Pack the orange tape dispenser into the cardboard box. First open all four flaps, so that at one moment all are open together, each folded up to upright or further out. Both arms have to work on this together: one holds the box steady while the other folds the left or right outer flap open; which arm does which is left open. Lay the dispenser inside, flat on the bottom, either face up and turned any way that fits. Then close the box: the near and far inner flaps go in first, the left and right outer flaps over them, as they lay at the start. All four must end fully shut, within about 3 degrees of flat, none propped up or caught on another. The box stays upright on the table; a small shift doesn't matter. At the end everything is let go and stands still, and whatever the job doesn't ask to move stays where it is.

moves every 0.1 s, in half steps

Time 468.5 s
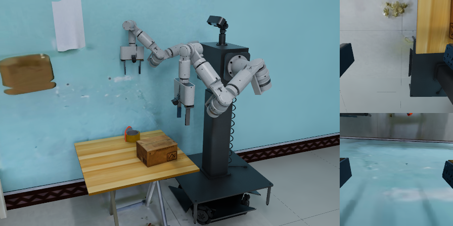C520 R431622776497600499407497463094e479586758 L512636592499600501466499594094e554603568

L498500501e500500500
L497506505500494500500e498502501
L492510512501488502500e498504501
L487514519501484502500e497506503
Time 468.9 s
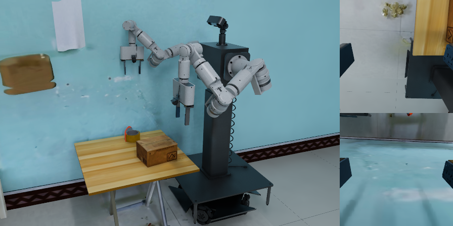C520 R431622776497600499407497463094e479586758 L511637593498600501459498591094e554603568

L483516524503478503500e494506505
L482520528503474503500e495508507
L478524533504470502500e494508508
L476524537505468503500e492508509
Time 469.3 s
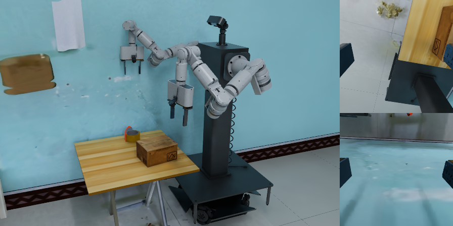C520 R431622776497600499407497463094e479586758 L506641600496600503440495580094e552604570

L476526543505466503500e492510509
L476528546507464502500e492510509
L477530547507462502500e492510509
L479530551507460502500e490512510
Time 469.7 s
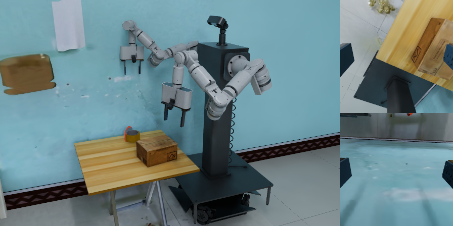C520 R431622776497600499407497463094e479586758 L501647609492599507419490558094e551606572

L479530553508460501500e492512512
L479530553511462501500e492512512
L483530552511464501500e493512511
L486528553510464500500e493510511
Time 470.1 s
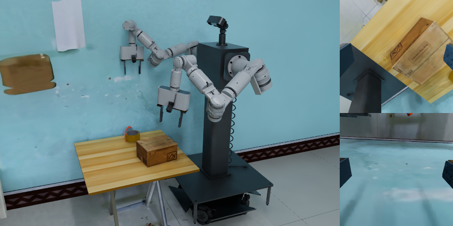C520 R431622776497600499407497463094e479586758 L497652621489599511406486530094e549608574

L488526551509466498500e492510512
L490526547509470498500e493510511
L491524543510472500500e496510508
L493520539509474498500e498510507
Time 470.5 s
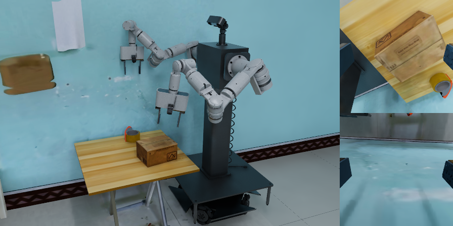C520 R431622776497600499407497463094e479586758 L494657630486598515401485506094e547609576

L497516534509480498500e495508507
L499514530507484499500e497506505
L498512520504488499500e498504504
L499506511502494499500e498502504
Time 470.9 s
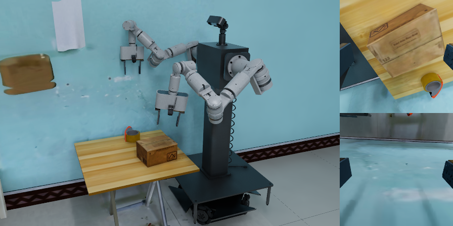C520 R431622776497600499407497463094e479586758 L493659636485597518401486494094e546610577

L501504504e498502501
L503502500
hold
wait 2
R496508498501498502500e502510499
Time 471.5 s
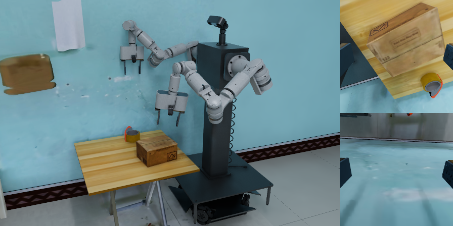C520 R431622776497600499407497463094e479588758 L493659636486597518401486494094e546610577

R490528490506492508500e506540495
R482552478511484514500e515576490
R478574464515474519500e527602488
R484586446515464521500e539618491
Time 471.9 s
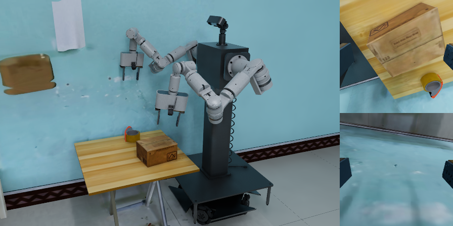C520 R427634770485599506414490449094e483603756 L493659636486597518401487494094e546610577

R497590427512458521500e551622497
R511588416508454516500e558614501
R525580414506454513500e558598504
R531564428502462509500e552576507
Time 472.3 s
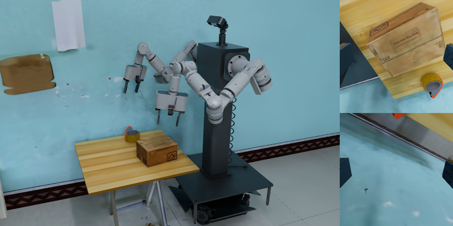C520 R430651754471596505436485424094e493625756 L493659636486597518401487494094e546610577

R523540453499478506500e532544505
R510516481500492503500e514518501
R503504497
hold
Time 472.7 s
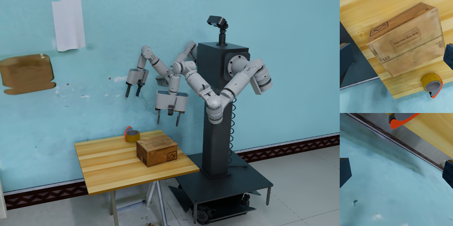C520 R432655750469595503442483420094e497630757 L493659636486597518401487494094e546610577

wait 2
R497504497501498502500e503504500
R491520489504492507500e514522507
R487540477509482514500e528544516
R490558459512472521500e545562523
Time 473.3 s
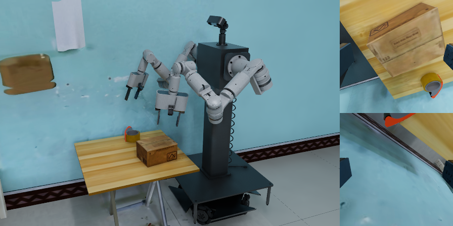C520 R430660745462592503452482414094e502636759 L493659636486597518401487494094e546610577

R499572439512464524500e561576530
R520582417510454525500e575580537
R546588395506448523500e588580544
R579588376499444521500e597574549
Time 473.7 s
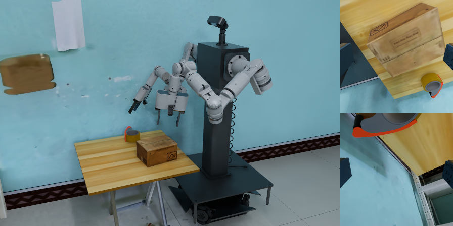C520 R436677726446584491488481403094e518652767 L493659636486597518401487494094e546610577

R613582363494440518500e601566554
R644572361487440513500e603554556
R666556369484444508500e600540552
R672536385483452504500e591528547
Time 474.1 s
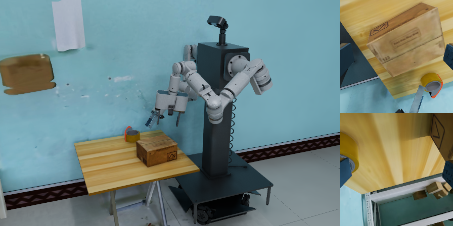C520 R466690697448576460530473409094e538662778 L493659636486597518401487494094e546610577

R657520407482460500500e574518540
R624508434483470498500e557512531
R577504465490484498500e535506520
R531502487497494500500e514502507
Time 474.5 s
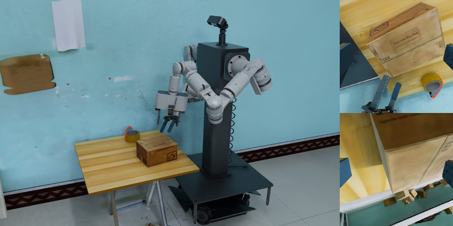C520 R489692685458572444546464419094e549665783 L493659636486597518401487494094e546610577

R506500498
hold
hold
hold
R493508495500500500490 L500500500500500500460
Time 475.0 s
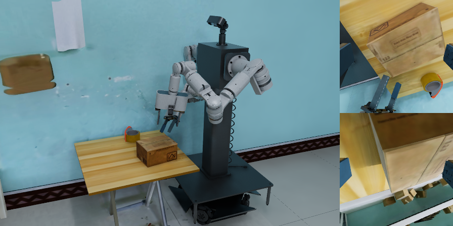C520 R488691685458571444547464419092e549665783 L493659636486597518401487494089e546611578

R487514490500500500490 L501500502502500499460
R489510493500500500495 L501500502500500500460e497530518
R489508493500500500488e470504504 L500500500500500500460e495538522
R490510490500500500489e465504505 L500502503502500499460
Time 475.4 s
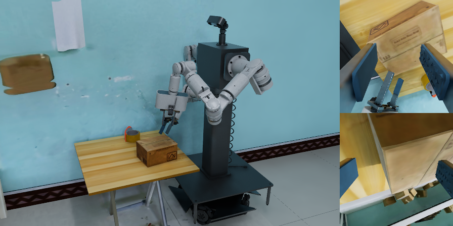C520 R486693683457571444546464419078e545665783 L493659637486597519401487494037e546614580

R489510493500500500494 L500500500500500500460
R489510493500500500488 L502500499500500500470
R491508492500500500489 L499500498500500500484e497528518
R492508494500500500494 Le497528521
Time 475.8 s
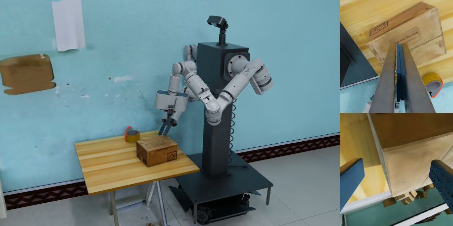C520 R484696682458571444546464419066e542665783 L493660636486597519401487494000e545616581

R493508495e481502502
R495504497e481502505
R497506500
R500508500
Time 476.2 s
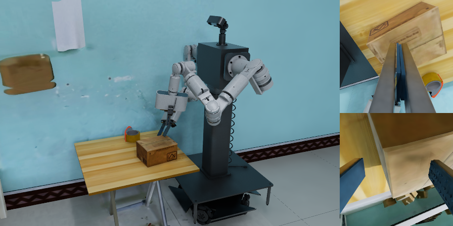C520 R483697681457571444546464419065e540665784 L493660636486597519401487494000e545617582

R500508500
R502506499
R502506499 Le498512510
R500506500 Le498512510
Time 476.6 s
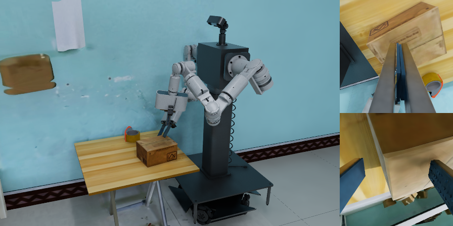C520 R483698680457571444546464419065e540666784 L493660636486597519401487494000e545618583

R500508500
R500508500
R502502499500500500477
R503500497500500500477
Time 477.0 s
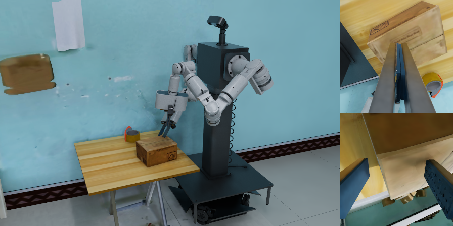C520 R483697679457569442547462420052e540666784 L493660636486597519401487494000e545619583

R503500497500500500486e490500500
R502502499502500499495e488500502
R500502500
R502502499
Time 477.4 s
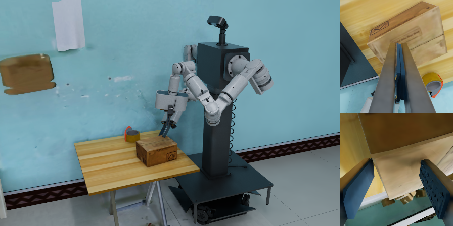C520 R484697679457570443546462420046e539665784 L493660636486597519401487494000e545619583

R503502497500500500506
R503502497
R503502497
R503500497
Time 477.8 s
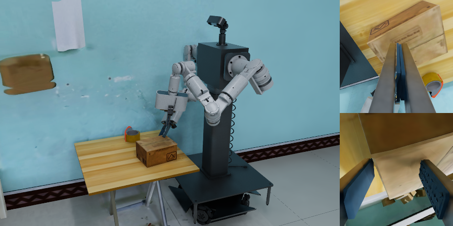C520 R484697678457570443546462420046e539665784 L493660636486597519401487494000e545619583

hold
hold
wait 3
L501480502
L500460500
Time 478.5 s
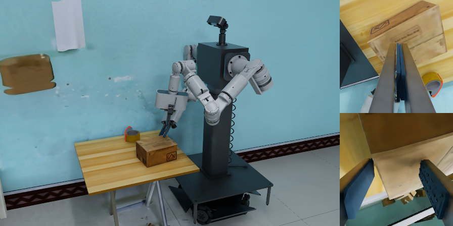C520 R484697678457570443546462420046e539665783 L493657636486597519401487494000e545618583

L500472500
L500492500
hold
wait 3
L498508504e498506507
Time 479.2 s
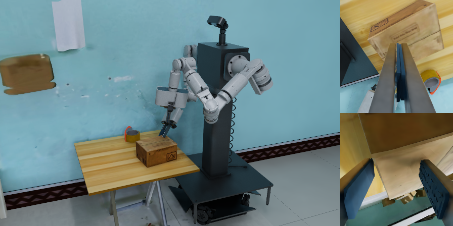C520 R484697678457570443546462420046e539665783 L493655637485597519401486494000e543617584

L497532515499496496500e496528524
L499564530496490493500e492554548
L502590547497486490500e495576569
L511606561495484488500e500590588
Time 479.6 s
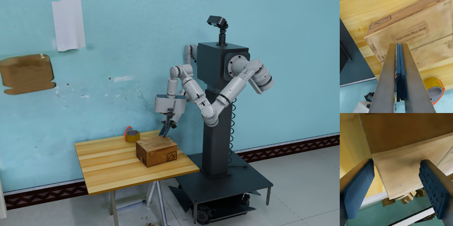C520 R484697678457570443546462420046e539665783 L493669644489598516401491486000e543628595

L521612573494484487500e510594603
L532608580494482487500e519592611
L539596582494482487500e527582612
L542580579495484488500e531568607
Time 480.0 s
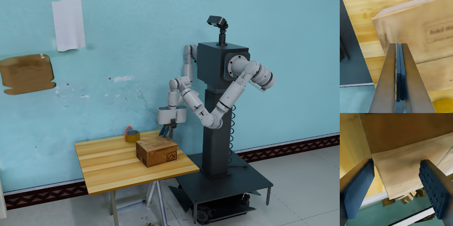C520 R484697678457570443546462420045e539665783 L498688658496599511403499474000e546645614

L541560569497486490500e532552593
L534542555496488493500e528536572
L521524532497492497500e517520543
L509508514e508508516
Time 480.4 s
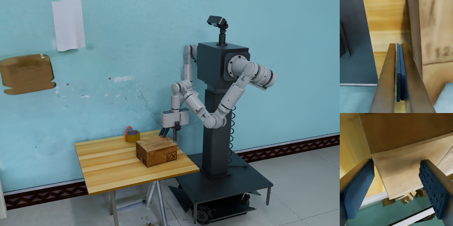C520 R484697678457570443546462420045e539665783 L505698669500600508406503466000e551653630

hold
hold
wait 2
L493510501
L483518501
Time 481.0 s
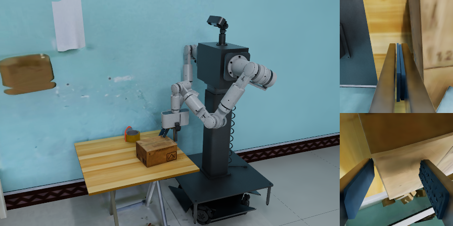C520 R484697678457570443546462420045e539665783 L504699669501600507406504466000e551653630

L482516500
L483508496e502502522
L484502493e502502522
L492500499
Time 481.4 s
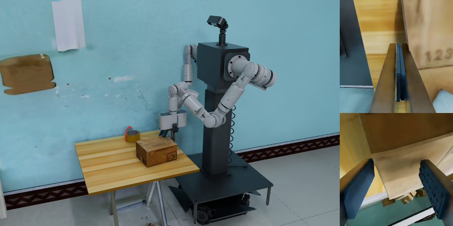C520 R484697678457570443546462420045e539665783 L501701669501600508406504466000e551653633

hold
L499478496
L502458493
L503452487
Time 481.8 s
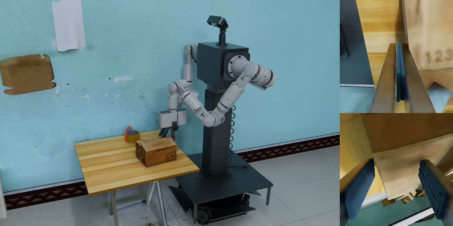C520 R484697678457570443546462420045e539665783 L501696667501600508406504466000e550651633

L506456482
L509462480
L511466478
L515482493
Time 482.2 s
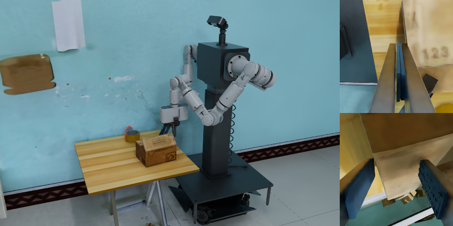C520 R484697678457570443546462420044e539665783 L503688664500600508406503466000e548650632

L519496508
L508504516
L494510521
L488510523
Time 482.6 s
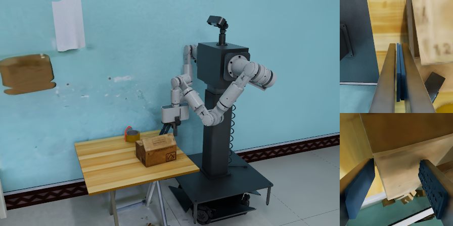C520 R484697678457570443546462420044e539665783 L504689666501600507406503466000e549650634

L488510526
L488510526
L493506514
L489504509
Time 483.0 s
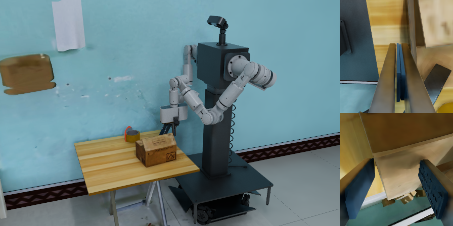C520 R484697678457570443546462420044e539665783 L502691670501600507406504466000e548650636

L479506512
L477506513
L479502499
L476500486
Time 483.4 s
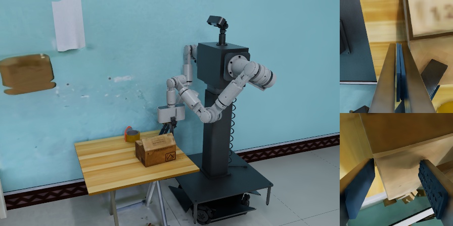C520 R483697678457570443545462419044e539665783 L498692672501600507406504467000e546648637

R503502500 L500500500500500500500
R504502499 L500500500500500500500
L495502497
L496500498
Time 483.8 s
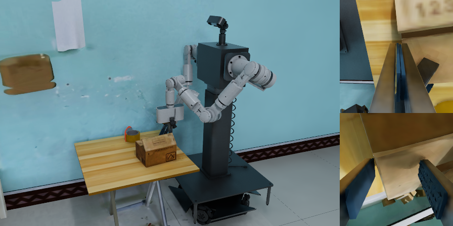C520 R484697678457570443546462420044e539665783 L497692671501600507406503466000e545647636

hold
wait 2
L494496489
L489492480500502500500
L491494486
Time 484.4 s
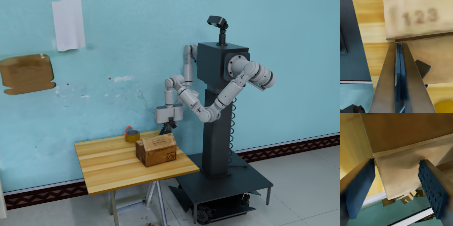C520 R484697678457570443546462420044e539665783 L496691669501600507406503467000e544646634

L497486484
L499476477
L506468464e491490464
L515462452e493490454
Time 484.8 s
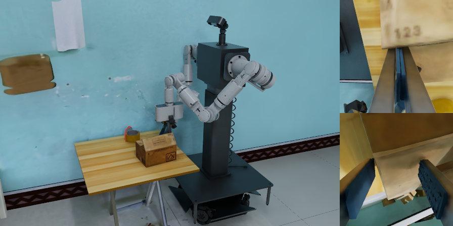C520 R484697678457570443546462420044e539665783 L497686664501600508406504467000e543645630

L513474456
L509490467
L510494474
L510494474
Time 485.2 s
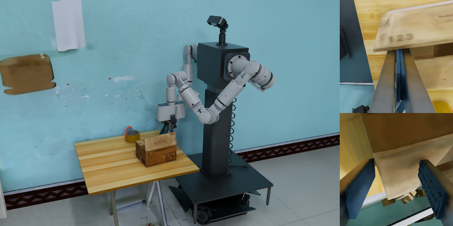C520 R484697678457570443546462420044e539665783 L499683657501600508406503467000e544644625

L510494474
L504496483e501498476
L504500483e501498473
L505502475
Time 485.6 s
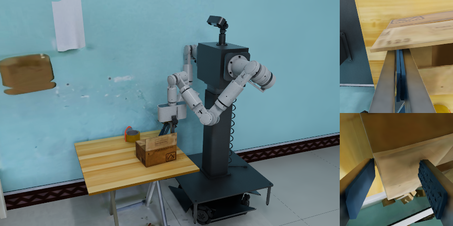C520 R484697678457570443546462420044e539665783 L500682653501600507406504467000e544644621

L506502472
L506502472
L505502478
L503506479
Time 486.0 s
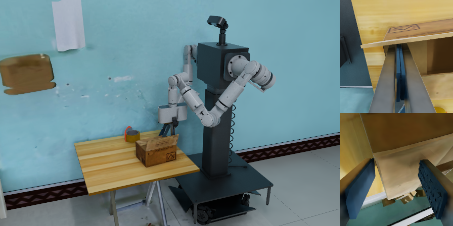C520 R484697678457570443546462420044e539665783 L501683647501600507406503467000e546645617

L505512478
L508514475
L508514475
L504510483
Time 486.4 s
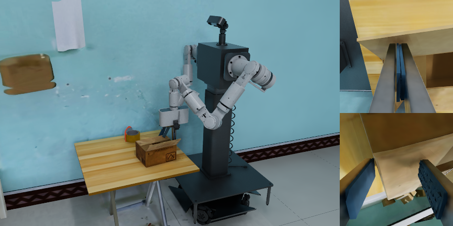C520 R484697678457570443546462420044e539665783 L502685642501600507406503467000e548647613

L503512485
L503518485
L504522483
L504522483
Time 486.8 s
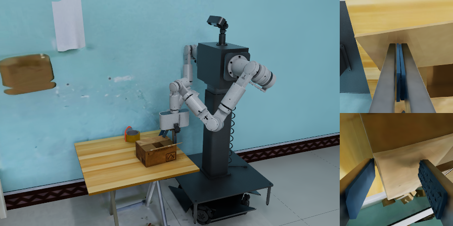C520 R484697678457570443546462420044e539665783 L503689639501600507406504467000e550648611

L503514487
L484466508
L464422529
L473442524
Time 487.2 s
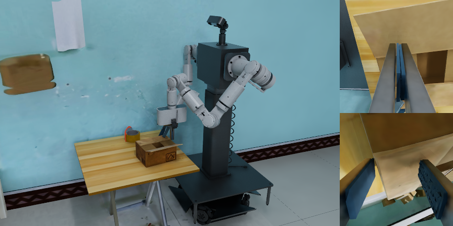C520 R484697678457570443546462420044e539665783 L499681641501600508406503467000e546644612

L492482506
hold
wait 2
L494506505503502503500e506506498
L480522516510502510500e518518493
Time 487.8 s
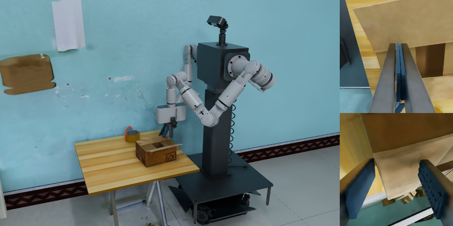C520 R484697678457570443546462420044e539665783 L498681643499600509405502468000e546644613

L466538528518502519500e534534491
L455546534522502526500e548544489
L447546533523502531500e555548488
L448540528519502533500e558546489
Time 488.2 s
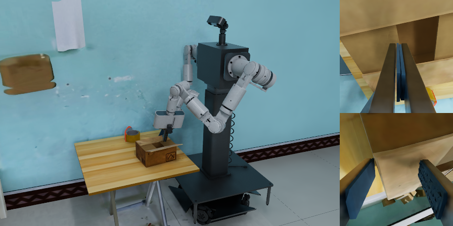C520 R484697678457570443546462420044e539665783 L487690649480595525406488469000e555652611

L454530520515500531500e556540490
L465520511510500525500e545530492
L478510505507500515500e527518496
L493504501502500506500e512506498
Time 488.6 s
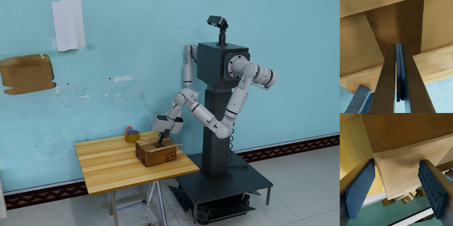C520 R484697678457570443546462420044e539665783 L481693652466589531408476468000e563658609

hold
hold
hold
hold
R503494503500500500519
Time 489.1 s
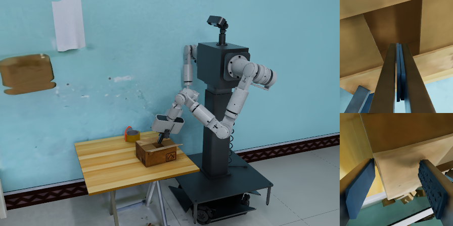C520 R484697678457570443546463419048e539665783 L481693651465588531409475468000e563658609

R504484505500500500519
R495460519502500499506
R485438533
R481430536500500500494
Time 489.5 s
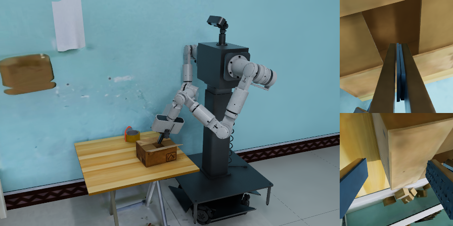C520 R483689683458571444546464419058e538665783 L481693651465588531409475468000e564658609

R484432537500500500495
R484432537500500500493
R482432538498500501495
R489460522
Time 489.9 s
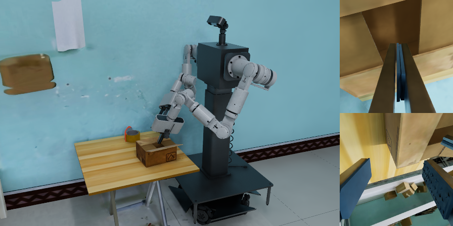C520 R479675691457571444547464419052e534664781 L481693651465588531409475468000e564658609

R498490504
hold
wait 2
L495510504
L491522508
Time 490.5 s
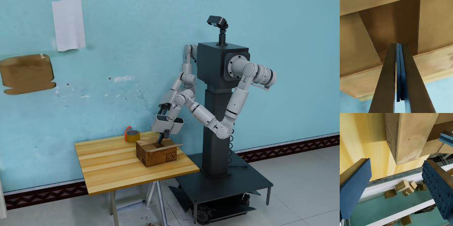C520 R479674691457570443547464419052e534664781 L480695651465588531409475468000e564658609

L489526509500502500500
L489524509
L491524508
L492526509
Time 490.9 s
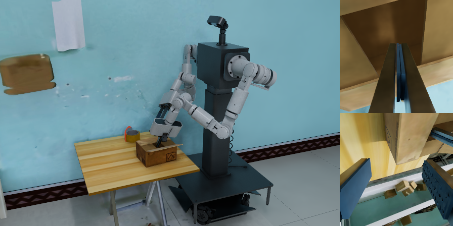C520 R479674691457570443547464419052e534664781 L478700653465588531408475469000e564659610

L489526509500502500500
L492518506
L495500509
L493490514
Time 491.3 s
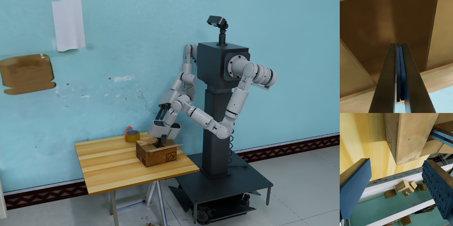C520 R479674691457570443547464419052e534664781 L476702655465588532408475469000e563659612

L493468514
L493446511
L488442517
L485446525
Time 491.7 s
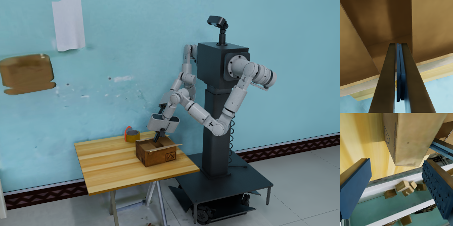C520 R479674691457570443547464419052e534664781 L474693658465588531408475469000e558655614

L481452536
L477458542
L482472535e467474504
L488482526e476478493
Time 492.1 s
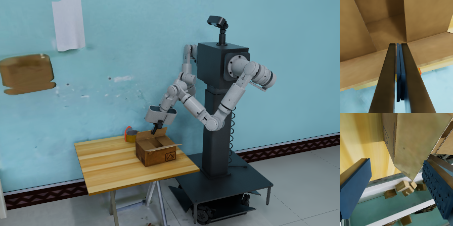C520 R479674691457570443547464419052e534664781 L471685666465588532408475469000e551651617

L491486520
L491486523
L493490516
L491496518
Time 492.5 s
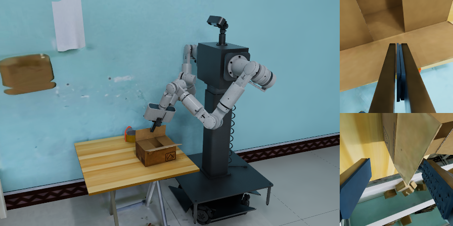C520 R479674691457570443547464419052e534664781 L469683670465588532408475470000e548648618

L488500523e486486501
L488500526e484484503
L486500524
L486502524
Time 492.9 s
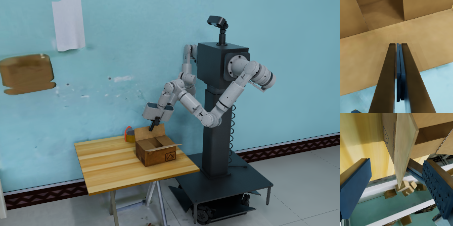C520 R479674691457570443547464419052e534664781 L467684675466588532408475470000e546646620

L486500524
L520474489
L551446455
L554454453492500491540
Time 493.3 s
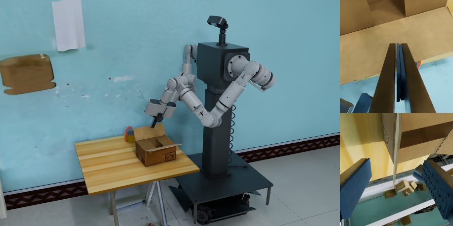C520 R479674691457570443547464419052e534664781 L472677672466589531408475470004e545645618

L545468466486500483540
L537470475483500483540
L532472479483500483540
L517482489491502492540
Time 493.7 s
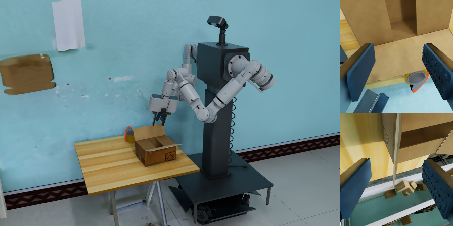C520 R479674691457570443547464419052e534664781 L479672667477595521406484472055e540638619

L503492497497502500540
L500500500500500500532
L500500500500500500519
L500500500500500500505
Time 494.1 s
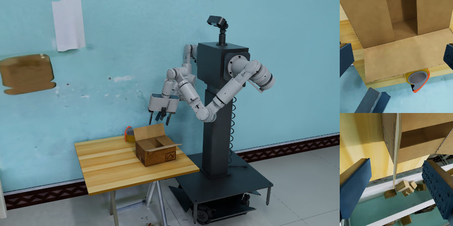C520 R479674691457570443547464419052e534664781 L480671667477595521405484472094e539638620

hold
hold
L513530500492498491500e500504510
L542592494477494472500e504512533
L568628485467492460500e507520549
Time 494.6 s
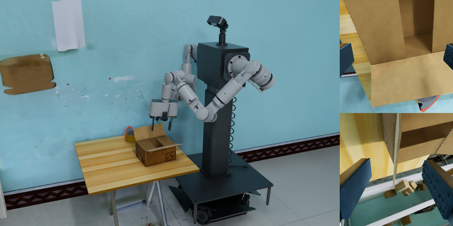C520 R479674691457570443547464419052e534664781 L485684665490599510405493471094e539639623

L561600486472494469500e507518541
L529542494487496487500e504508517
L506508501
hold
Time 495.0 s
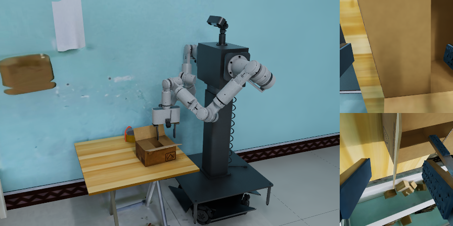C520 R479674691457570443547464419052e534664781 L491693664499600500405499469094e540641627

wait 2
R491512489500502500500e497498497
R473538468497506497500e495498494
R462560454496508493500e492496494
R471552464498504494500e493498495
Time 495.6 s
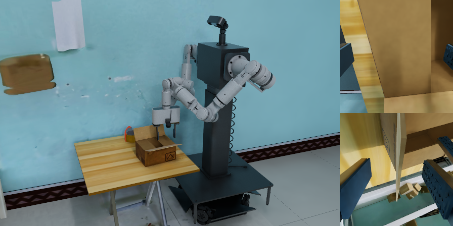C520 R474684685458572445542462418052e533663780 L491693664499600500405499469094e540641627

R487522485e497500500
R497504497
hold
hold
hold
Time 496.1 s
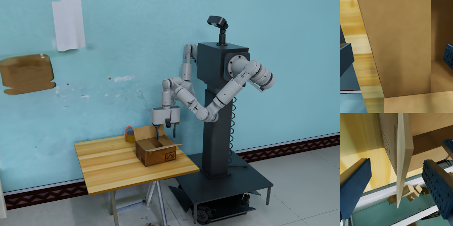C520 R473686684458572445542461418052e533663780 L491693664499600500405499469094e540641627

R500500500500502500460
R500500500500500500460
R499498498498500501460
R500500500500500500473
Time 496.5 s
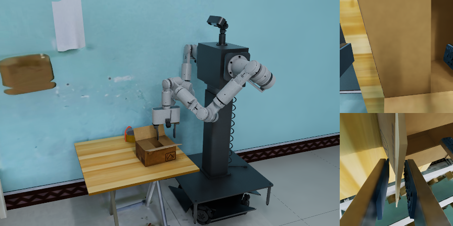C520 R473685684458571444542461418009e533663779 L491693664499600500405499469094e540641627

R500500500500500500486
hold
hold
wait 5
L502512499
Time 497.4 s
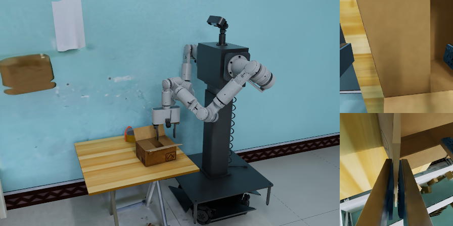C520 R473685683458571444542461418003e533663779 L491693664500600500405500469094e540641627

L503524497
L503528495500502500500
L502530496e520524515
L503530497e521526519
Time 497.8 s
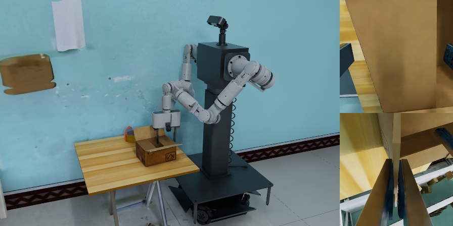C520 R473685683458571444542461418003e533663779 L492699663499600500405499470094e543644628

L506530501
L503526497
L511514504
L520504509
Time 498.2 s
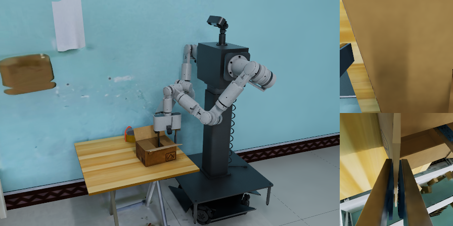C520 R473685683458571444542461418003e533663779 L493703663500600500405500469094e545647629

L515502506e513514515
L504502502e509508514
L504478502
L508456504
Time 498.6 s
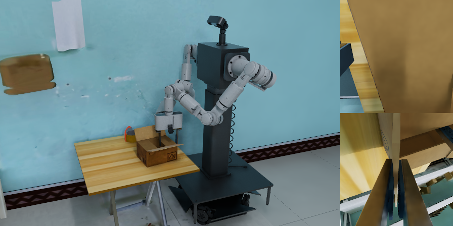C520 R474685683458571444542460419003e533663779 L495700664499600500405499469095e547648631

L516446510
L523446512
L534452516
L542458523
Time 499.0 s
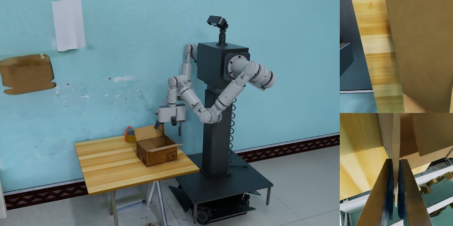C520 R474685683458571444542460418003e533663779 L500689667499600500405499469095e545647634

L536474519500508500500
L527486511500512500500
L525490508500510500500e511510517
L524490507500508500500e510510518
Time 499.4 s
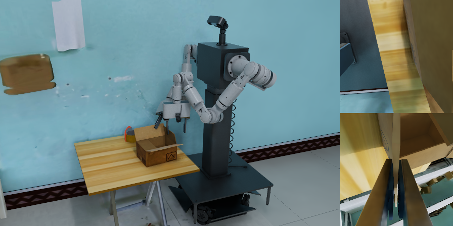C520 R474685683458571444542460418003e533663779 L506686669499600500403499475095e547649637

L522490511500512500475
L522490511500518500476
L520502512500510500465
L519514513500502500475
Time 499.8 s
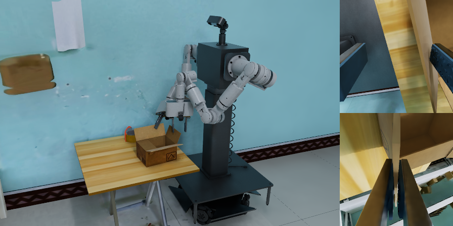C520 R474685683458571444542460418003e533663779 L511685672499600500401499484060e548650639

L520518515502500499485
L519518513502500499495
L512512508
L498480501503508500500
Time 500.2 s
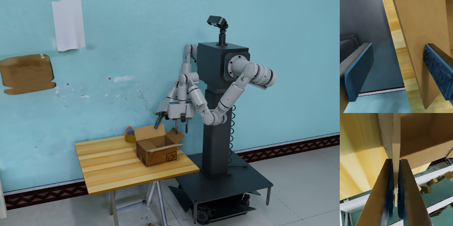C520 R474685683458571444542460418003e533663779 L514687674500600501401500485051e550651640

L489454496506516501500e478478502
L486444493506518501500
L486444493507518502500
L475444489513506503460
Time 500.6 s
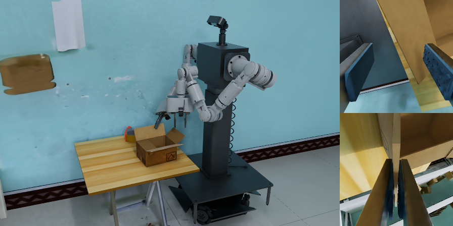C520 R474685683458571444542460418003e533663779 L511677672499600506400500496046e545647639

L463444484517494502460e463460452
L475468489510494500460e474472456
L492490494501500502473
L500498500500502500487
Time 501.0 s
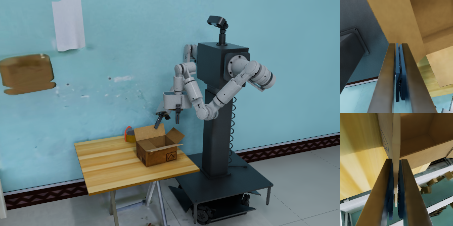C520 R474685683458571444542460418003e533663779 L507671670499599512400500494000e541642634

hold
hold
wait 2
L494506499500496503500e503504500
L476524496495488507500e509512498
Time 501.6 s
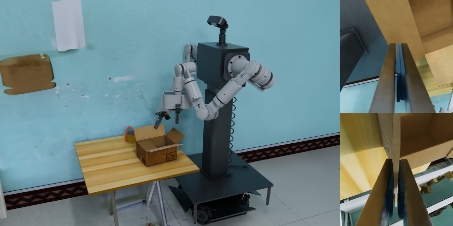C520 R474685683458571444542460418003e533663779 L506672670497599511400498492000e542643634

L454546488492480512500e515518496
L437564480488474517500e521526493
L426572467482472522500e526530494
L420568457476476527500e527530496
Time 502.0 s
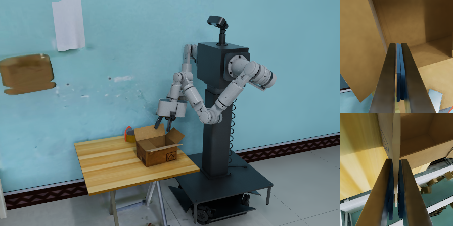C520 R474685683458571444542460418003e533663779 L492684665481598499405482475000e546648633

L424560451476482530500e527530496
L435546455477488529500e527528496
L452532464479494522500e522520498
L472518479487498513500e513512497
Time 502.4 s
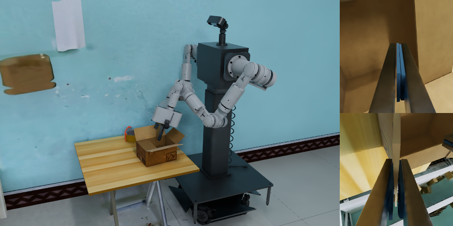C520 R474685683458571444542460418003e533663779 L479693657464592482412461472000e551653632

L490508490497500505500e506506498
hold
hold
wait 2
L496510498
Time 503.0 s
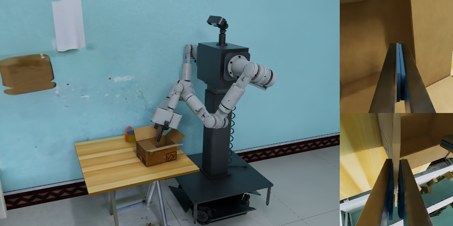C520 R474685683458571444542460418003e533663779 L478694657463591482413459473000e552653632

L489520496
L488526495e515512521
L489526496e517514527
L490526500
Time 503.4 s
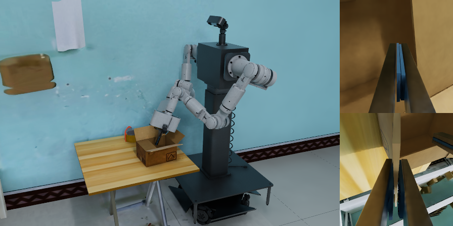C520 R474685683458571444542460418003e533663779 L476699655463591481413459473000e554655634

L489526496
L488526495
L489522496
L488506495e500500513
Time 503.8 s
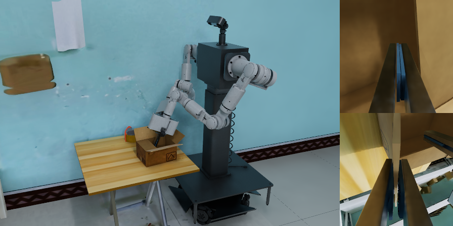C520 R474685683458571444542460418003e533663779 L473703654463591481413459473000e554655634

L486492493e495496512
L488470495
L489450493
L481444492
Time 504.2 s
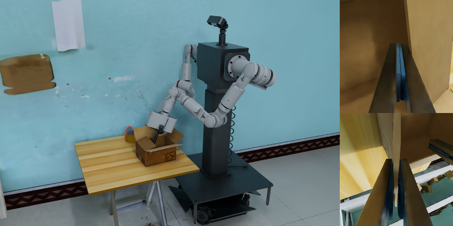C520 R473685683458571444541460418003e533663779 L471697653463591482413459473000e551653635

L474448488
L465454482
L457458479e456454474
L453462477e455448467
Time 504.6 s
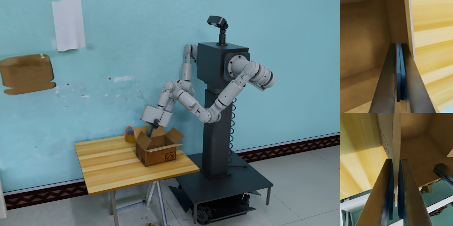C520 R473685683458571444541460418003e533663779 L463687650463591482413459473000e544645633

L453464474
L464480481
L472494484
L473500486e482472478
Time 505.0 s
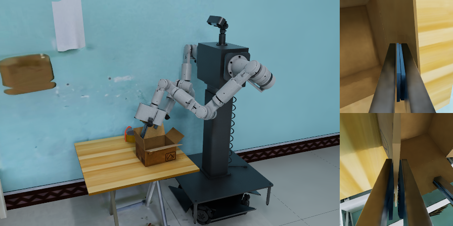C520 R473685683458571444541460418003e533663779 L456684646463591481413459473000e539639630

L473500486e480470475
L483498488
L525472511505500491517
L564448530513500481517
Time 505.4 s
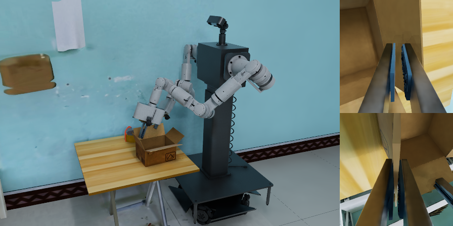C520 R473685683458571444541460418003e533663779 L458681646468593484411464471011e536634627

L575438537516502479528
L576440536516502479517e482468491
L575438537516502479524e480464488
L574438533515504477517
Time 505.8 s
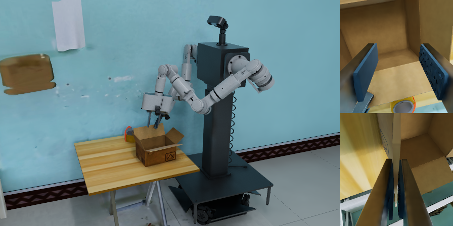C520 R473685683458571444541460418003e533663779 L474668654483599496406483469046e533629627

L542464520510502487508
L511490507
hold
hold
R500500500500500500529
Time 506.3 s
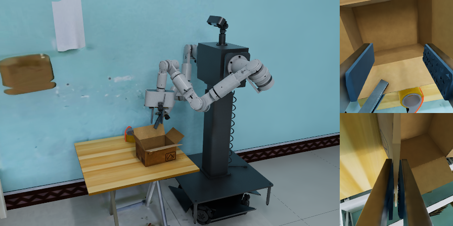C520 R473685683458571444541460418006e533663779 L478665656487599499405487470050e532627628

R500500500500500500529
R500500500500500500520
R500500500500500500507
hold
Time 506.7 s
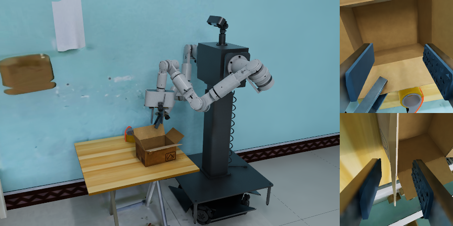C520 R473685683458571444541460418030e533663779 L478665656487599499405487470050e532627628

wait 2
R495496491
R489490480500502503500
R488488476499504506500
R493492485
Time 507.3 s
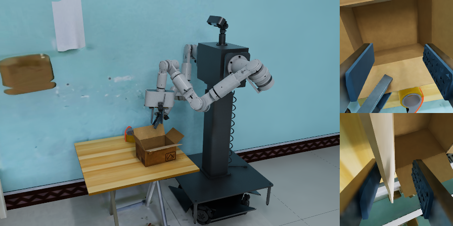C520 R471684681455570445541461417030e532662777 L478665656487599499405487470050e532627628

R511496494502500499500
R525496495500498497500
R529496494499498496500
R523498497
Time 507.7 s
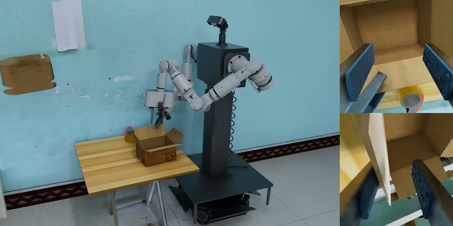C520 R475683679457571444541461418030e534661776 L478665656487599499405487470050e532627628

R520478509500498500510
R521460522500498500510
R520454528500500500514
R520454528500500500510
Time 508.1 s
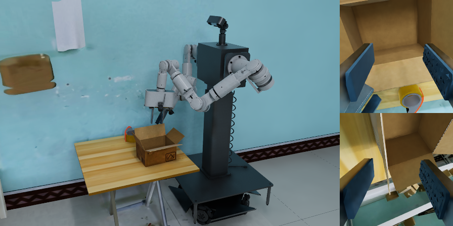C520 R480675684457571444542461418048e535661775 L478665656487599499405487470050e532627628

R511452514498502501500
R503452503497504505500e486490486
R500472500e483496496
R499492498
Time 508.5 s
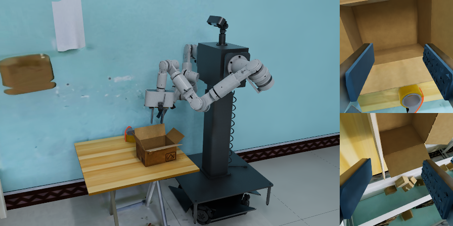C520 R481667684455569443542460419050e534659773 L478665656487599499405487470050e532627628

hold
hold
R485512507503504497500e495498497
R443542529513518494500e481494492
R396576559524534491500e466488487
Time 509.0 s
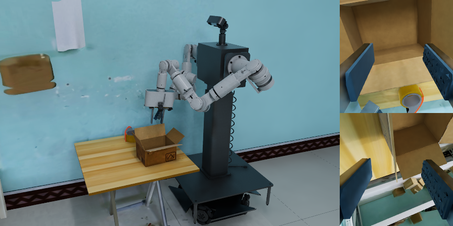C520 R473673688452574452533464413050e531658772 L478665656487599499405487470050e532627628

R365600590531548487500e453484484
R358608620534556482500e444478482
R368602639535558479500e439474480
R394590642530556480500e442472483
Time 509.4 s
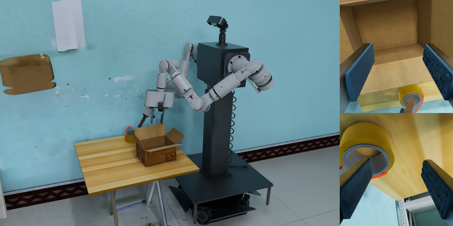C520 R445695714452587492491486401050e521654768 L478665656487599499405487470050e532627628

R425572629525550480500e449474485
R453552603519538482500e459476487
R475528562511522491500e476486493
R492510522503508497500e492496499
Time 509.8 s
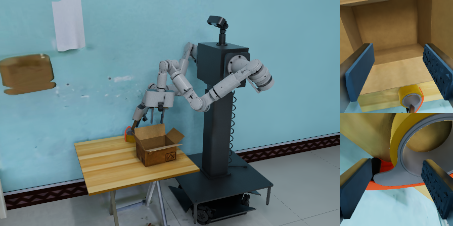C520 R436705732462592513467499406050e513650766 L478665656487599499405487470050e532627628

hold
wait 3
R500504500
R500510500
R500512500
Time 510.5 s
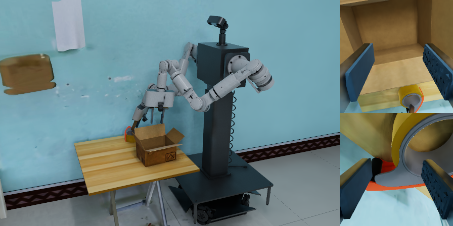C520 R436706732462592513467500406050e513650766 L478665656487599499405487470050e532627628

R499510498
R500510500
R500508500
R500506500
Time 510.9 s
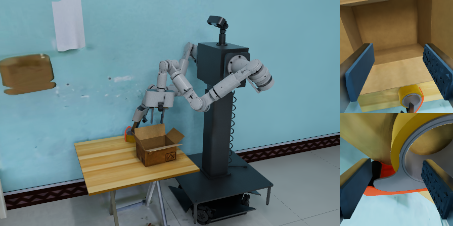C520 R436708732462592513466500406050e513651767 L478665656487599499405487470050e532627628

R500506500
R500506500
R500506500
R500506500
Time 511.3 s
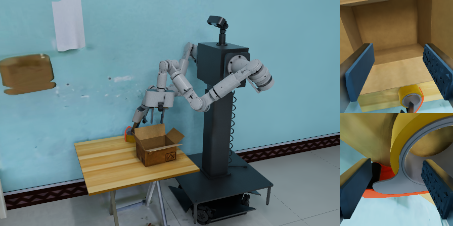C520 R436709732462592513466500406050e513651767 L478665656487599499405487470050e532627628

R500506500
R500506500
R500504500
R500504500
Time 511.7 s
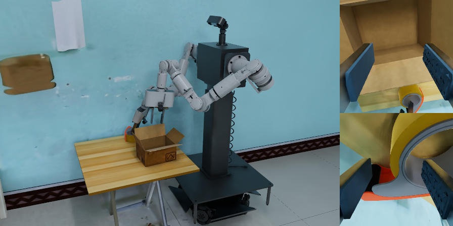C520 R436710732462592513466500406050e514651767 L478665656487599499405487470050e532627628

R500506500
R501506502
R500504500
R500504500
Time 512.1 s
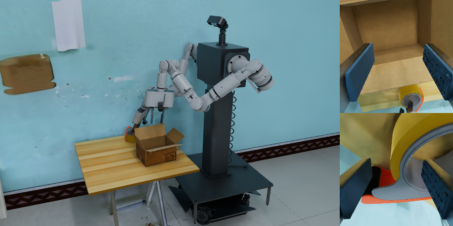C520 R436711732462592513466500406050e514651767 L478665656487599499405487470050e532627628

R500506500
hold
hold
hold
hold
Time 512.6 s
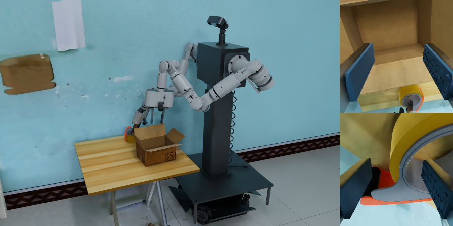C520 R436712732462592513466500406050e514651767 L478665656487599499405487470050e532627628

R503512497500500500486
R502522496500500500486
R502518496502500499493
R500506500500500500462 Le496492483
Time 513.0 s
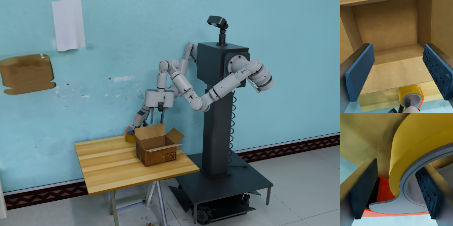C520 R437715732463592514466501406033e514651767 L478665656487599499406488470050e532627628

R500500500500500500462 Le496492483
R500500500500500500473
R500500500500500500484
R500500500500500500484
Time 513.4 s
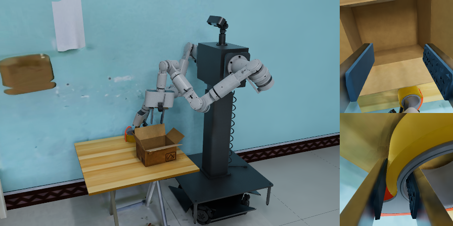C520 R437715732463592514466500406017e514652767 L478665655487599499406487470050e532626626

R500500500500500500484
R500496500 L497500503500508500500
R500492500 L495500507498518501500
R500490500 L495500507498522501500
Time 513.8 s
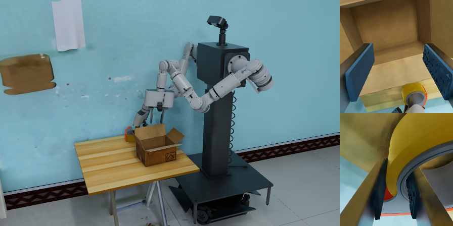C520 R437715732463592514466500406017e514652767 L477665656487599500403487478050e531625625

R500490500 L495502507500520500500e493480469
R509490498 L494502508500526500500e494476464
R519492498 L494500508498534501500
R523492497 L493500511498536504500
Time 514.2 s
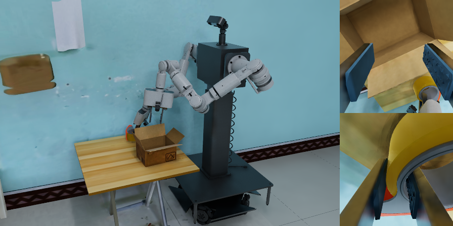C520 R439713732463592514466501406017e515652767 L476665658486599502401486500050e530622621

R525492495 L495502509500536503500
R525494495 L495502509498534501500e496482480
R523498497 L495500509497534503500e496482483
R523500497e505508509 L494500508497534503500
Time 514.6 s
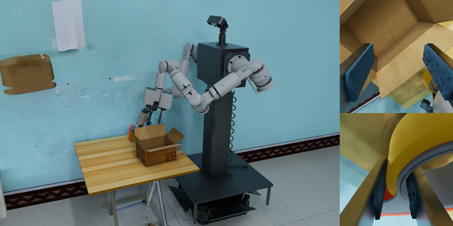C520 R444712731463592514466500406017e519653767 L474665661485599505405484527050e530619618

R525502495e503508510 L495502509500534503500
R522502495 L495502509500532503500
R523500497 L495502509497532503500
R523500497 L496500511497534503500
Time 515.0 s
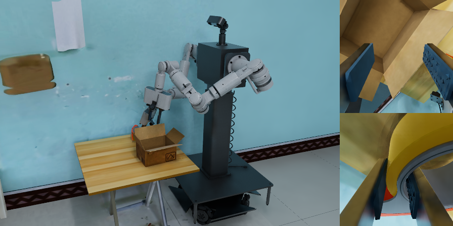C520 R448712731462592514466501406017e520655769 L473666663484598507414483548050e529618617

R525500495 L496500511500534503500
R525500495 L495502509500532503500
R523500497e503506510 L496502508498532504500e501506504
R523500497e500506510 L498500510498534504500e502508506
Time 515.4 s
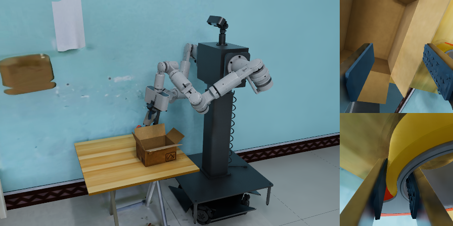C520 R454712729463592514467500406017e523656769 L472666664483598510432481571050e529617616

R522498495 L496502511498532504500
R523500497 L496502511498532504500
R524502498 L498500510498534504500
R523500497 L496500508498532504500
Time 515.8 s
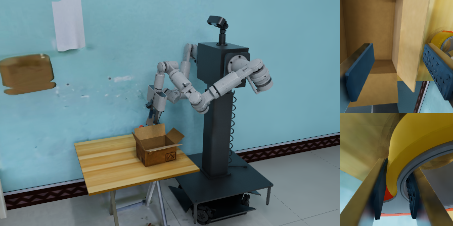C520 R459712729462592514466501406017e525657770 L471666667483598513453481586050e529617616

R525500495 L495502509498532504500e499504506
R525500495e502504509 L496502511498532504500e501508507
R523500497e499506508 L497502513499532506500
R522500498 L498500510499532506500
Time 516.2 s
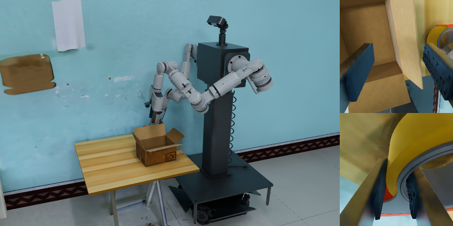C520 R464712727463592513467500406017e527658771 L470666669483597516476481595050e529617616

R523500497 L498500510498532507500
R525500495 L498502510497532505500
R523500497 L496502508498532504500e501506507
R523500497 L496500508499532506500e502508509
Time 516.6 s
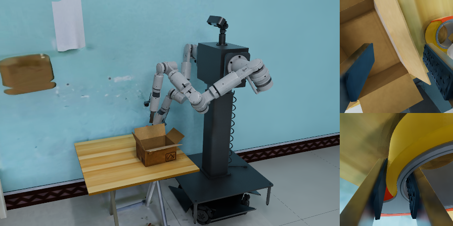C520 R469712727462592514466501406017e530658771 L469666671482597518502482598050e529617616

R525500495e502504506 L499500511499532506500
R525500495e499504506 L499500511498532507500
R522500495 L498500510498532507500
R523500497 L498500510498532507500
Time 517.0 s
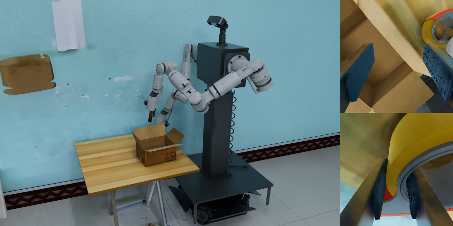C520 R473712726462592514467501406017e531659772 L469666673482596521524484596050e529617616

R523500497 L498500510498532507500e501506504
R523500497 L498500510498530507500e501508507
R520500496 L498502510498526507500
R514500499 L499502506498518504500
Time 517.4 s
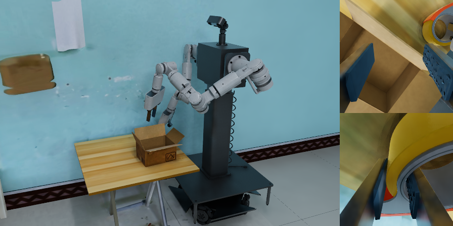C520 R478712726462592514467501406017e534659772 L468666675482596523547488587050e529617617

R513500497e495502504 L499500506500516503500
R516500497e494502505 L499500506501520504500
R513498497 L499500506499520506500
R507500499 L498500501498510501500e501506507
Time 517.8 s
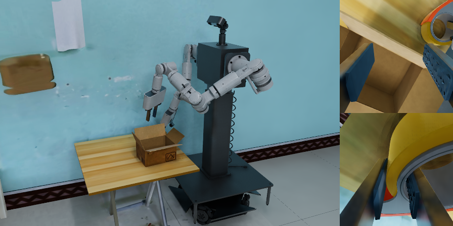C520 R481712725463592514467501406017e534659773 L468666676482595525559490580050e529617616

R507502499 L500500503498510501500e500508510
R509504498 L499500506500514503500
R510504497 L499500506501514504500
R509504498 L500500503500512503500
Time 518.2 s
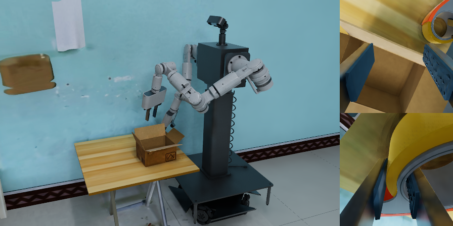C520 R483713725463592515466501406017e535660773 L468666677483595526567492574050e529618617

R507502499 L500502503500512503500
R507502499 L501502504500510503500
R507502499 L500500503500508503500
R507502499 L500500503500508503500
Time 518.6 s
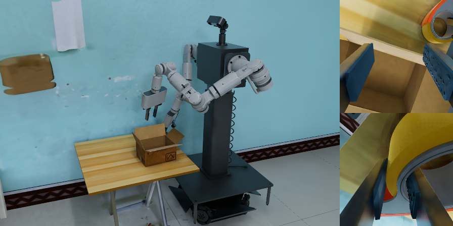C520 R484714725463592515466501406017e536660773 L468666678482595527572494569050e529618617

R506502498 L500500503498508501500
R504502499 L501500502498508501500
R504502499 L500500500500506503500e501508504
R504502499 L498500501501506502500e502508506
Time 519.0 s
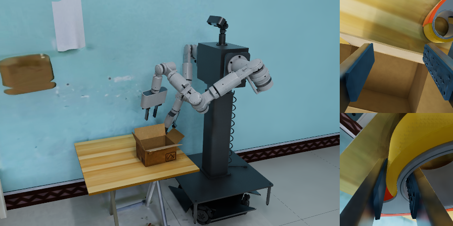C520 R486714725463592515466502406017e537660773 L467666678482594528576496565050e529618617

R504502499 L500500503500506500500
Re491500502 L501500504498506501500
R502500499e491500502
R500502500 L500500503500508503500
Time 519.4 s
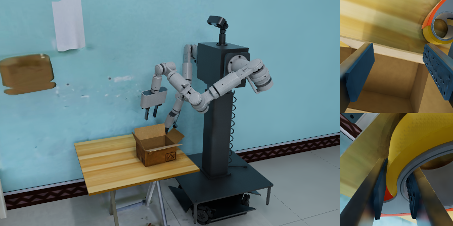C520 R487714724463592514467500406017e536660773 L467666678482594528578496563050e529618618

R500504500 L500500503501514504500
L500500503500510503500
R500502500 L500500503500510503500
R500504500 L498500504500514503500
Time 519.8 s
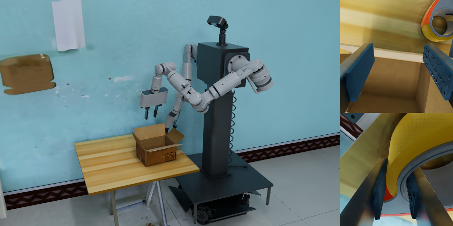C520 R487715724463592514466501406017e536660773 L467666679482594529584499555050e529618617

R500504500 L500500503500512503500
R500502500500500500524
R500500500500500500524
R500500500500500500518
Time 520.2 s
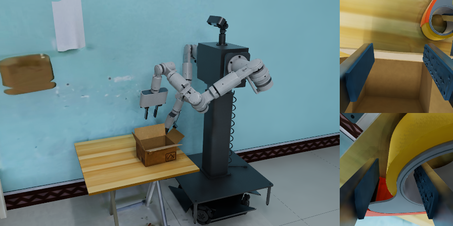C520 R486715724463592514466501406035e536660773 L467666680483594530586500551050e529618617

R500500500500500500505
hold
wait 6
R500460500500500500510
R500420500500500500510
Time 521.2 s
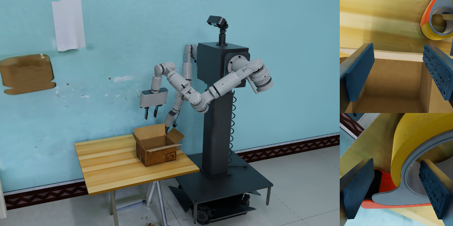C520 R486713725463592515466502406046e536660773 L467666680483594530586500551050e529618617

R462422498498490501496
R422438497500476503492
R408444501500474503487
R408444501500476503490
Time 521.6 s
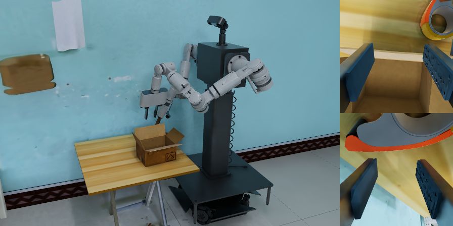C520 R471696724460591507483500401037e524656771 L467666680483594530586500551050e529618617

R408444501500474503487
R408442501500474503490e454478488
R408442501500476503486e464474481
R409444500498476501490
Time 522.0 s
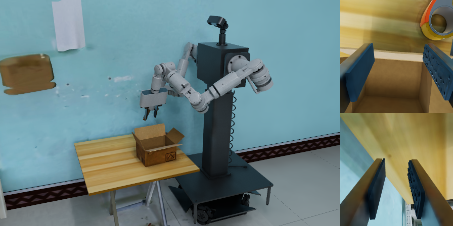C520 R452684724458591500503501400021e513652769 L467666680483594530586500551050e529618617

R408442498498474501487
R408442501498474501491e449462485
R409442500500474503486e469456469
R409444502500476503490
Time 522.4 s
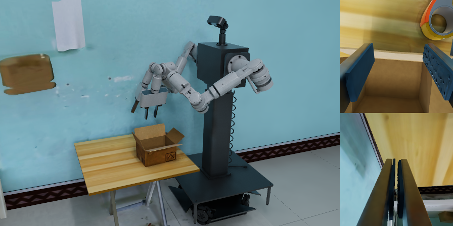C520 R433672724458590491523501403001e503645767 L467666680483594530586500551050e529618617

R448464496498488501500
R486488499e498488488
hold
hold
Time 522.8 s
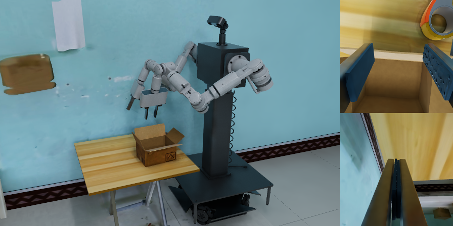C520 R428669724458590489526500403000e500641764 L467666680483594530586500551050e529618618

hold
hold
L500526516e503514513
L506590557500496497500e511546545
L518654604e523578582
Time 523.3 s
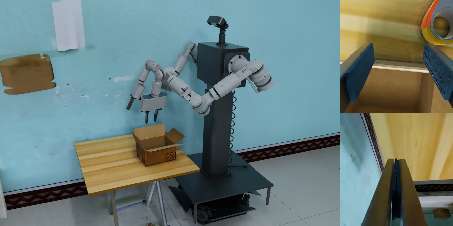C520 R428669724458590489526500403000e500641764 L467679687483594529585500552050e531624623

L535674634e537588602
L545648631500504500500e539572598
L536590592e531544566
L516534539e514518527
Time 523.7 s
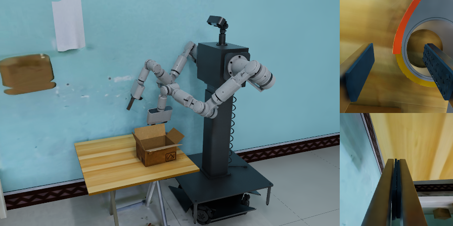C520 R428669724458590489526500403000e500641764 L474704709483594529586499550050e537636639

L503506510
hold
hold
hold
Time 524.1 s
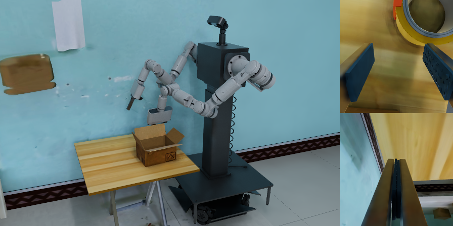C520 R428669724458590489526500403000e500641764 L474704709483594529586499551050e537636640

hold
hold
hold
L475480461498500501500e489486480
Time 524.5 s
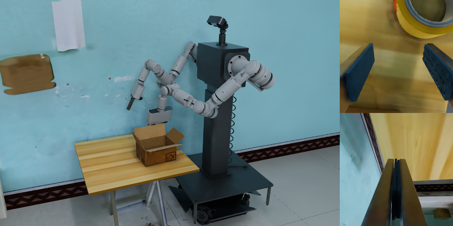C520 R428669724458590489526500403000e500641764 L474703709483594530586499550050e536635638

L424426382496500501500e464444447
L391370336498498501500e449406425
L414374374504498502500e460414439
L462436448e484458474
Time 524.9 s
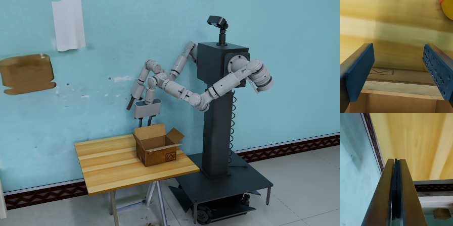C520 R428669724458590489526500403000e500641764 L457683684482594530586500551050e530622628

L494488489
hold
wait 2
R500500500500500500540
R498500501500500500540
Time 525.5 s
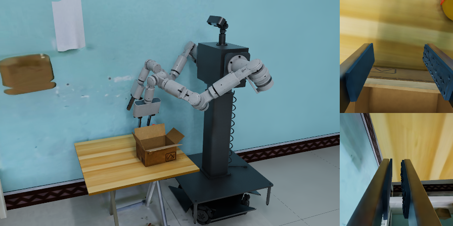C520 R428669724458590489526500403015e500641764 L456682683482594530586500551050e529621627

R498500501500500500540
R500500500500500500528
R500500500500500500515
hold
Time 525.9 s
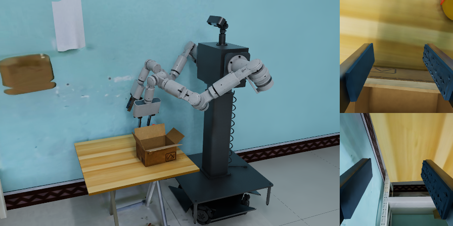C520 R428669724458590489526500403050e500641764 L456682683482594530586500551050e529621627

hold
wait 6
R505508503502502499500e503504500
R520528509503508497500e515516506
R542552520502518496500e533534512
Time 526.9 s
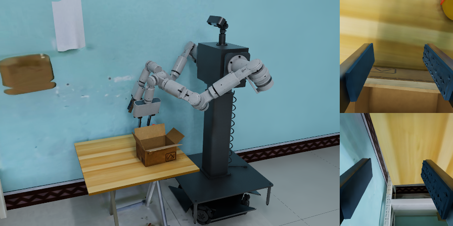C520 R430671725458590491523501403050e502643765 L456682683482594530586500551050e529621627

R564574530503526495500e551548518
R582584536506532495500e563554523
R596586538505534496500e575554529
R604584539503534497500e584554532
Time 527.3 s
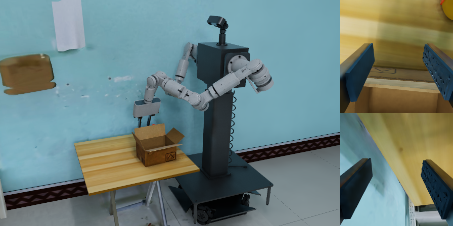C520 R449690733460592504496503400050e517654771 L456682683482594530586500551050e529621627

R610576539502534499500e588548534
R612564535500532500500e588540534
R603550531498530501500e581530532
R588538526497524503500e570522528
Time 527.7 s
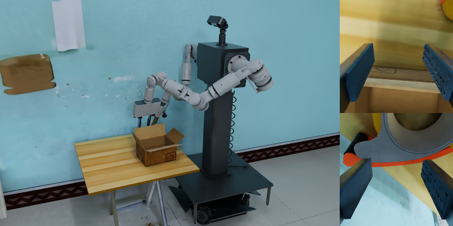C520 R471703740461591513473502404050e533662777 L456682683482594530586500551050e529621627

R569526518497518500500e555514522
R543514511497510500500e532506510
R515504503e512502505
hold
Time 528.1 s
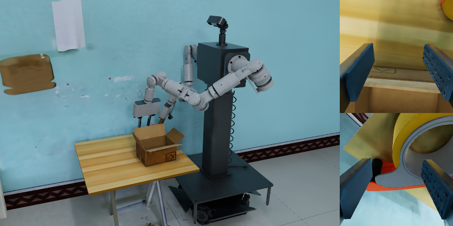C520 R479705742462592514467501406050e540664780 L456682683482594530586500551050e529621627

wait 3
R497504500
R497510500
R497510500
R496508498e470504511
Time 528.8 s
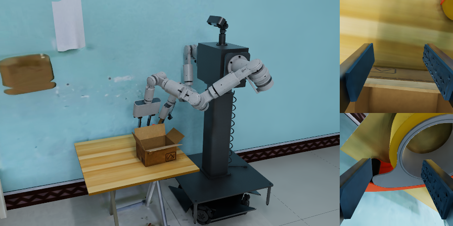C520 R478706741462592513466499406050e539664780 L456682683482594530586500551050e529621627

R496508498e467504514
R496506501
R500506500
R500506500
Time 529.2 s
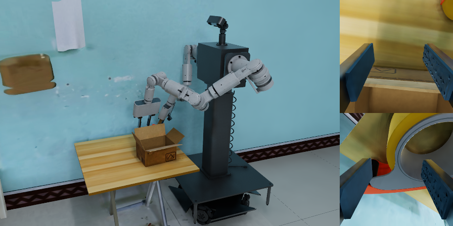C520 R477707741462591513466500406050e536665782 L456682683482594530586500551050e529621627

R500506500
R500506500
R501506502e488502505
R500506500e487502506
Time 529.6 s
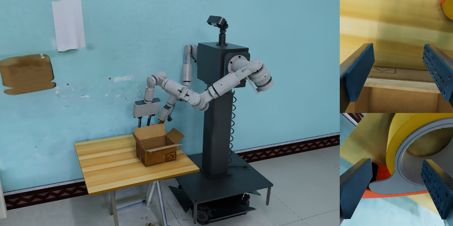C520 R477709741462592513466499406050e535665783 L456682683482594530586500551050e529621627

R500504500
R500504500
R500506500
R500506500
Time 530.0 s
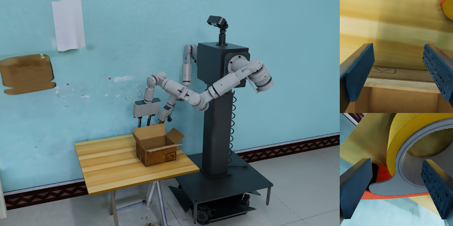C520 R477710741462591513466500406050e535665783 L456682683482594530586500551050e529621627

R500504500
R500504500
R500506500
R500506500
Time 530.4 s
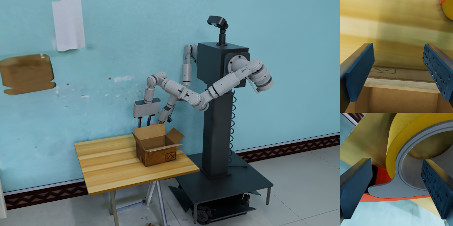C520 R477710741462591513466500406050e535665784 L456682683482594530586500551050e529621627

hold
hold
hold
hold
R504512502502500499486
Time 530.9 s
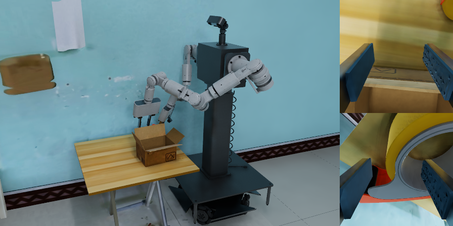C520 R477711741462592514466500406047e535665784 L456682683482594530586500551050e529621627

R504524502500500500486
R504518502500500500493
R501506502500500500462
R500500500500500500462 Le498492494
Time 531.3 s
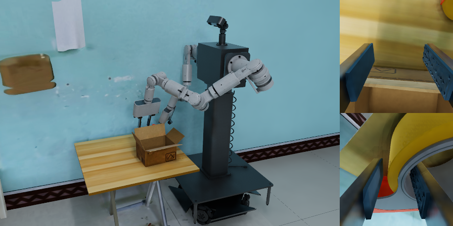C520 R478714742462592514466500406027e536666785 L456682683482594530586500551050e529621627

R500500500500500500473 Le498492494
R500500500500500500485
R500500500500500500485
R500500500500500500485
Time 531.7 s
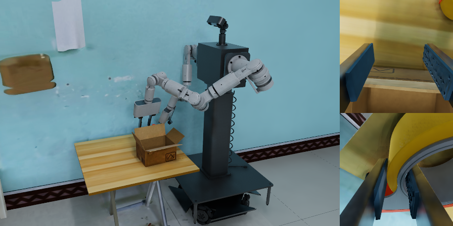C520 R478714741462592514466500406017e536666785 L457682683483594530586500550050e529621627

R500492500 L498500501
R500484500
R505486491
R509490480
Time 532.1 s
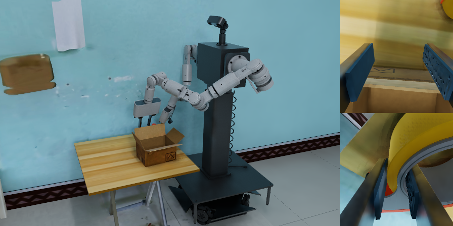C520 R479712741462592514467501406017e536665784 L457682683483594530586500551050e529620627

R512490474
R509490480
R509496480
R509500477
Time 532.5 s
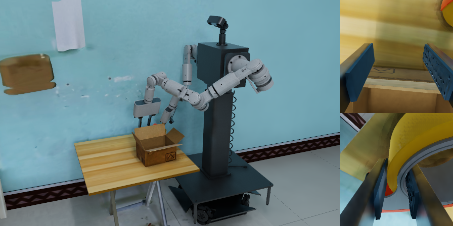C520 R481711736463592514466501406017e537664780 L457682683483594530586500551050e529620627

R511500475 Le498492494
R509500477 Le496492493
R509500480e491494489
R508500481e488494492
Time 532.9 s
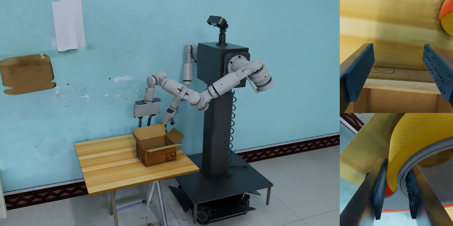C520 R483711731462592514466500406017e536662777 L457682684483594530586500550050e529620626

R506500485
R506500485
R504500489
R504500492
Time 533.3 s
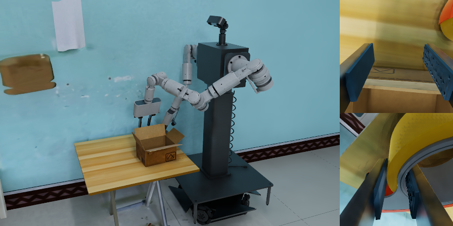C520 R484712730463592515466501406017e536661776 L457682684483594530586500550050e529619626

R505502491
R505504491
R504504492
R504502492
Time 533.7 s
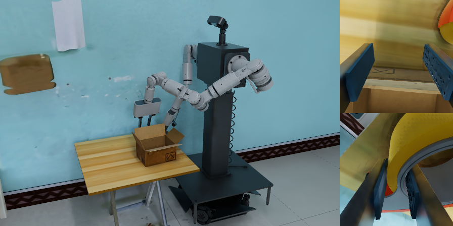C520 R485712728463592514466501406017e537661775 L457682684483594530586500550050e529619626

R504502492
R502502493
R501502494e490498498
R501502494e490498498
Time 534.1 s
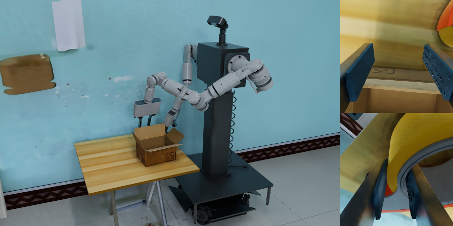C520 R486713726462592514466501406017e536660774 L457682684483594530586500550050e529619626

R502502496
R502502496
R502502496
R502502496
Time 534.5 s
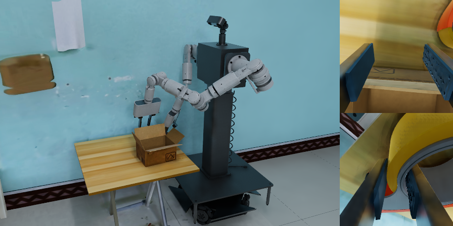C520 R486713726463592515466501406017e536660774 L457682684483594530586500550050e529619626

R502500496
hold
R500502500
R500504500
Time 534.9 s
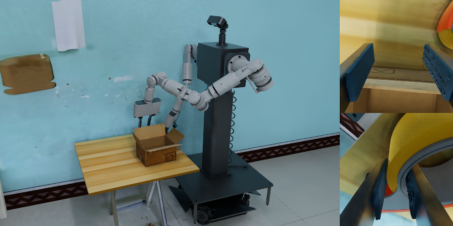C520 R486714725463592515466501406017e536660774 L457682684483594530586500550050e529619626

R500506500
R500506500
R500504500
hold
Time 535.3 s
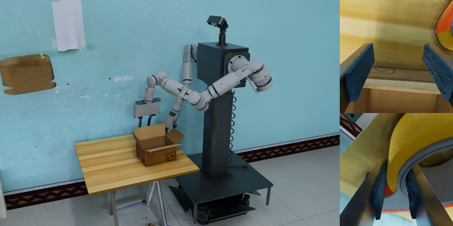C520 R486714725462592514466500406017e536660774 L457682684483594530586500550050e529619626

R500502500500500500525
R500502500500500500525
R500500500500500500518
R500500500500500500505
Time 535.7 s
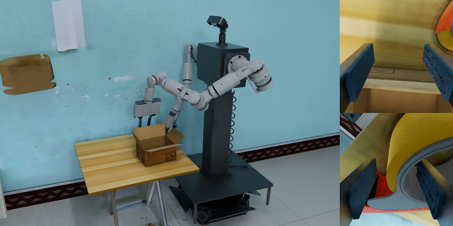C520 R486714724462592514466500406040e536660774 L457682684483594530586500550050e529619626

hold
hold
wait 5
R500460500500500500510
R500420500500500500510
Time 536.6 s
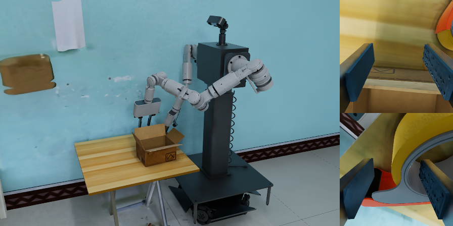C520 R486712725463592515466502406046e536660773 L457682684483594530586500550050e529619626

R461420496498490501496
R422438497501478502492
R408444501500474503487
R408442501500474503490
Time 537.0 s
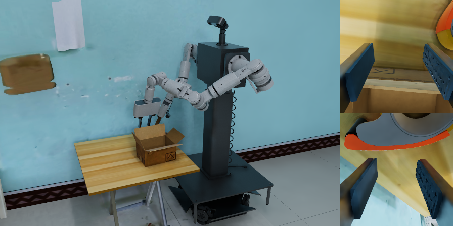C520 R471695724460591507483500402037e524656770 L457682684483594530586500550050e529619626

R408444501500474503486
R406444499498474501490e454478488
R408442501498474501487e463476484
R410442501498476501490
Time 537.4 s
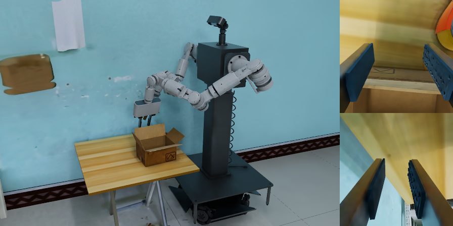C520 R452683724459591499503501400021e512651769 L457682684483594530586500550050e529619626

R409442500500476503487
R408442498500474503490e452462485
R408442498500474503486e469458469
R409444502498476501490
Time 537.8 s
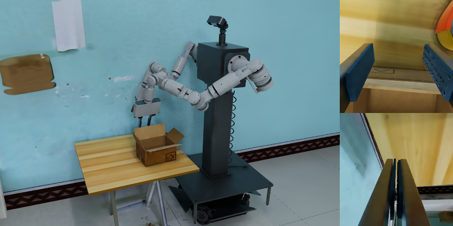C520 R433671724458590491523501403001e502644766 L457682684483594530586500550050e529619626

R448466499498488501500
R486490499
hold
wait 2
L517536527499500498500e508522516
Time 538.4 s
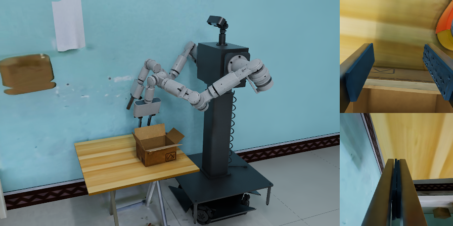C520 R428668724457590489526500403000e499641765 L457683684483594530586500551050e530621627

L562604594496500498500e529574554
L601636655e552606582
L594596643504502502500e550584570
L546538568e526540528
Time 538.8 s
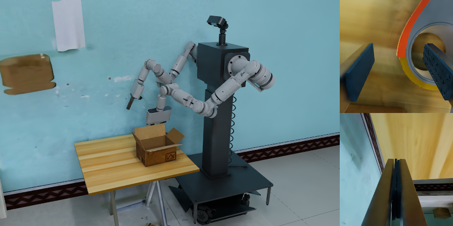C520 R428668724457590489526500403000e499641765 L473703709483594529586500551050e536636639

L510508512
hold
hold
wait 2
L500506500
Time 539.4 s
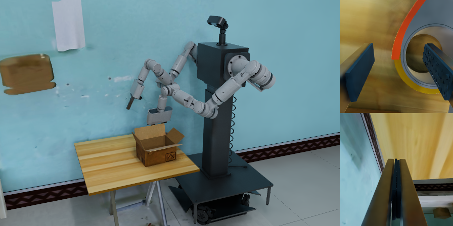C520 R428668724457590489526500403000e499641765 L474704709482594530586500551050e537637639

L500512500
L500512503500502500500
L501512502e512514518
L501510502e511514517
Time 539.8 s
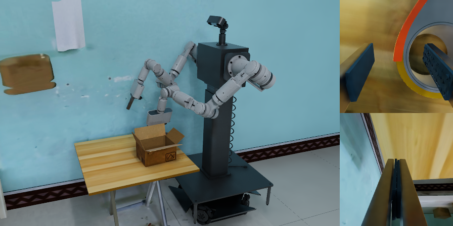C520 R428668724457590489526500403000e499641765 L473707709482594530587501550050e539638640

L503510503
L501506502
L501506502
L500506500
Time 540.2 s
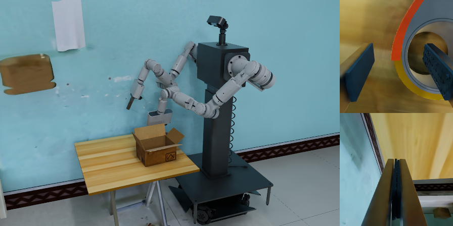C520 R428668724457590489526500403000e499641765 L474708709483594530586500550050e539639641

L500506500
L500506500
L500506500
L500506500
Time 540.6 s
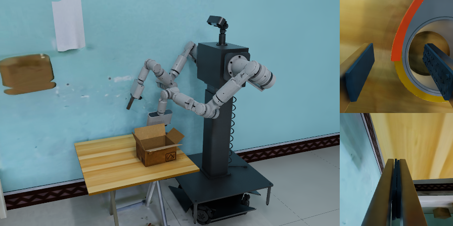C520 R428668724457590489526500403000e499641765 L474710709483594530586500550050e540640641

L500504500
L500504500
L500504500
L500504500
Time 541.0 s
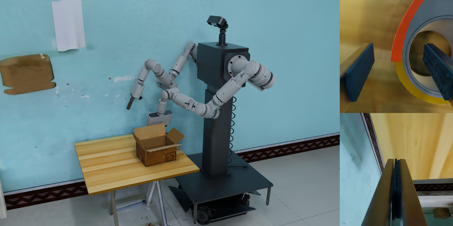C520 R428668724457590489526500403000e499641765 L474710709483594530586500550050e540640641

L500506500
L500506500
L500504500
L500504500
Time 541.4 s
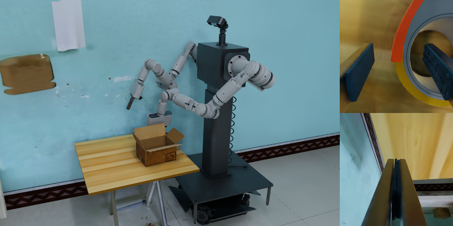C520 R428668724457590489526500403000e499641765 L474711709483594530586500551050e540640641

hold
hold
hold
hold
L503512503500502500486
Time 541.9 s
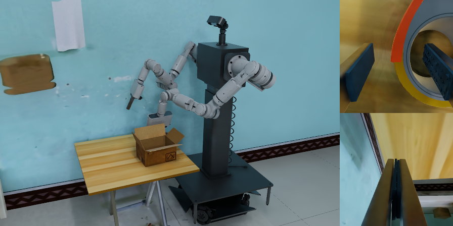C520 R428668724457590489526500403000e499641765 L474712709483594530586500550047e540640641

L504524505500502500486
L503518503500500500493
L500506500500500500462
L500502500500500500462
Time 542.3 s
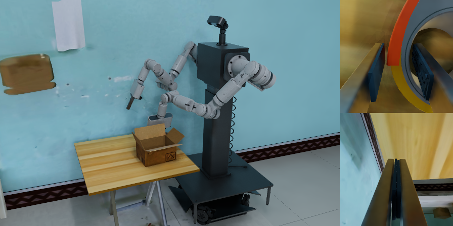C520 R428668724457590489526500403000e499641765 L474715709483594530587500550023e540641642

L500500500500500500473
L500500500500498500482
L500500500500500500482
L500500500500500500482
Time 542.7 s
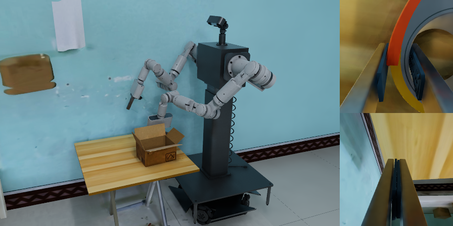C520 R428668724457590489526500403000e499641765 L474715709482594530587501550019e540640642

L500454500
L500410500
L499392498
L497390500
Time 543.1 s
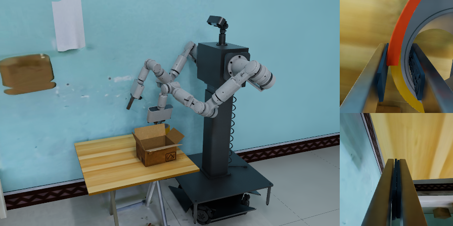C520 R428668724457590489526500403000e499641765 L474698710483594530587500550019e537636640

L497390500503500500490
L497390500
L497390500501502502490
L497388500503502503490
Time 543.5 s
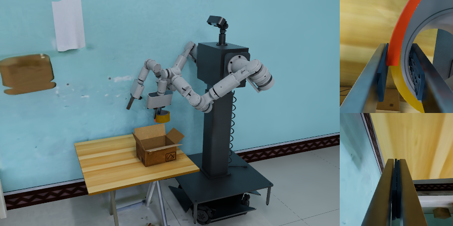C520 R428668724457590489526500403000e499641765 L474675710483593531587499550019e531624638

L497388500
L498390501
L497434500
L497480500
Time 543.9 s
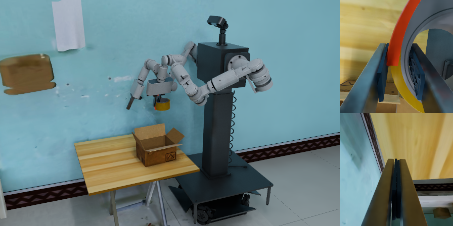C520 R428668724457590489526500403000e499641765 L474657711482593533587500549019e526612636

hold
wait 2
L500500497500498500490e500502497
L501502492500494497490e502504496
L503506485499488496490e502506496
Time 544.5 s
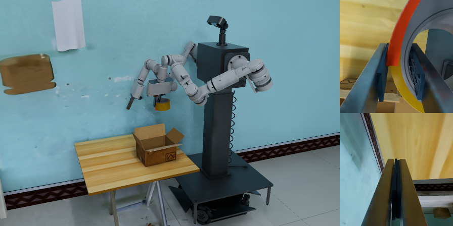C520 R428668724457590489526500403000e499641765 L475658710482593532585498552019e526612636

L503508479497482497490e502508493
L504510473496478495490e502510493
L506512466495474494490e502510493
L508512462495468494490e504512492
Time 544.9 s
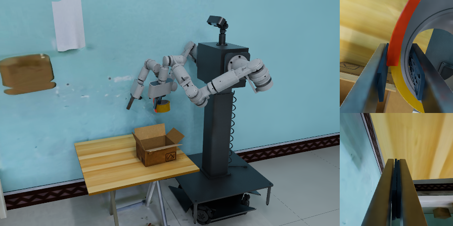C520 R428668724457590489526500403000e499641765 L475660703481595526574497567019e527614634

L509514457495464494490e504514489
L509514451494460492490e504514489
L509514448492458494490e504514489
L511512447495456497490e505516488
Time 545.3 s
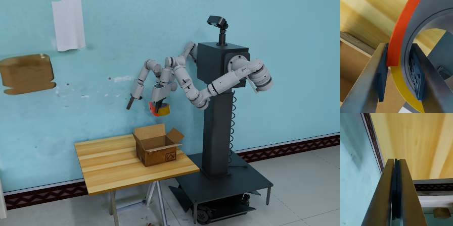C520 R428668724457590489526500403000e499641765 L477662693479597516550497587019e527617632

L511512444495454497490e507520484
L511510441493450498490e507518486
L513508440494450499490e507518486
L514508442496450501490e509518485
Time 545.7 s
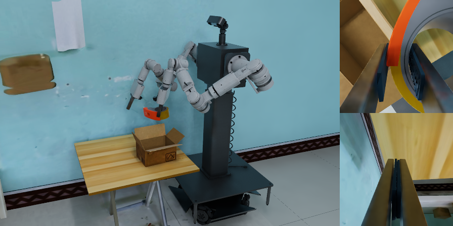C520 R428668724457590489526500403000e499641765 L480664681477597504514500599019e529621629

L514508442495450504490e509518485
L514504445497452505490e507518486
L515504446497452505490e508516488
L515502449497454505490e507514489
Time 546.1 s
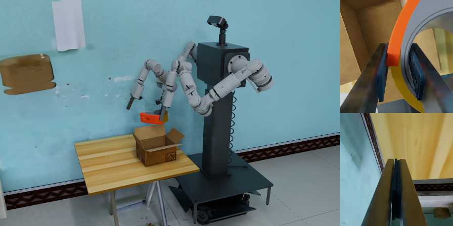C520 R428668724457590489526500403000e499641765 L483665669475596492477502597019e530624626

L515500452498456507490e507514489
L514500455498460507490e507514489
L514500460498464507490e508512491
L510500466499468506490e506512492
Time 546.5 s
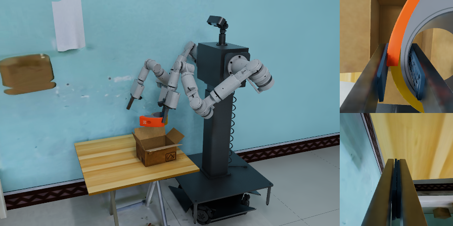C520 R428668724457590489526500403000e499641765 L486665660474595483450501586019e532627624

L510500471499474506490e506510492
L509500477499478506490e505508493
L506498482501484504490e503506495
L504500489500492503490e502504496
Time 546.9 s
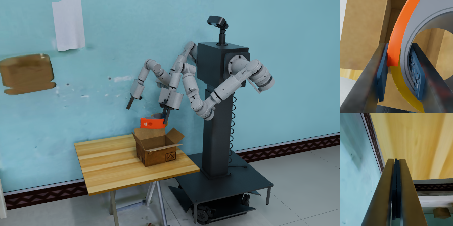C520 R428668724457590489526500403000e499641765 L487665656473594479438499578019e533628623

L502500496e502502499
hold
hold
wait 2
L500512500
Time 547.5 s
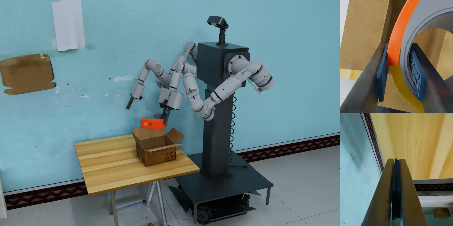C520 R428668724457590489526500403000e499641765 L487665655473594479437500578019e533629623

L501524502
L502528499
L502530499
L502530499
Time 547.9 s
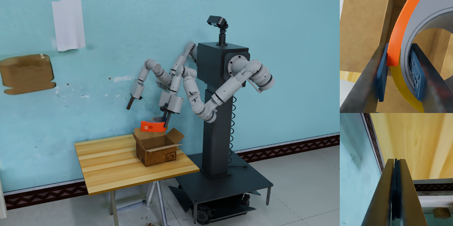C520 R428668724457590489526500403000e499641765 L488671655473594479437500578019e535632622

L503528500
L502528499e518530509
L500522500e517530514
L503522500
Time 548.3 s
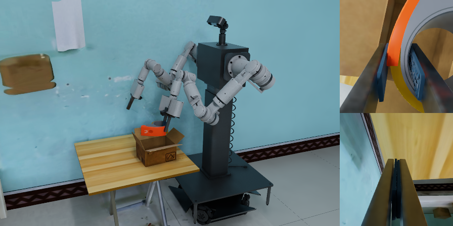C520 R428668724457590489526500403000e499641765 L488677654473594478437500578019e538637623

L503526500
L502528499
L500528500e520530512
L500528500e525536518
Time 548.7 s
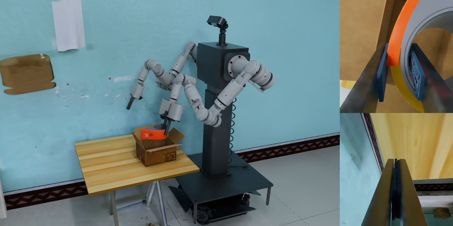C520 R428668724457590489526500403000e499641765 L488682654473594478437501578019e541641623

L504530502
L503530500500502500490
L500522500
L500520500e521526516
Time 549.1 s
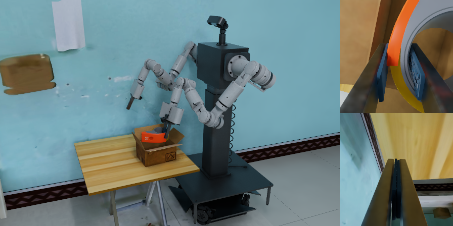C520 R428668724457590489526500403000e499641765 L488687654473594478438500579019e544645624

L500524500e526532522
L501530502
L500530500
L502526499
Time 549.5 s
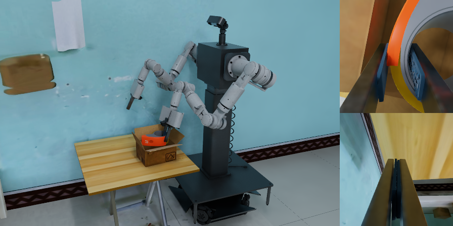C520 R428668724457590489526500403000e499641765 L488693655473594479438500579019e548650627

L502526499e525526518
L500528500e527528524
L503530503
L501530502
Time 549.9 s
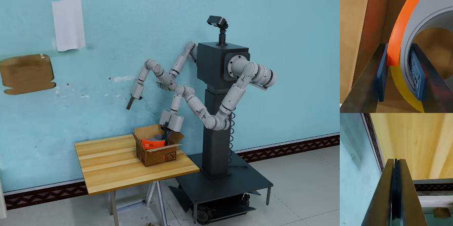C520 R428668724457590489526500403000e499641765 L488699655473594479438500579019e552654629

L500526500
L500526500e521518516
L500528500e525522521
L501530502
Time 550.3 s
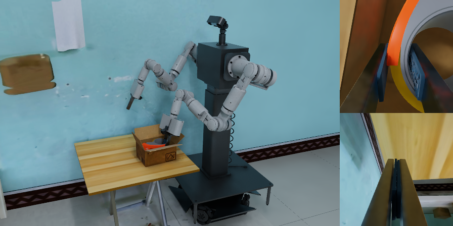C520 R428668724457590489526500403000e499641765 L488705654473594478438500579019e556657631

L501528502
L502528499
L500528500e520514512
L500528500e522516518
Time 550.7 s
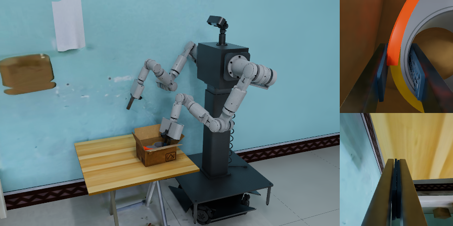C520 R428668724457590489526500403000e499641765 L488711654473594478438501579019e559659632

L501522502
L500516500
L500514500
L500508500500500500514
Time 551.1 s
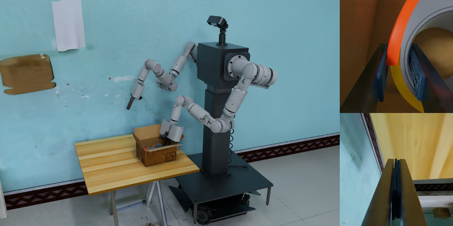C520 R428668724457590489526500403000e499641765 L488714655473594479438500579019e560660633

L500502500500500500512e506504508
L500500500500500500508e505504509
hold
hold
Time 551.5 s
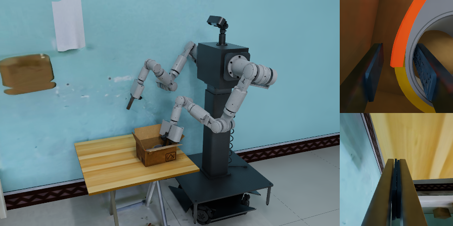C520 R428668724457590489526500403000e499641765 L488714654473594478438500579030e561660634

hold
L500458500
L500420500
L498406501
L498406501
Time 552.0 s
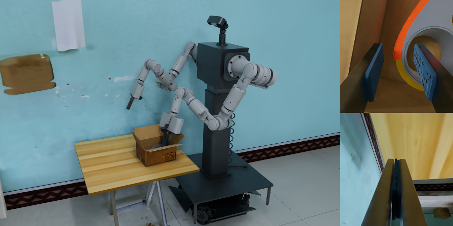C520 R428668724457590489526500403000e499641765 L488699654473594478438500579030e556657636

L498400501501500502484
L498394501501500502484
L498392501500500500478
L498392501500500500484e440438503
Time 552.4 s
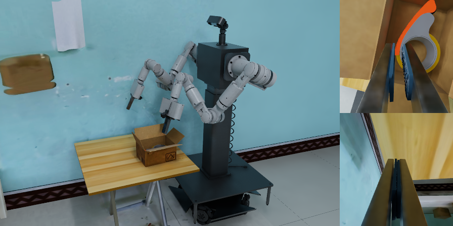C520 R428668724457590489526500403000e499641765 L489677655473594479438500578003e547649639

L497436500500500500493e462458492
L496480498
hold
hold
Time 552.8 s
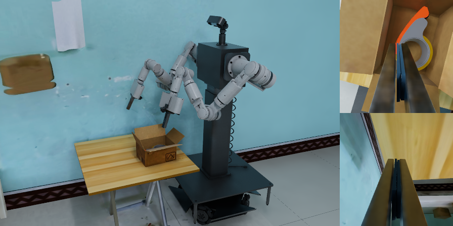C520 R428668724457590489526500403000e499641765 L488671655472594479438499579000e543644638

hold
L490504498e499498496
L461510490503504500500e492490484
L426516483506508501500e483480467
L401522470510508502500e476470455
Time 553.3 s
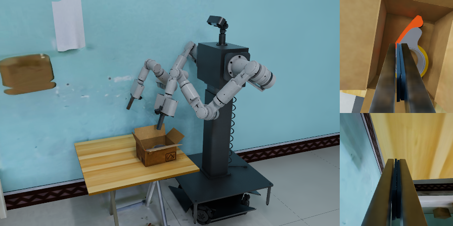C520 R428668724457590489526500403000e499641765 L478674652472594483441497581000e540641634

L383520459515508503500e475464448
L378514450518506506500e474456446
L380504446522504511500e477456447
L394496447520502512500e482458453
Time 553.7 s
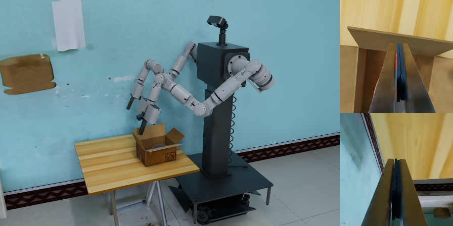C520 R428668724457590489526500403000e499641765 L453677642467594497446483583000e536633624

L418490454517498512500e486466465
L450490471512498508500e492478478
L480494488e496490493
L496498498
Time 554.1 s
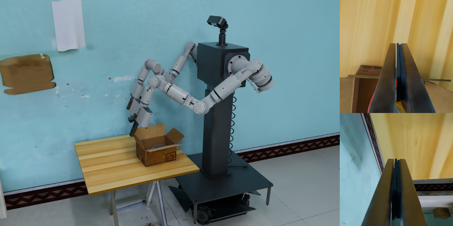C520 R428668724457590489526500403000e499641765 L444676636462593503446475581000e534629619

hold
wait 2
L500512500
L500524500
L502530499
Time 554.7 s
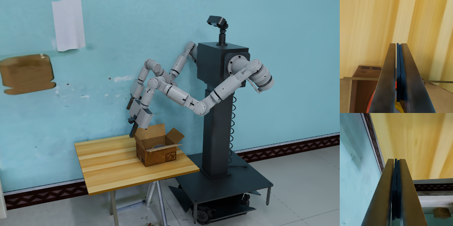C520 R428668724457590489526500403000e499641765 L444678637462592504446475580000e535630619

L502530499e505502478
L500530500e504498473
L502518499
L511504504
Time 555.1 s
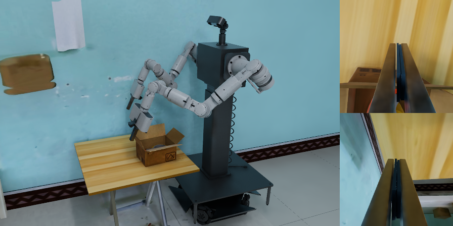C520 R428668724457590489526500403000e499641765 L444683637462592504446475581000e536631616

L522500511
L526502512
L526504512e509508480
L526504512e509506477
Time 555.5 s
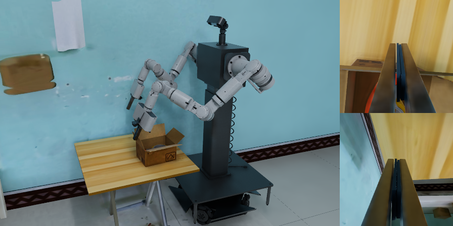C520 R428668724457590489526500403000e499641765 L449683640462592504446474580000e538634614

L526502510
L526502512
L519502508
L519506508
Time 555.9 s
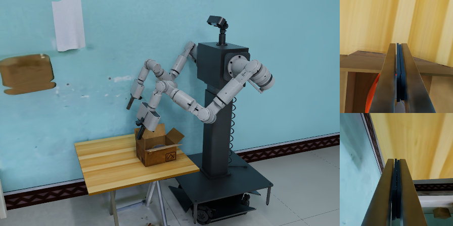C520 R428668724457590489526500403000e499641765 L453683642462592504447474580000e540637613

L524508507e509508485
L526510507e512510483
L526510507
L522510508
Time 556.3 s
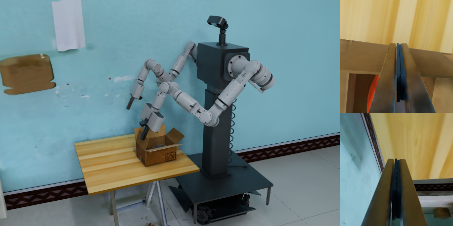C520 R428668724457590489526500403000e499641765 L458685644462592504446474580000e543639611

L522512508
L523512509
L525514511
L523514512
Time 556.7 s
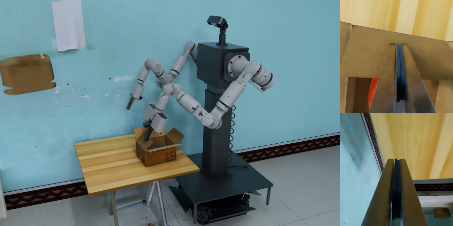C520 R428668724457590489526500403000e499641765 L463687646462592504446474580000e545643611

L520512509
L518516509
L516522507
L516524507
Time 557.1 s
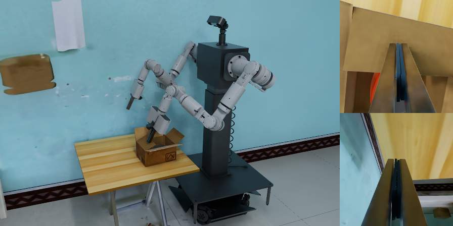C520 R428668724457590489526500403000e499641765 L467691647462593504446475580000e548646611

L516524507e520524518
L511516504e514520520
L505518503
L504522502
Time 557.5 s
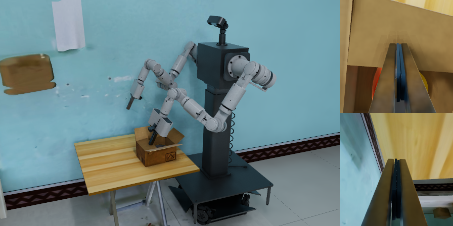C520 R428668724457590489526500403000e499641765 L469695648462592503446475581000e551650613

L521478513
L537430526
L542412533
L544410531
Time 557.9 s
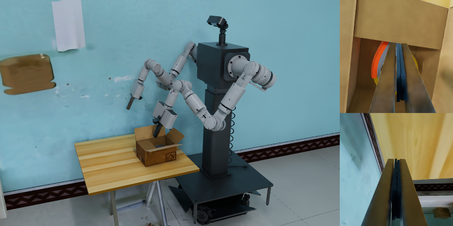C520 R428668724457590489526500403000e499641765 L476682653462593503446475580000e549649616

L525448518e484490528
L505486506e497500515
hold
hold
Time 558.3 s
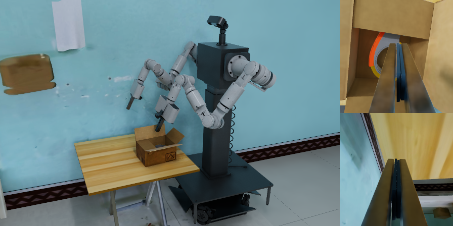C520 R428668724457590489526500403000e499641765 L478677656462592504447474581000e547648620

hold
L517506514501500494500e499500508
L558520551503500485500e499504527
L604530588504502473500e501510548
L635528601502502467500e502512563
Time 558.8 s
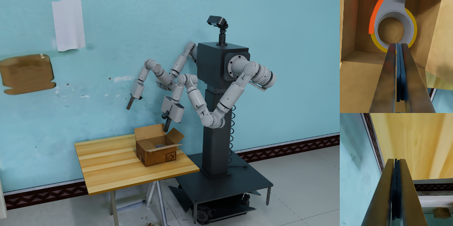C520 R428668724457590489526500403000e499641765 L494682667475597505442481580000e547649626

L639520590499502467500e505510566
L617510567497504474500e506506557
L575502537496504485500e504504536
L530500514e501502514
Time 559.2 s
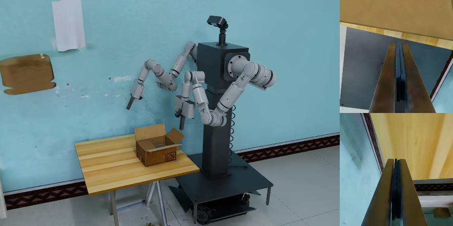C520 R428668724457590489526500403000e499641765 L514684679491600503442492581000e548650636

L505500503
hold
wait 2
L500512500
L500524500
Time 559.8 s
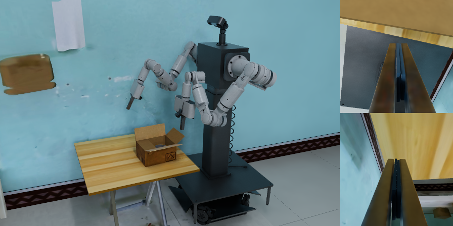C520 R428668724457590489526500403000e499641765 L515685680491600503442492581000e549651636

L500528500
L500528500
L502528499
L502518499
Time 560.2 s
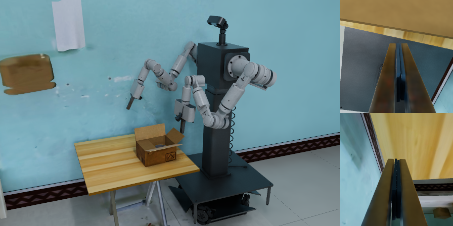C520 R428668724457590489526500403000e499641765 L515691679491600503442492581000e551653634

L491506495498500501500
L478498489497500503500
L474496488495498504500
L470484486
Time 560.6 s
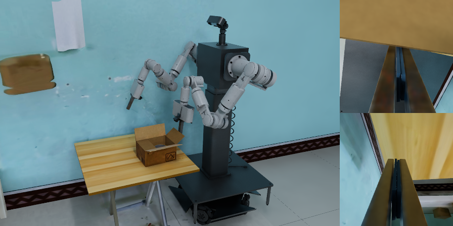C520 R428668724457590489526500403000e499641765 L511691677490599501442493581000e549651633

L467472485
L470478486
L474486488
L475488489
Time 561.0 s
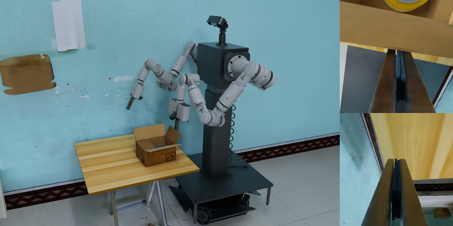C520 R428668724457590489526500403000e499641765 L505687674489599500442494581000e546648631

L475488489
L484494493
L484496490
L479494487
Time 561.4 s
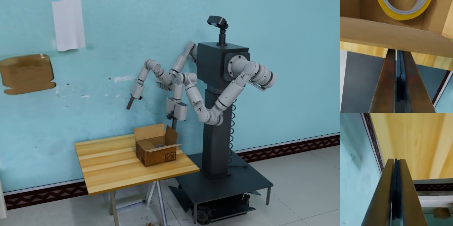C520 R428668724457590489526500403000e499641765 L501686672489599500442493581000e544645630

L476494486
L481496490
L481502490
L477508488
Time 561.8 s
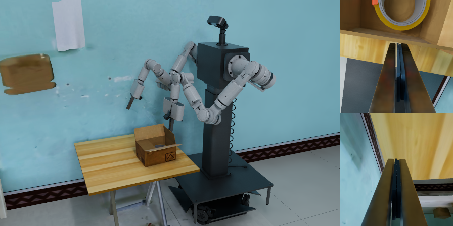C520 R428668724457590489526500403000e499641765 L497685670489599501442493581000e542644629

L474508488
L484504493
L485508494
L480512491
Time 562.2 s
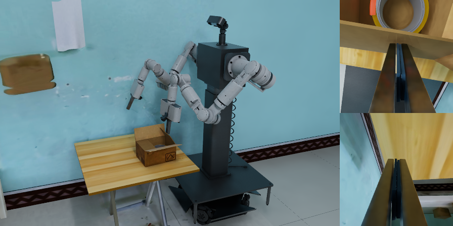C520 R428668724457590489526500403000e499641765 L493687668489599501442493581000e541642627

L478514489
L478514489
L477514488
L486508493
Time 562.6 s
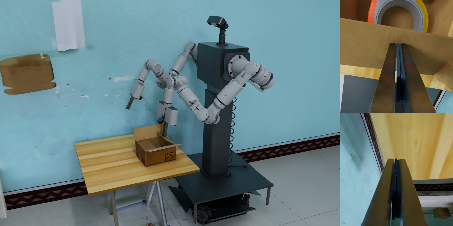C520 R428668724457590489526500403000e499641765 L488690666489599500442493581000e541642626

L491512495
L488520495
L486524493
L486524493
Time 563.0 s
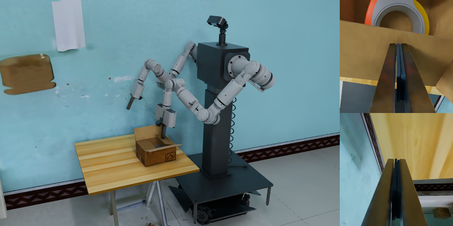C520 R428668724457590489526500403000e499641765 L486694665489599501442493581000e541642625

L491514495
L496514498
L499518498
L505472475
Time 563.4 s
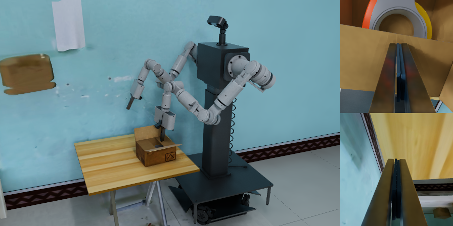C520 R428668724457590489526500403000e499641765 L485697665489599501442493581000e542642624

L510422453
L505444468
L499486493
hold
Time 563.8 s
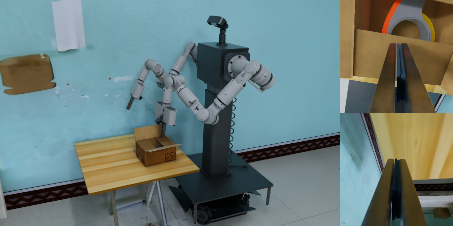C520 R428668724457590489526500403000e500641765 L486687658489599501441493581000e540640620

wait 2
R505508493498498501500e507508502
R520530474494496505500e529530510
R543556449486494509500e559554519
R574570423479490509500e587570527
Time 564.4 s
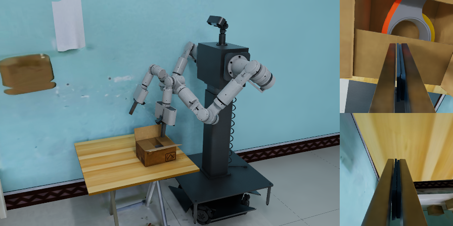C520 R433675718455588484528497404000e506647767 L486687658489599501441493581000e540640620

R606568405471486508500e609572535
R631554398464486506500e621566540
R645534402462488500500e622552542
R642514414462488495500e611536538
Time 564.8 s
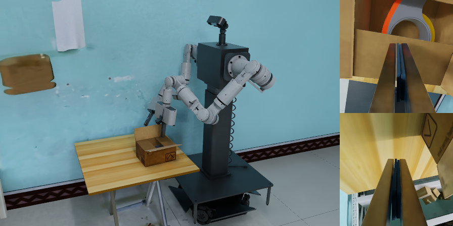C520 R462686695455577455538472412000e531661775 L486687658489599501441493581000e540640620

R617498435466490494500e591522532
R573494463479496497500e558512520
R528496487493498498500e522504508
R506500498
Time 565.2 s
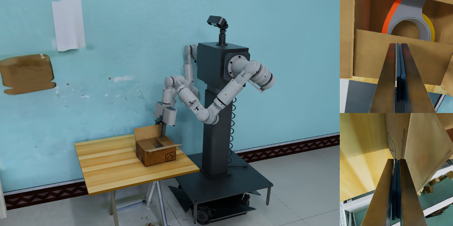C520 R474685688458572444541460418000e542663779 L486687658489599501441493581000e540640620

hold
hold
hold
L497496497501502502500e502502499
L491490495505504503500e507508502
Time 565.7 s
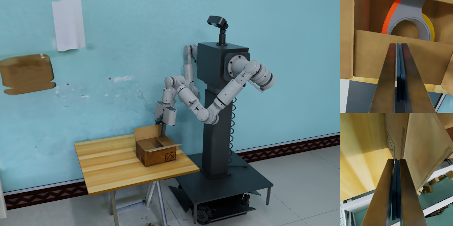C520 R474685688458571444541460418000e542663779 L486687658489599501442493581000e540640620

L482482491508506506500e509514508
L476476481509506511500e516520513
L476474468510506512500e521526516
L480478454509504514500e525530521
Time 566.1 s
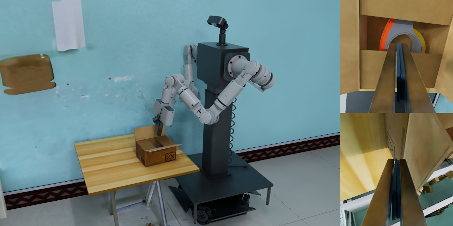C520 R474685688458571444541460418000e542663779 L480682652480598509448482584000e544645623

L489486439507502512500e527532524
L502494426506500511500e532532526
L515504418506496508500e533532527
L530516416504494505500e533530530
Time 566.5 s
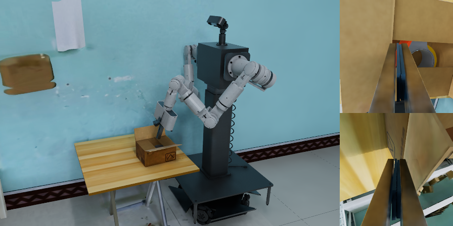C520 R474685688458571444541460418000e542663779 L481681636473595513451475583000e551651628

L542526419501492502500e531526529
L550530428500492497500e529522526
L551530442502492496500e523516522
L544524459502494496500e518512516
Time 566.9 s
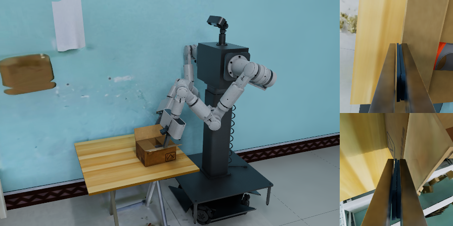C520 R474685688458571444541460418000e542663779 L490686623473596512447475581000e556656633

L528514477e510506510
L509506492e504502505
hold
hold
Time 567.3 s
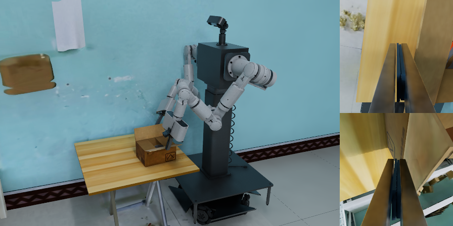C520 R474685688458571444541460418000e542663779 L493688620474596512446475580000e557657634

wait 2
L500512500
L500524500
L502528499
Re480506511 L502528499e526520463
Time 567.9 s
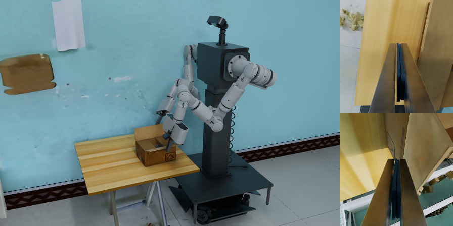C520 R475685688458571444540459418000e542663779 L493692621474596512445475580000e560658634

Re476506515 L500528500e528520456
R504498492 L498514507
R510496481 L493498516
R512494474 L489492522
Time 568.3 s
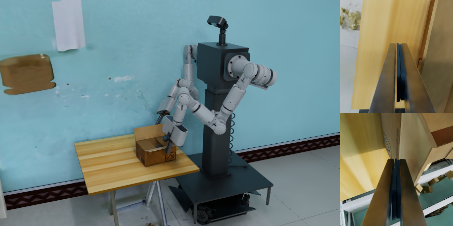C520 R476684686458572444540460418000e540663778 L493695622475596512445475580000e562660630

R509494482 L491494515e500500474
R507496486e478500502 L493488511e498498463
R507496486e475502505 L495482509
R504496486 L491476515
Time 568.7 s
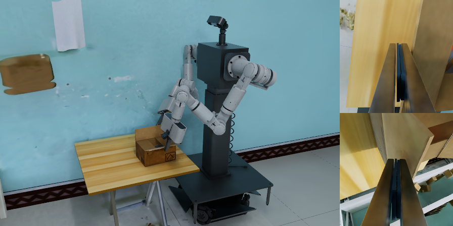C520 R477683682458571444541459418000e539662776 L491692625474596512445476580000e561659626

R505498488 L491476515
R505498491 L495482512e491492476
R502498493 L493486514e492492471
R502500496e479502507 L490486516
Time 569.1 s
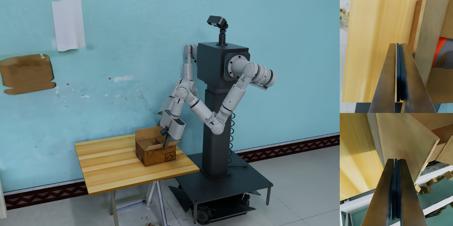C520 R478683680458571444540459418000e539661776 L490688628474596512445475580000e558657624

R502502496e478504508 L488484520
R503502495 L489484522
R502502496 L489484522e486488483
L493488516e492490471
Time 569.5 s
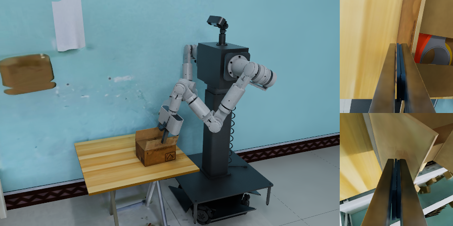C520 R479683679458571444540459418000e537661776 L488685633474596512445475580000e555655624

R503504495 L494492515
R505504491 L492492522
R505504488 L490492526
R505504488 L490492526e489488486
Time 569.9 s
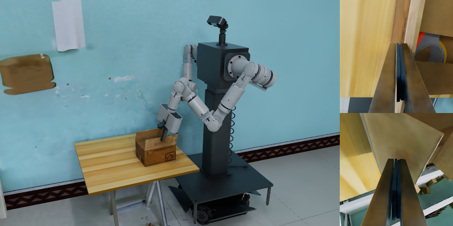C520 R480684678458572444540460418000e537661775 L486683638475596512445475580000e554654624

R505504491e483500504 L492494519e491490474
R502508493e481502508 L493500516
R502512496 L489506522
R502514496 L486508524
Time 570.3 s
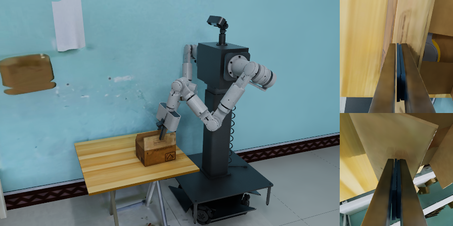C520 R481685675458571444540459418000e536661775 L484684642475596512445476580000e552653622

R502514496 L488508526e493492488
R502508499 L493504516e494490477
R502508499 L495508509
R500512497 L491514515
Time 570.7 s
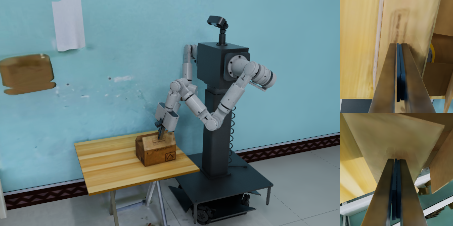C520 R481687674458571444540459418000e537661775 L482685646474596512445475580000e551652621

R502514496 L490518519
R502514496 L490518519e495496488
R502512496 L491518520e494494484
R500508497 L495512509
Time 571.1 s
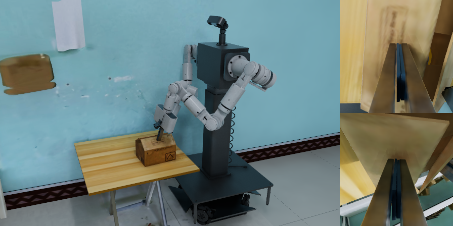C520 R482689673458571444540459418000e537661775 L480689650474596512445475580000e551651620

R502508496 L495514509
R504512492 L493520511
R505514488 L493522514e498496488
R504514489 L493522514e497496484
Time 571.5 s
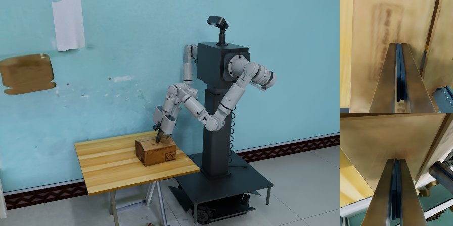C520 R482692672458571444540460418000e537661775 L479693653475596512445475580000e551652619

R502520493e484504508 L497520505
R502528499e483506514 L500518503
R500516500 L500510503
R500480518 L504464489e486482480
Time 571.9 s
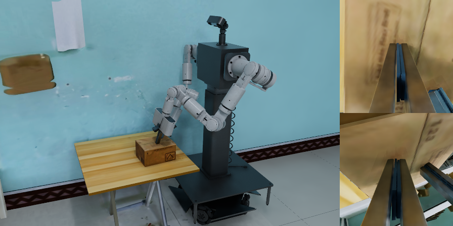C520 R483693671458571443541459418000e536661776 L479694653474596512445475580000e551651618

R502448537 L509424477e473466473
R504438543500502500540 L508408472498500501540
R506438542500502500540 L510408474500500500540
R505438540500502500540 L510408474500500500540
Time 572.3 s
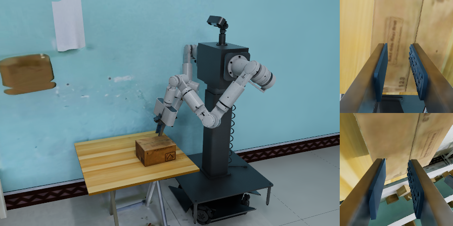C520 R484683678457571444540460418021e537662776 L481679648475596512445476580022e546645614

R505438540500500500540 L508408472500500500540
R502466524500500500540 L504446483500500500540
R501492507500500500540 L499484496498500501540e493488488
R501500502500500500532 L500500500500500500532e500496490
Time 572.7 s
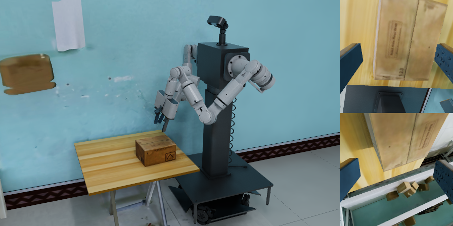C520 R484675683457571444541459418082e537661776 L482667645475596512445476580082e542639612

R500500500500500500519 L500500500500500500519
R500502500500500500506 L498500501500500500506
hold
hold
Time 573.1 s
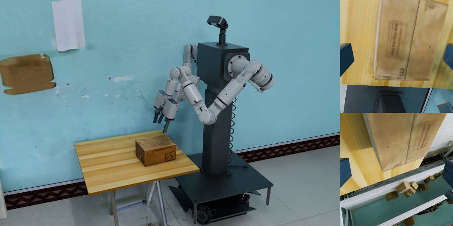C520 R485674683457571443541459418094e536661776 L482667645475596512445476580094e542639612

hold
hold
hold
hold
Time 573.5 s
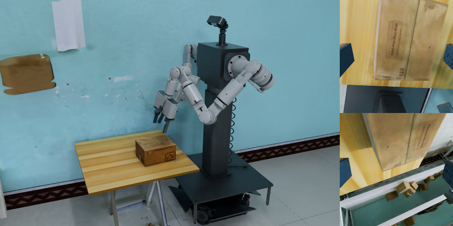C520 R485674683457571443541459418094e536661776 L482667645475596512445476580094e542639612

hold
hold
hold
hold
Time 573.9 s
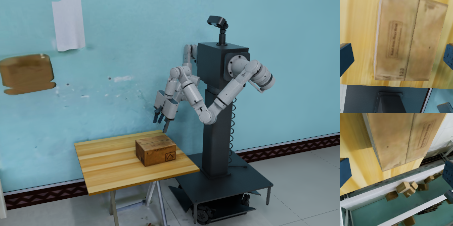C520 R485674683458571443541459418094e536661776 L482667645475596512445476580094e542639612

hold
hold
hold
hold
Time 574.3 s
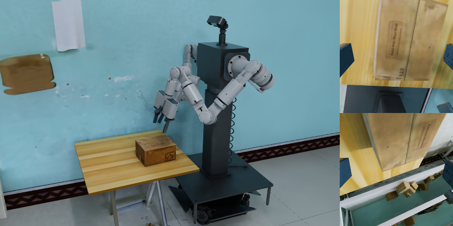C520 R485674683457571443541459418094e536661776 L482667645475596512445476580094e542639612

done
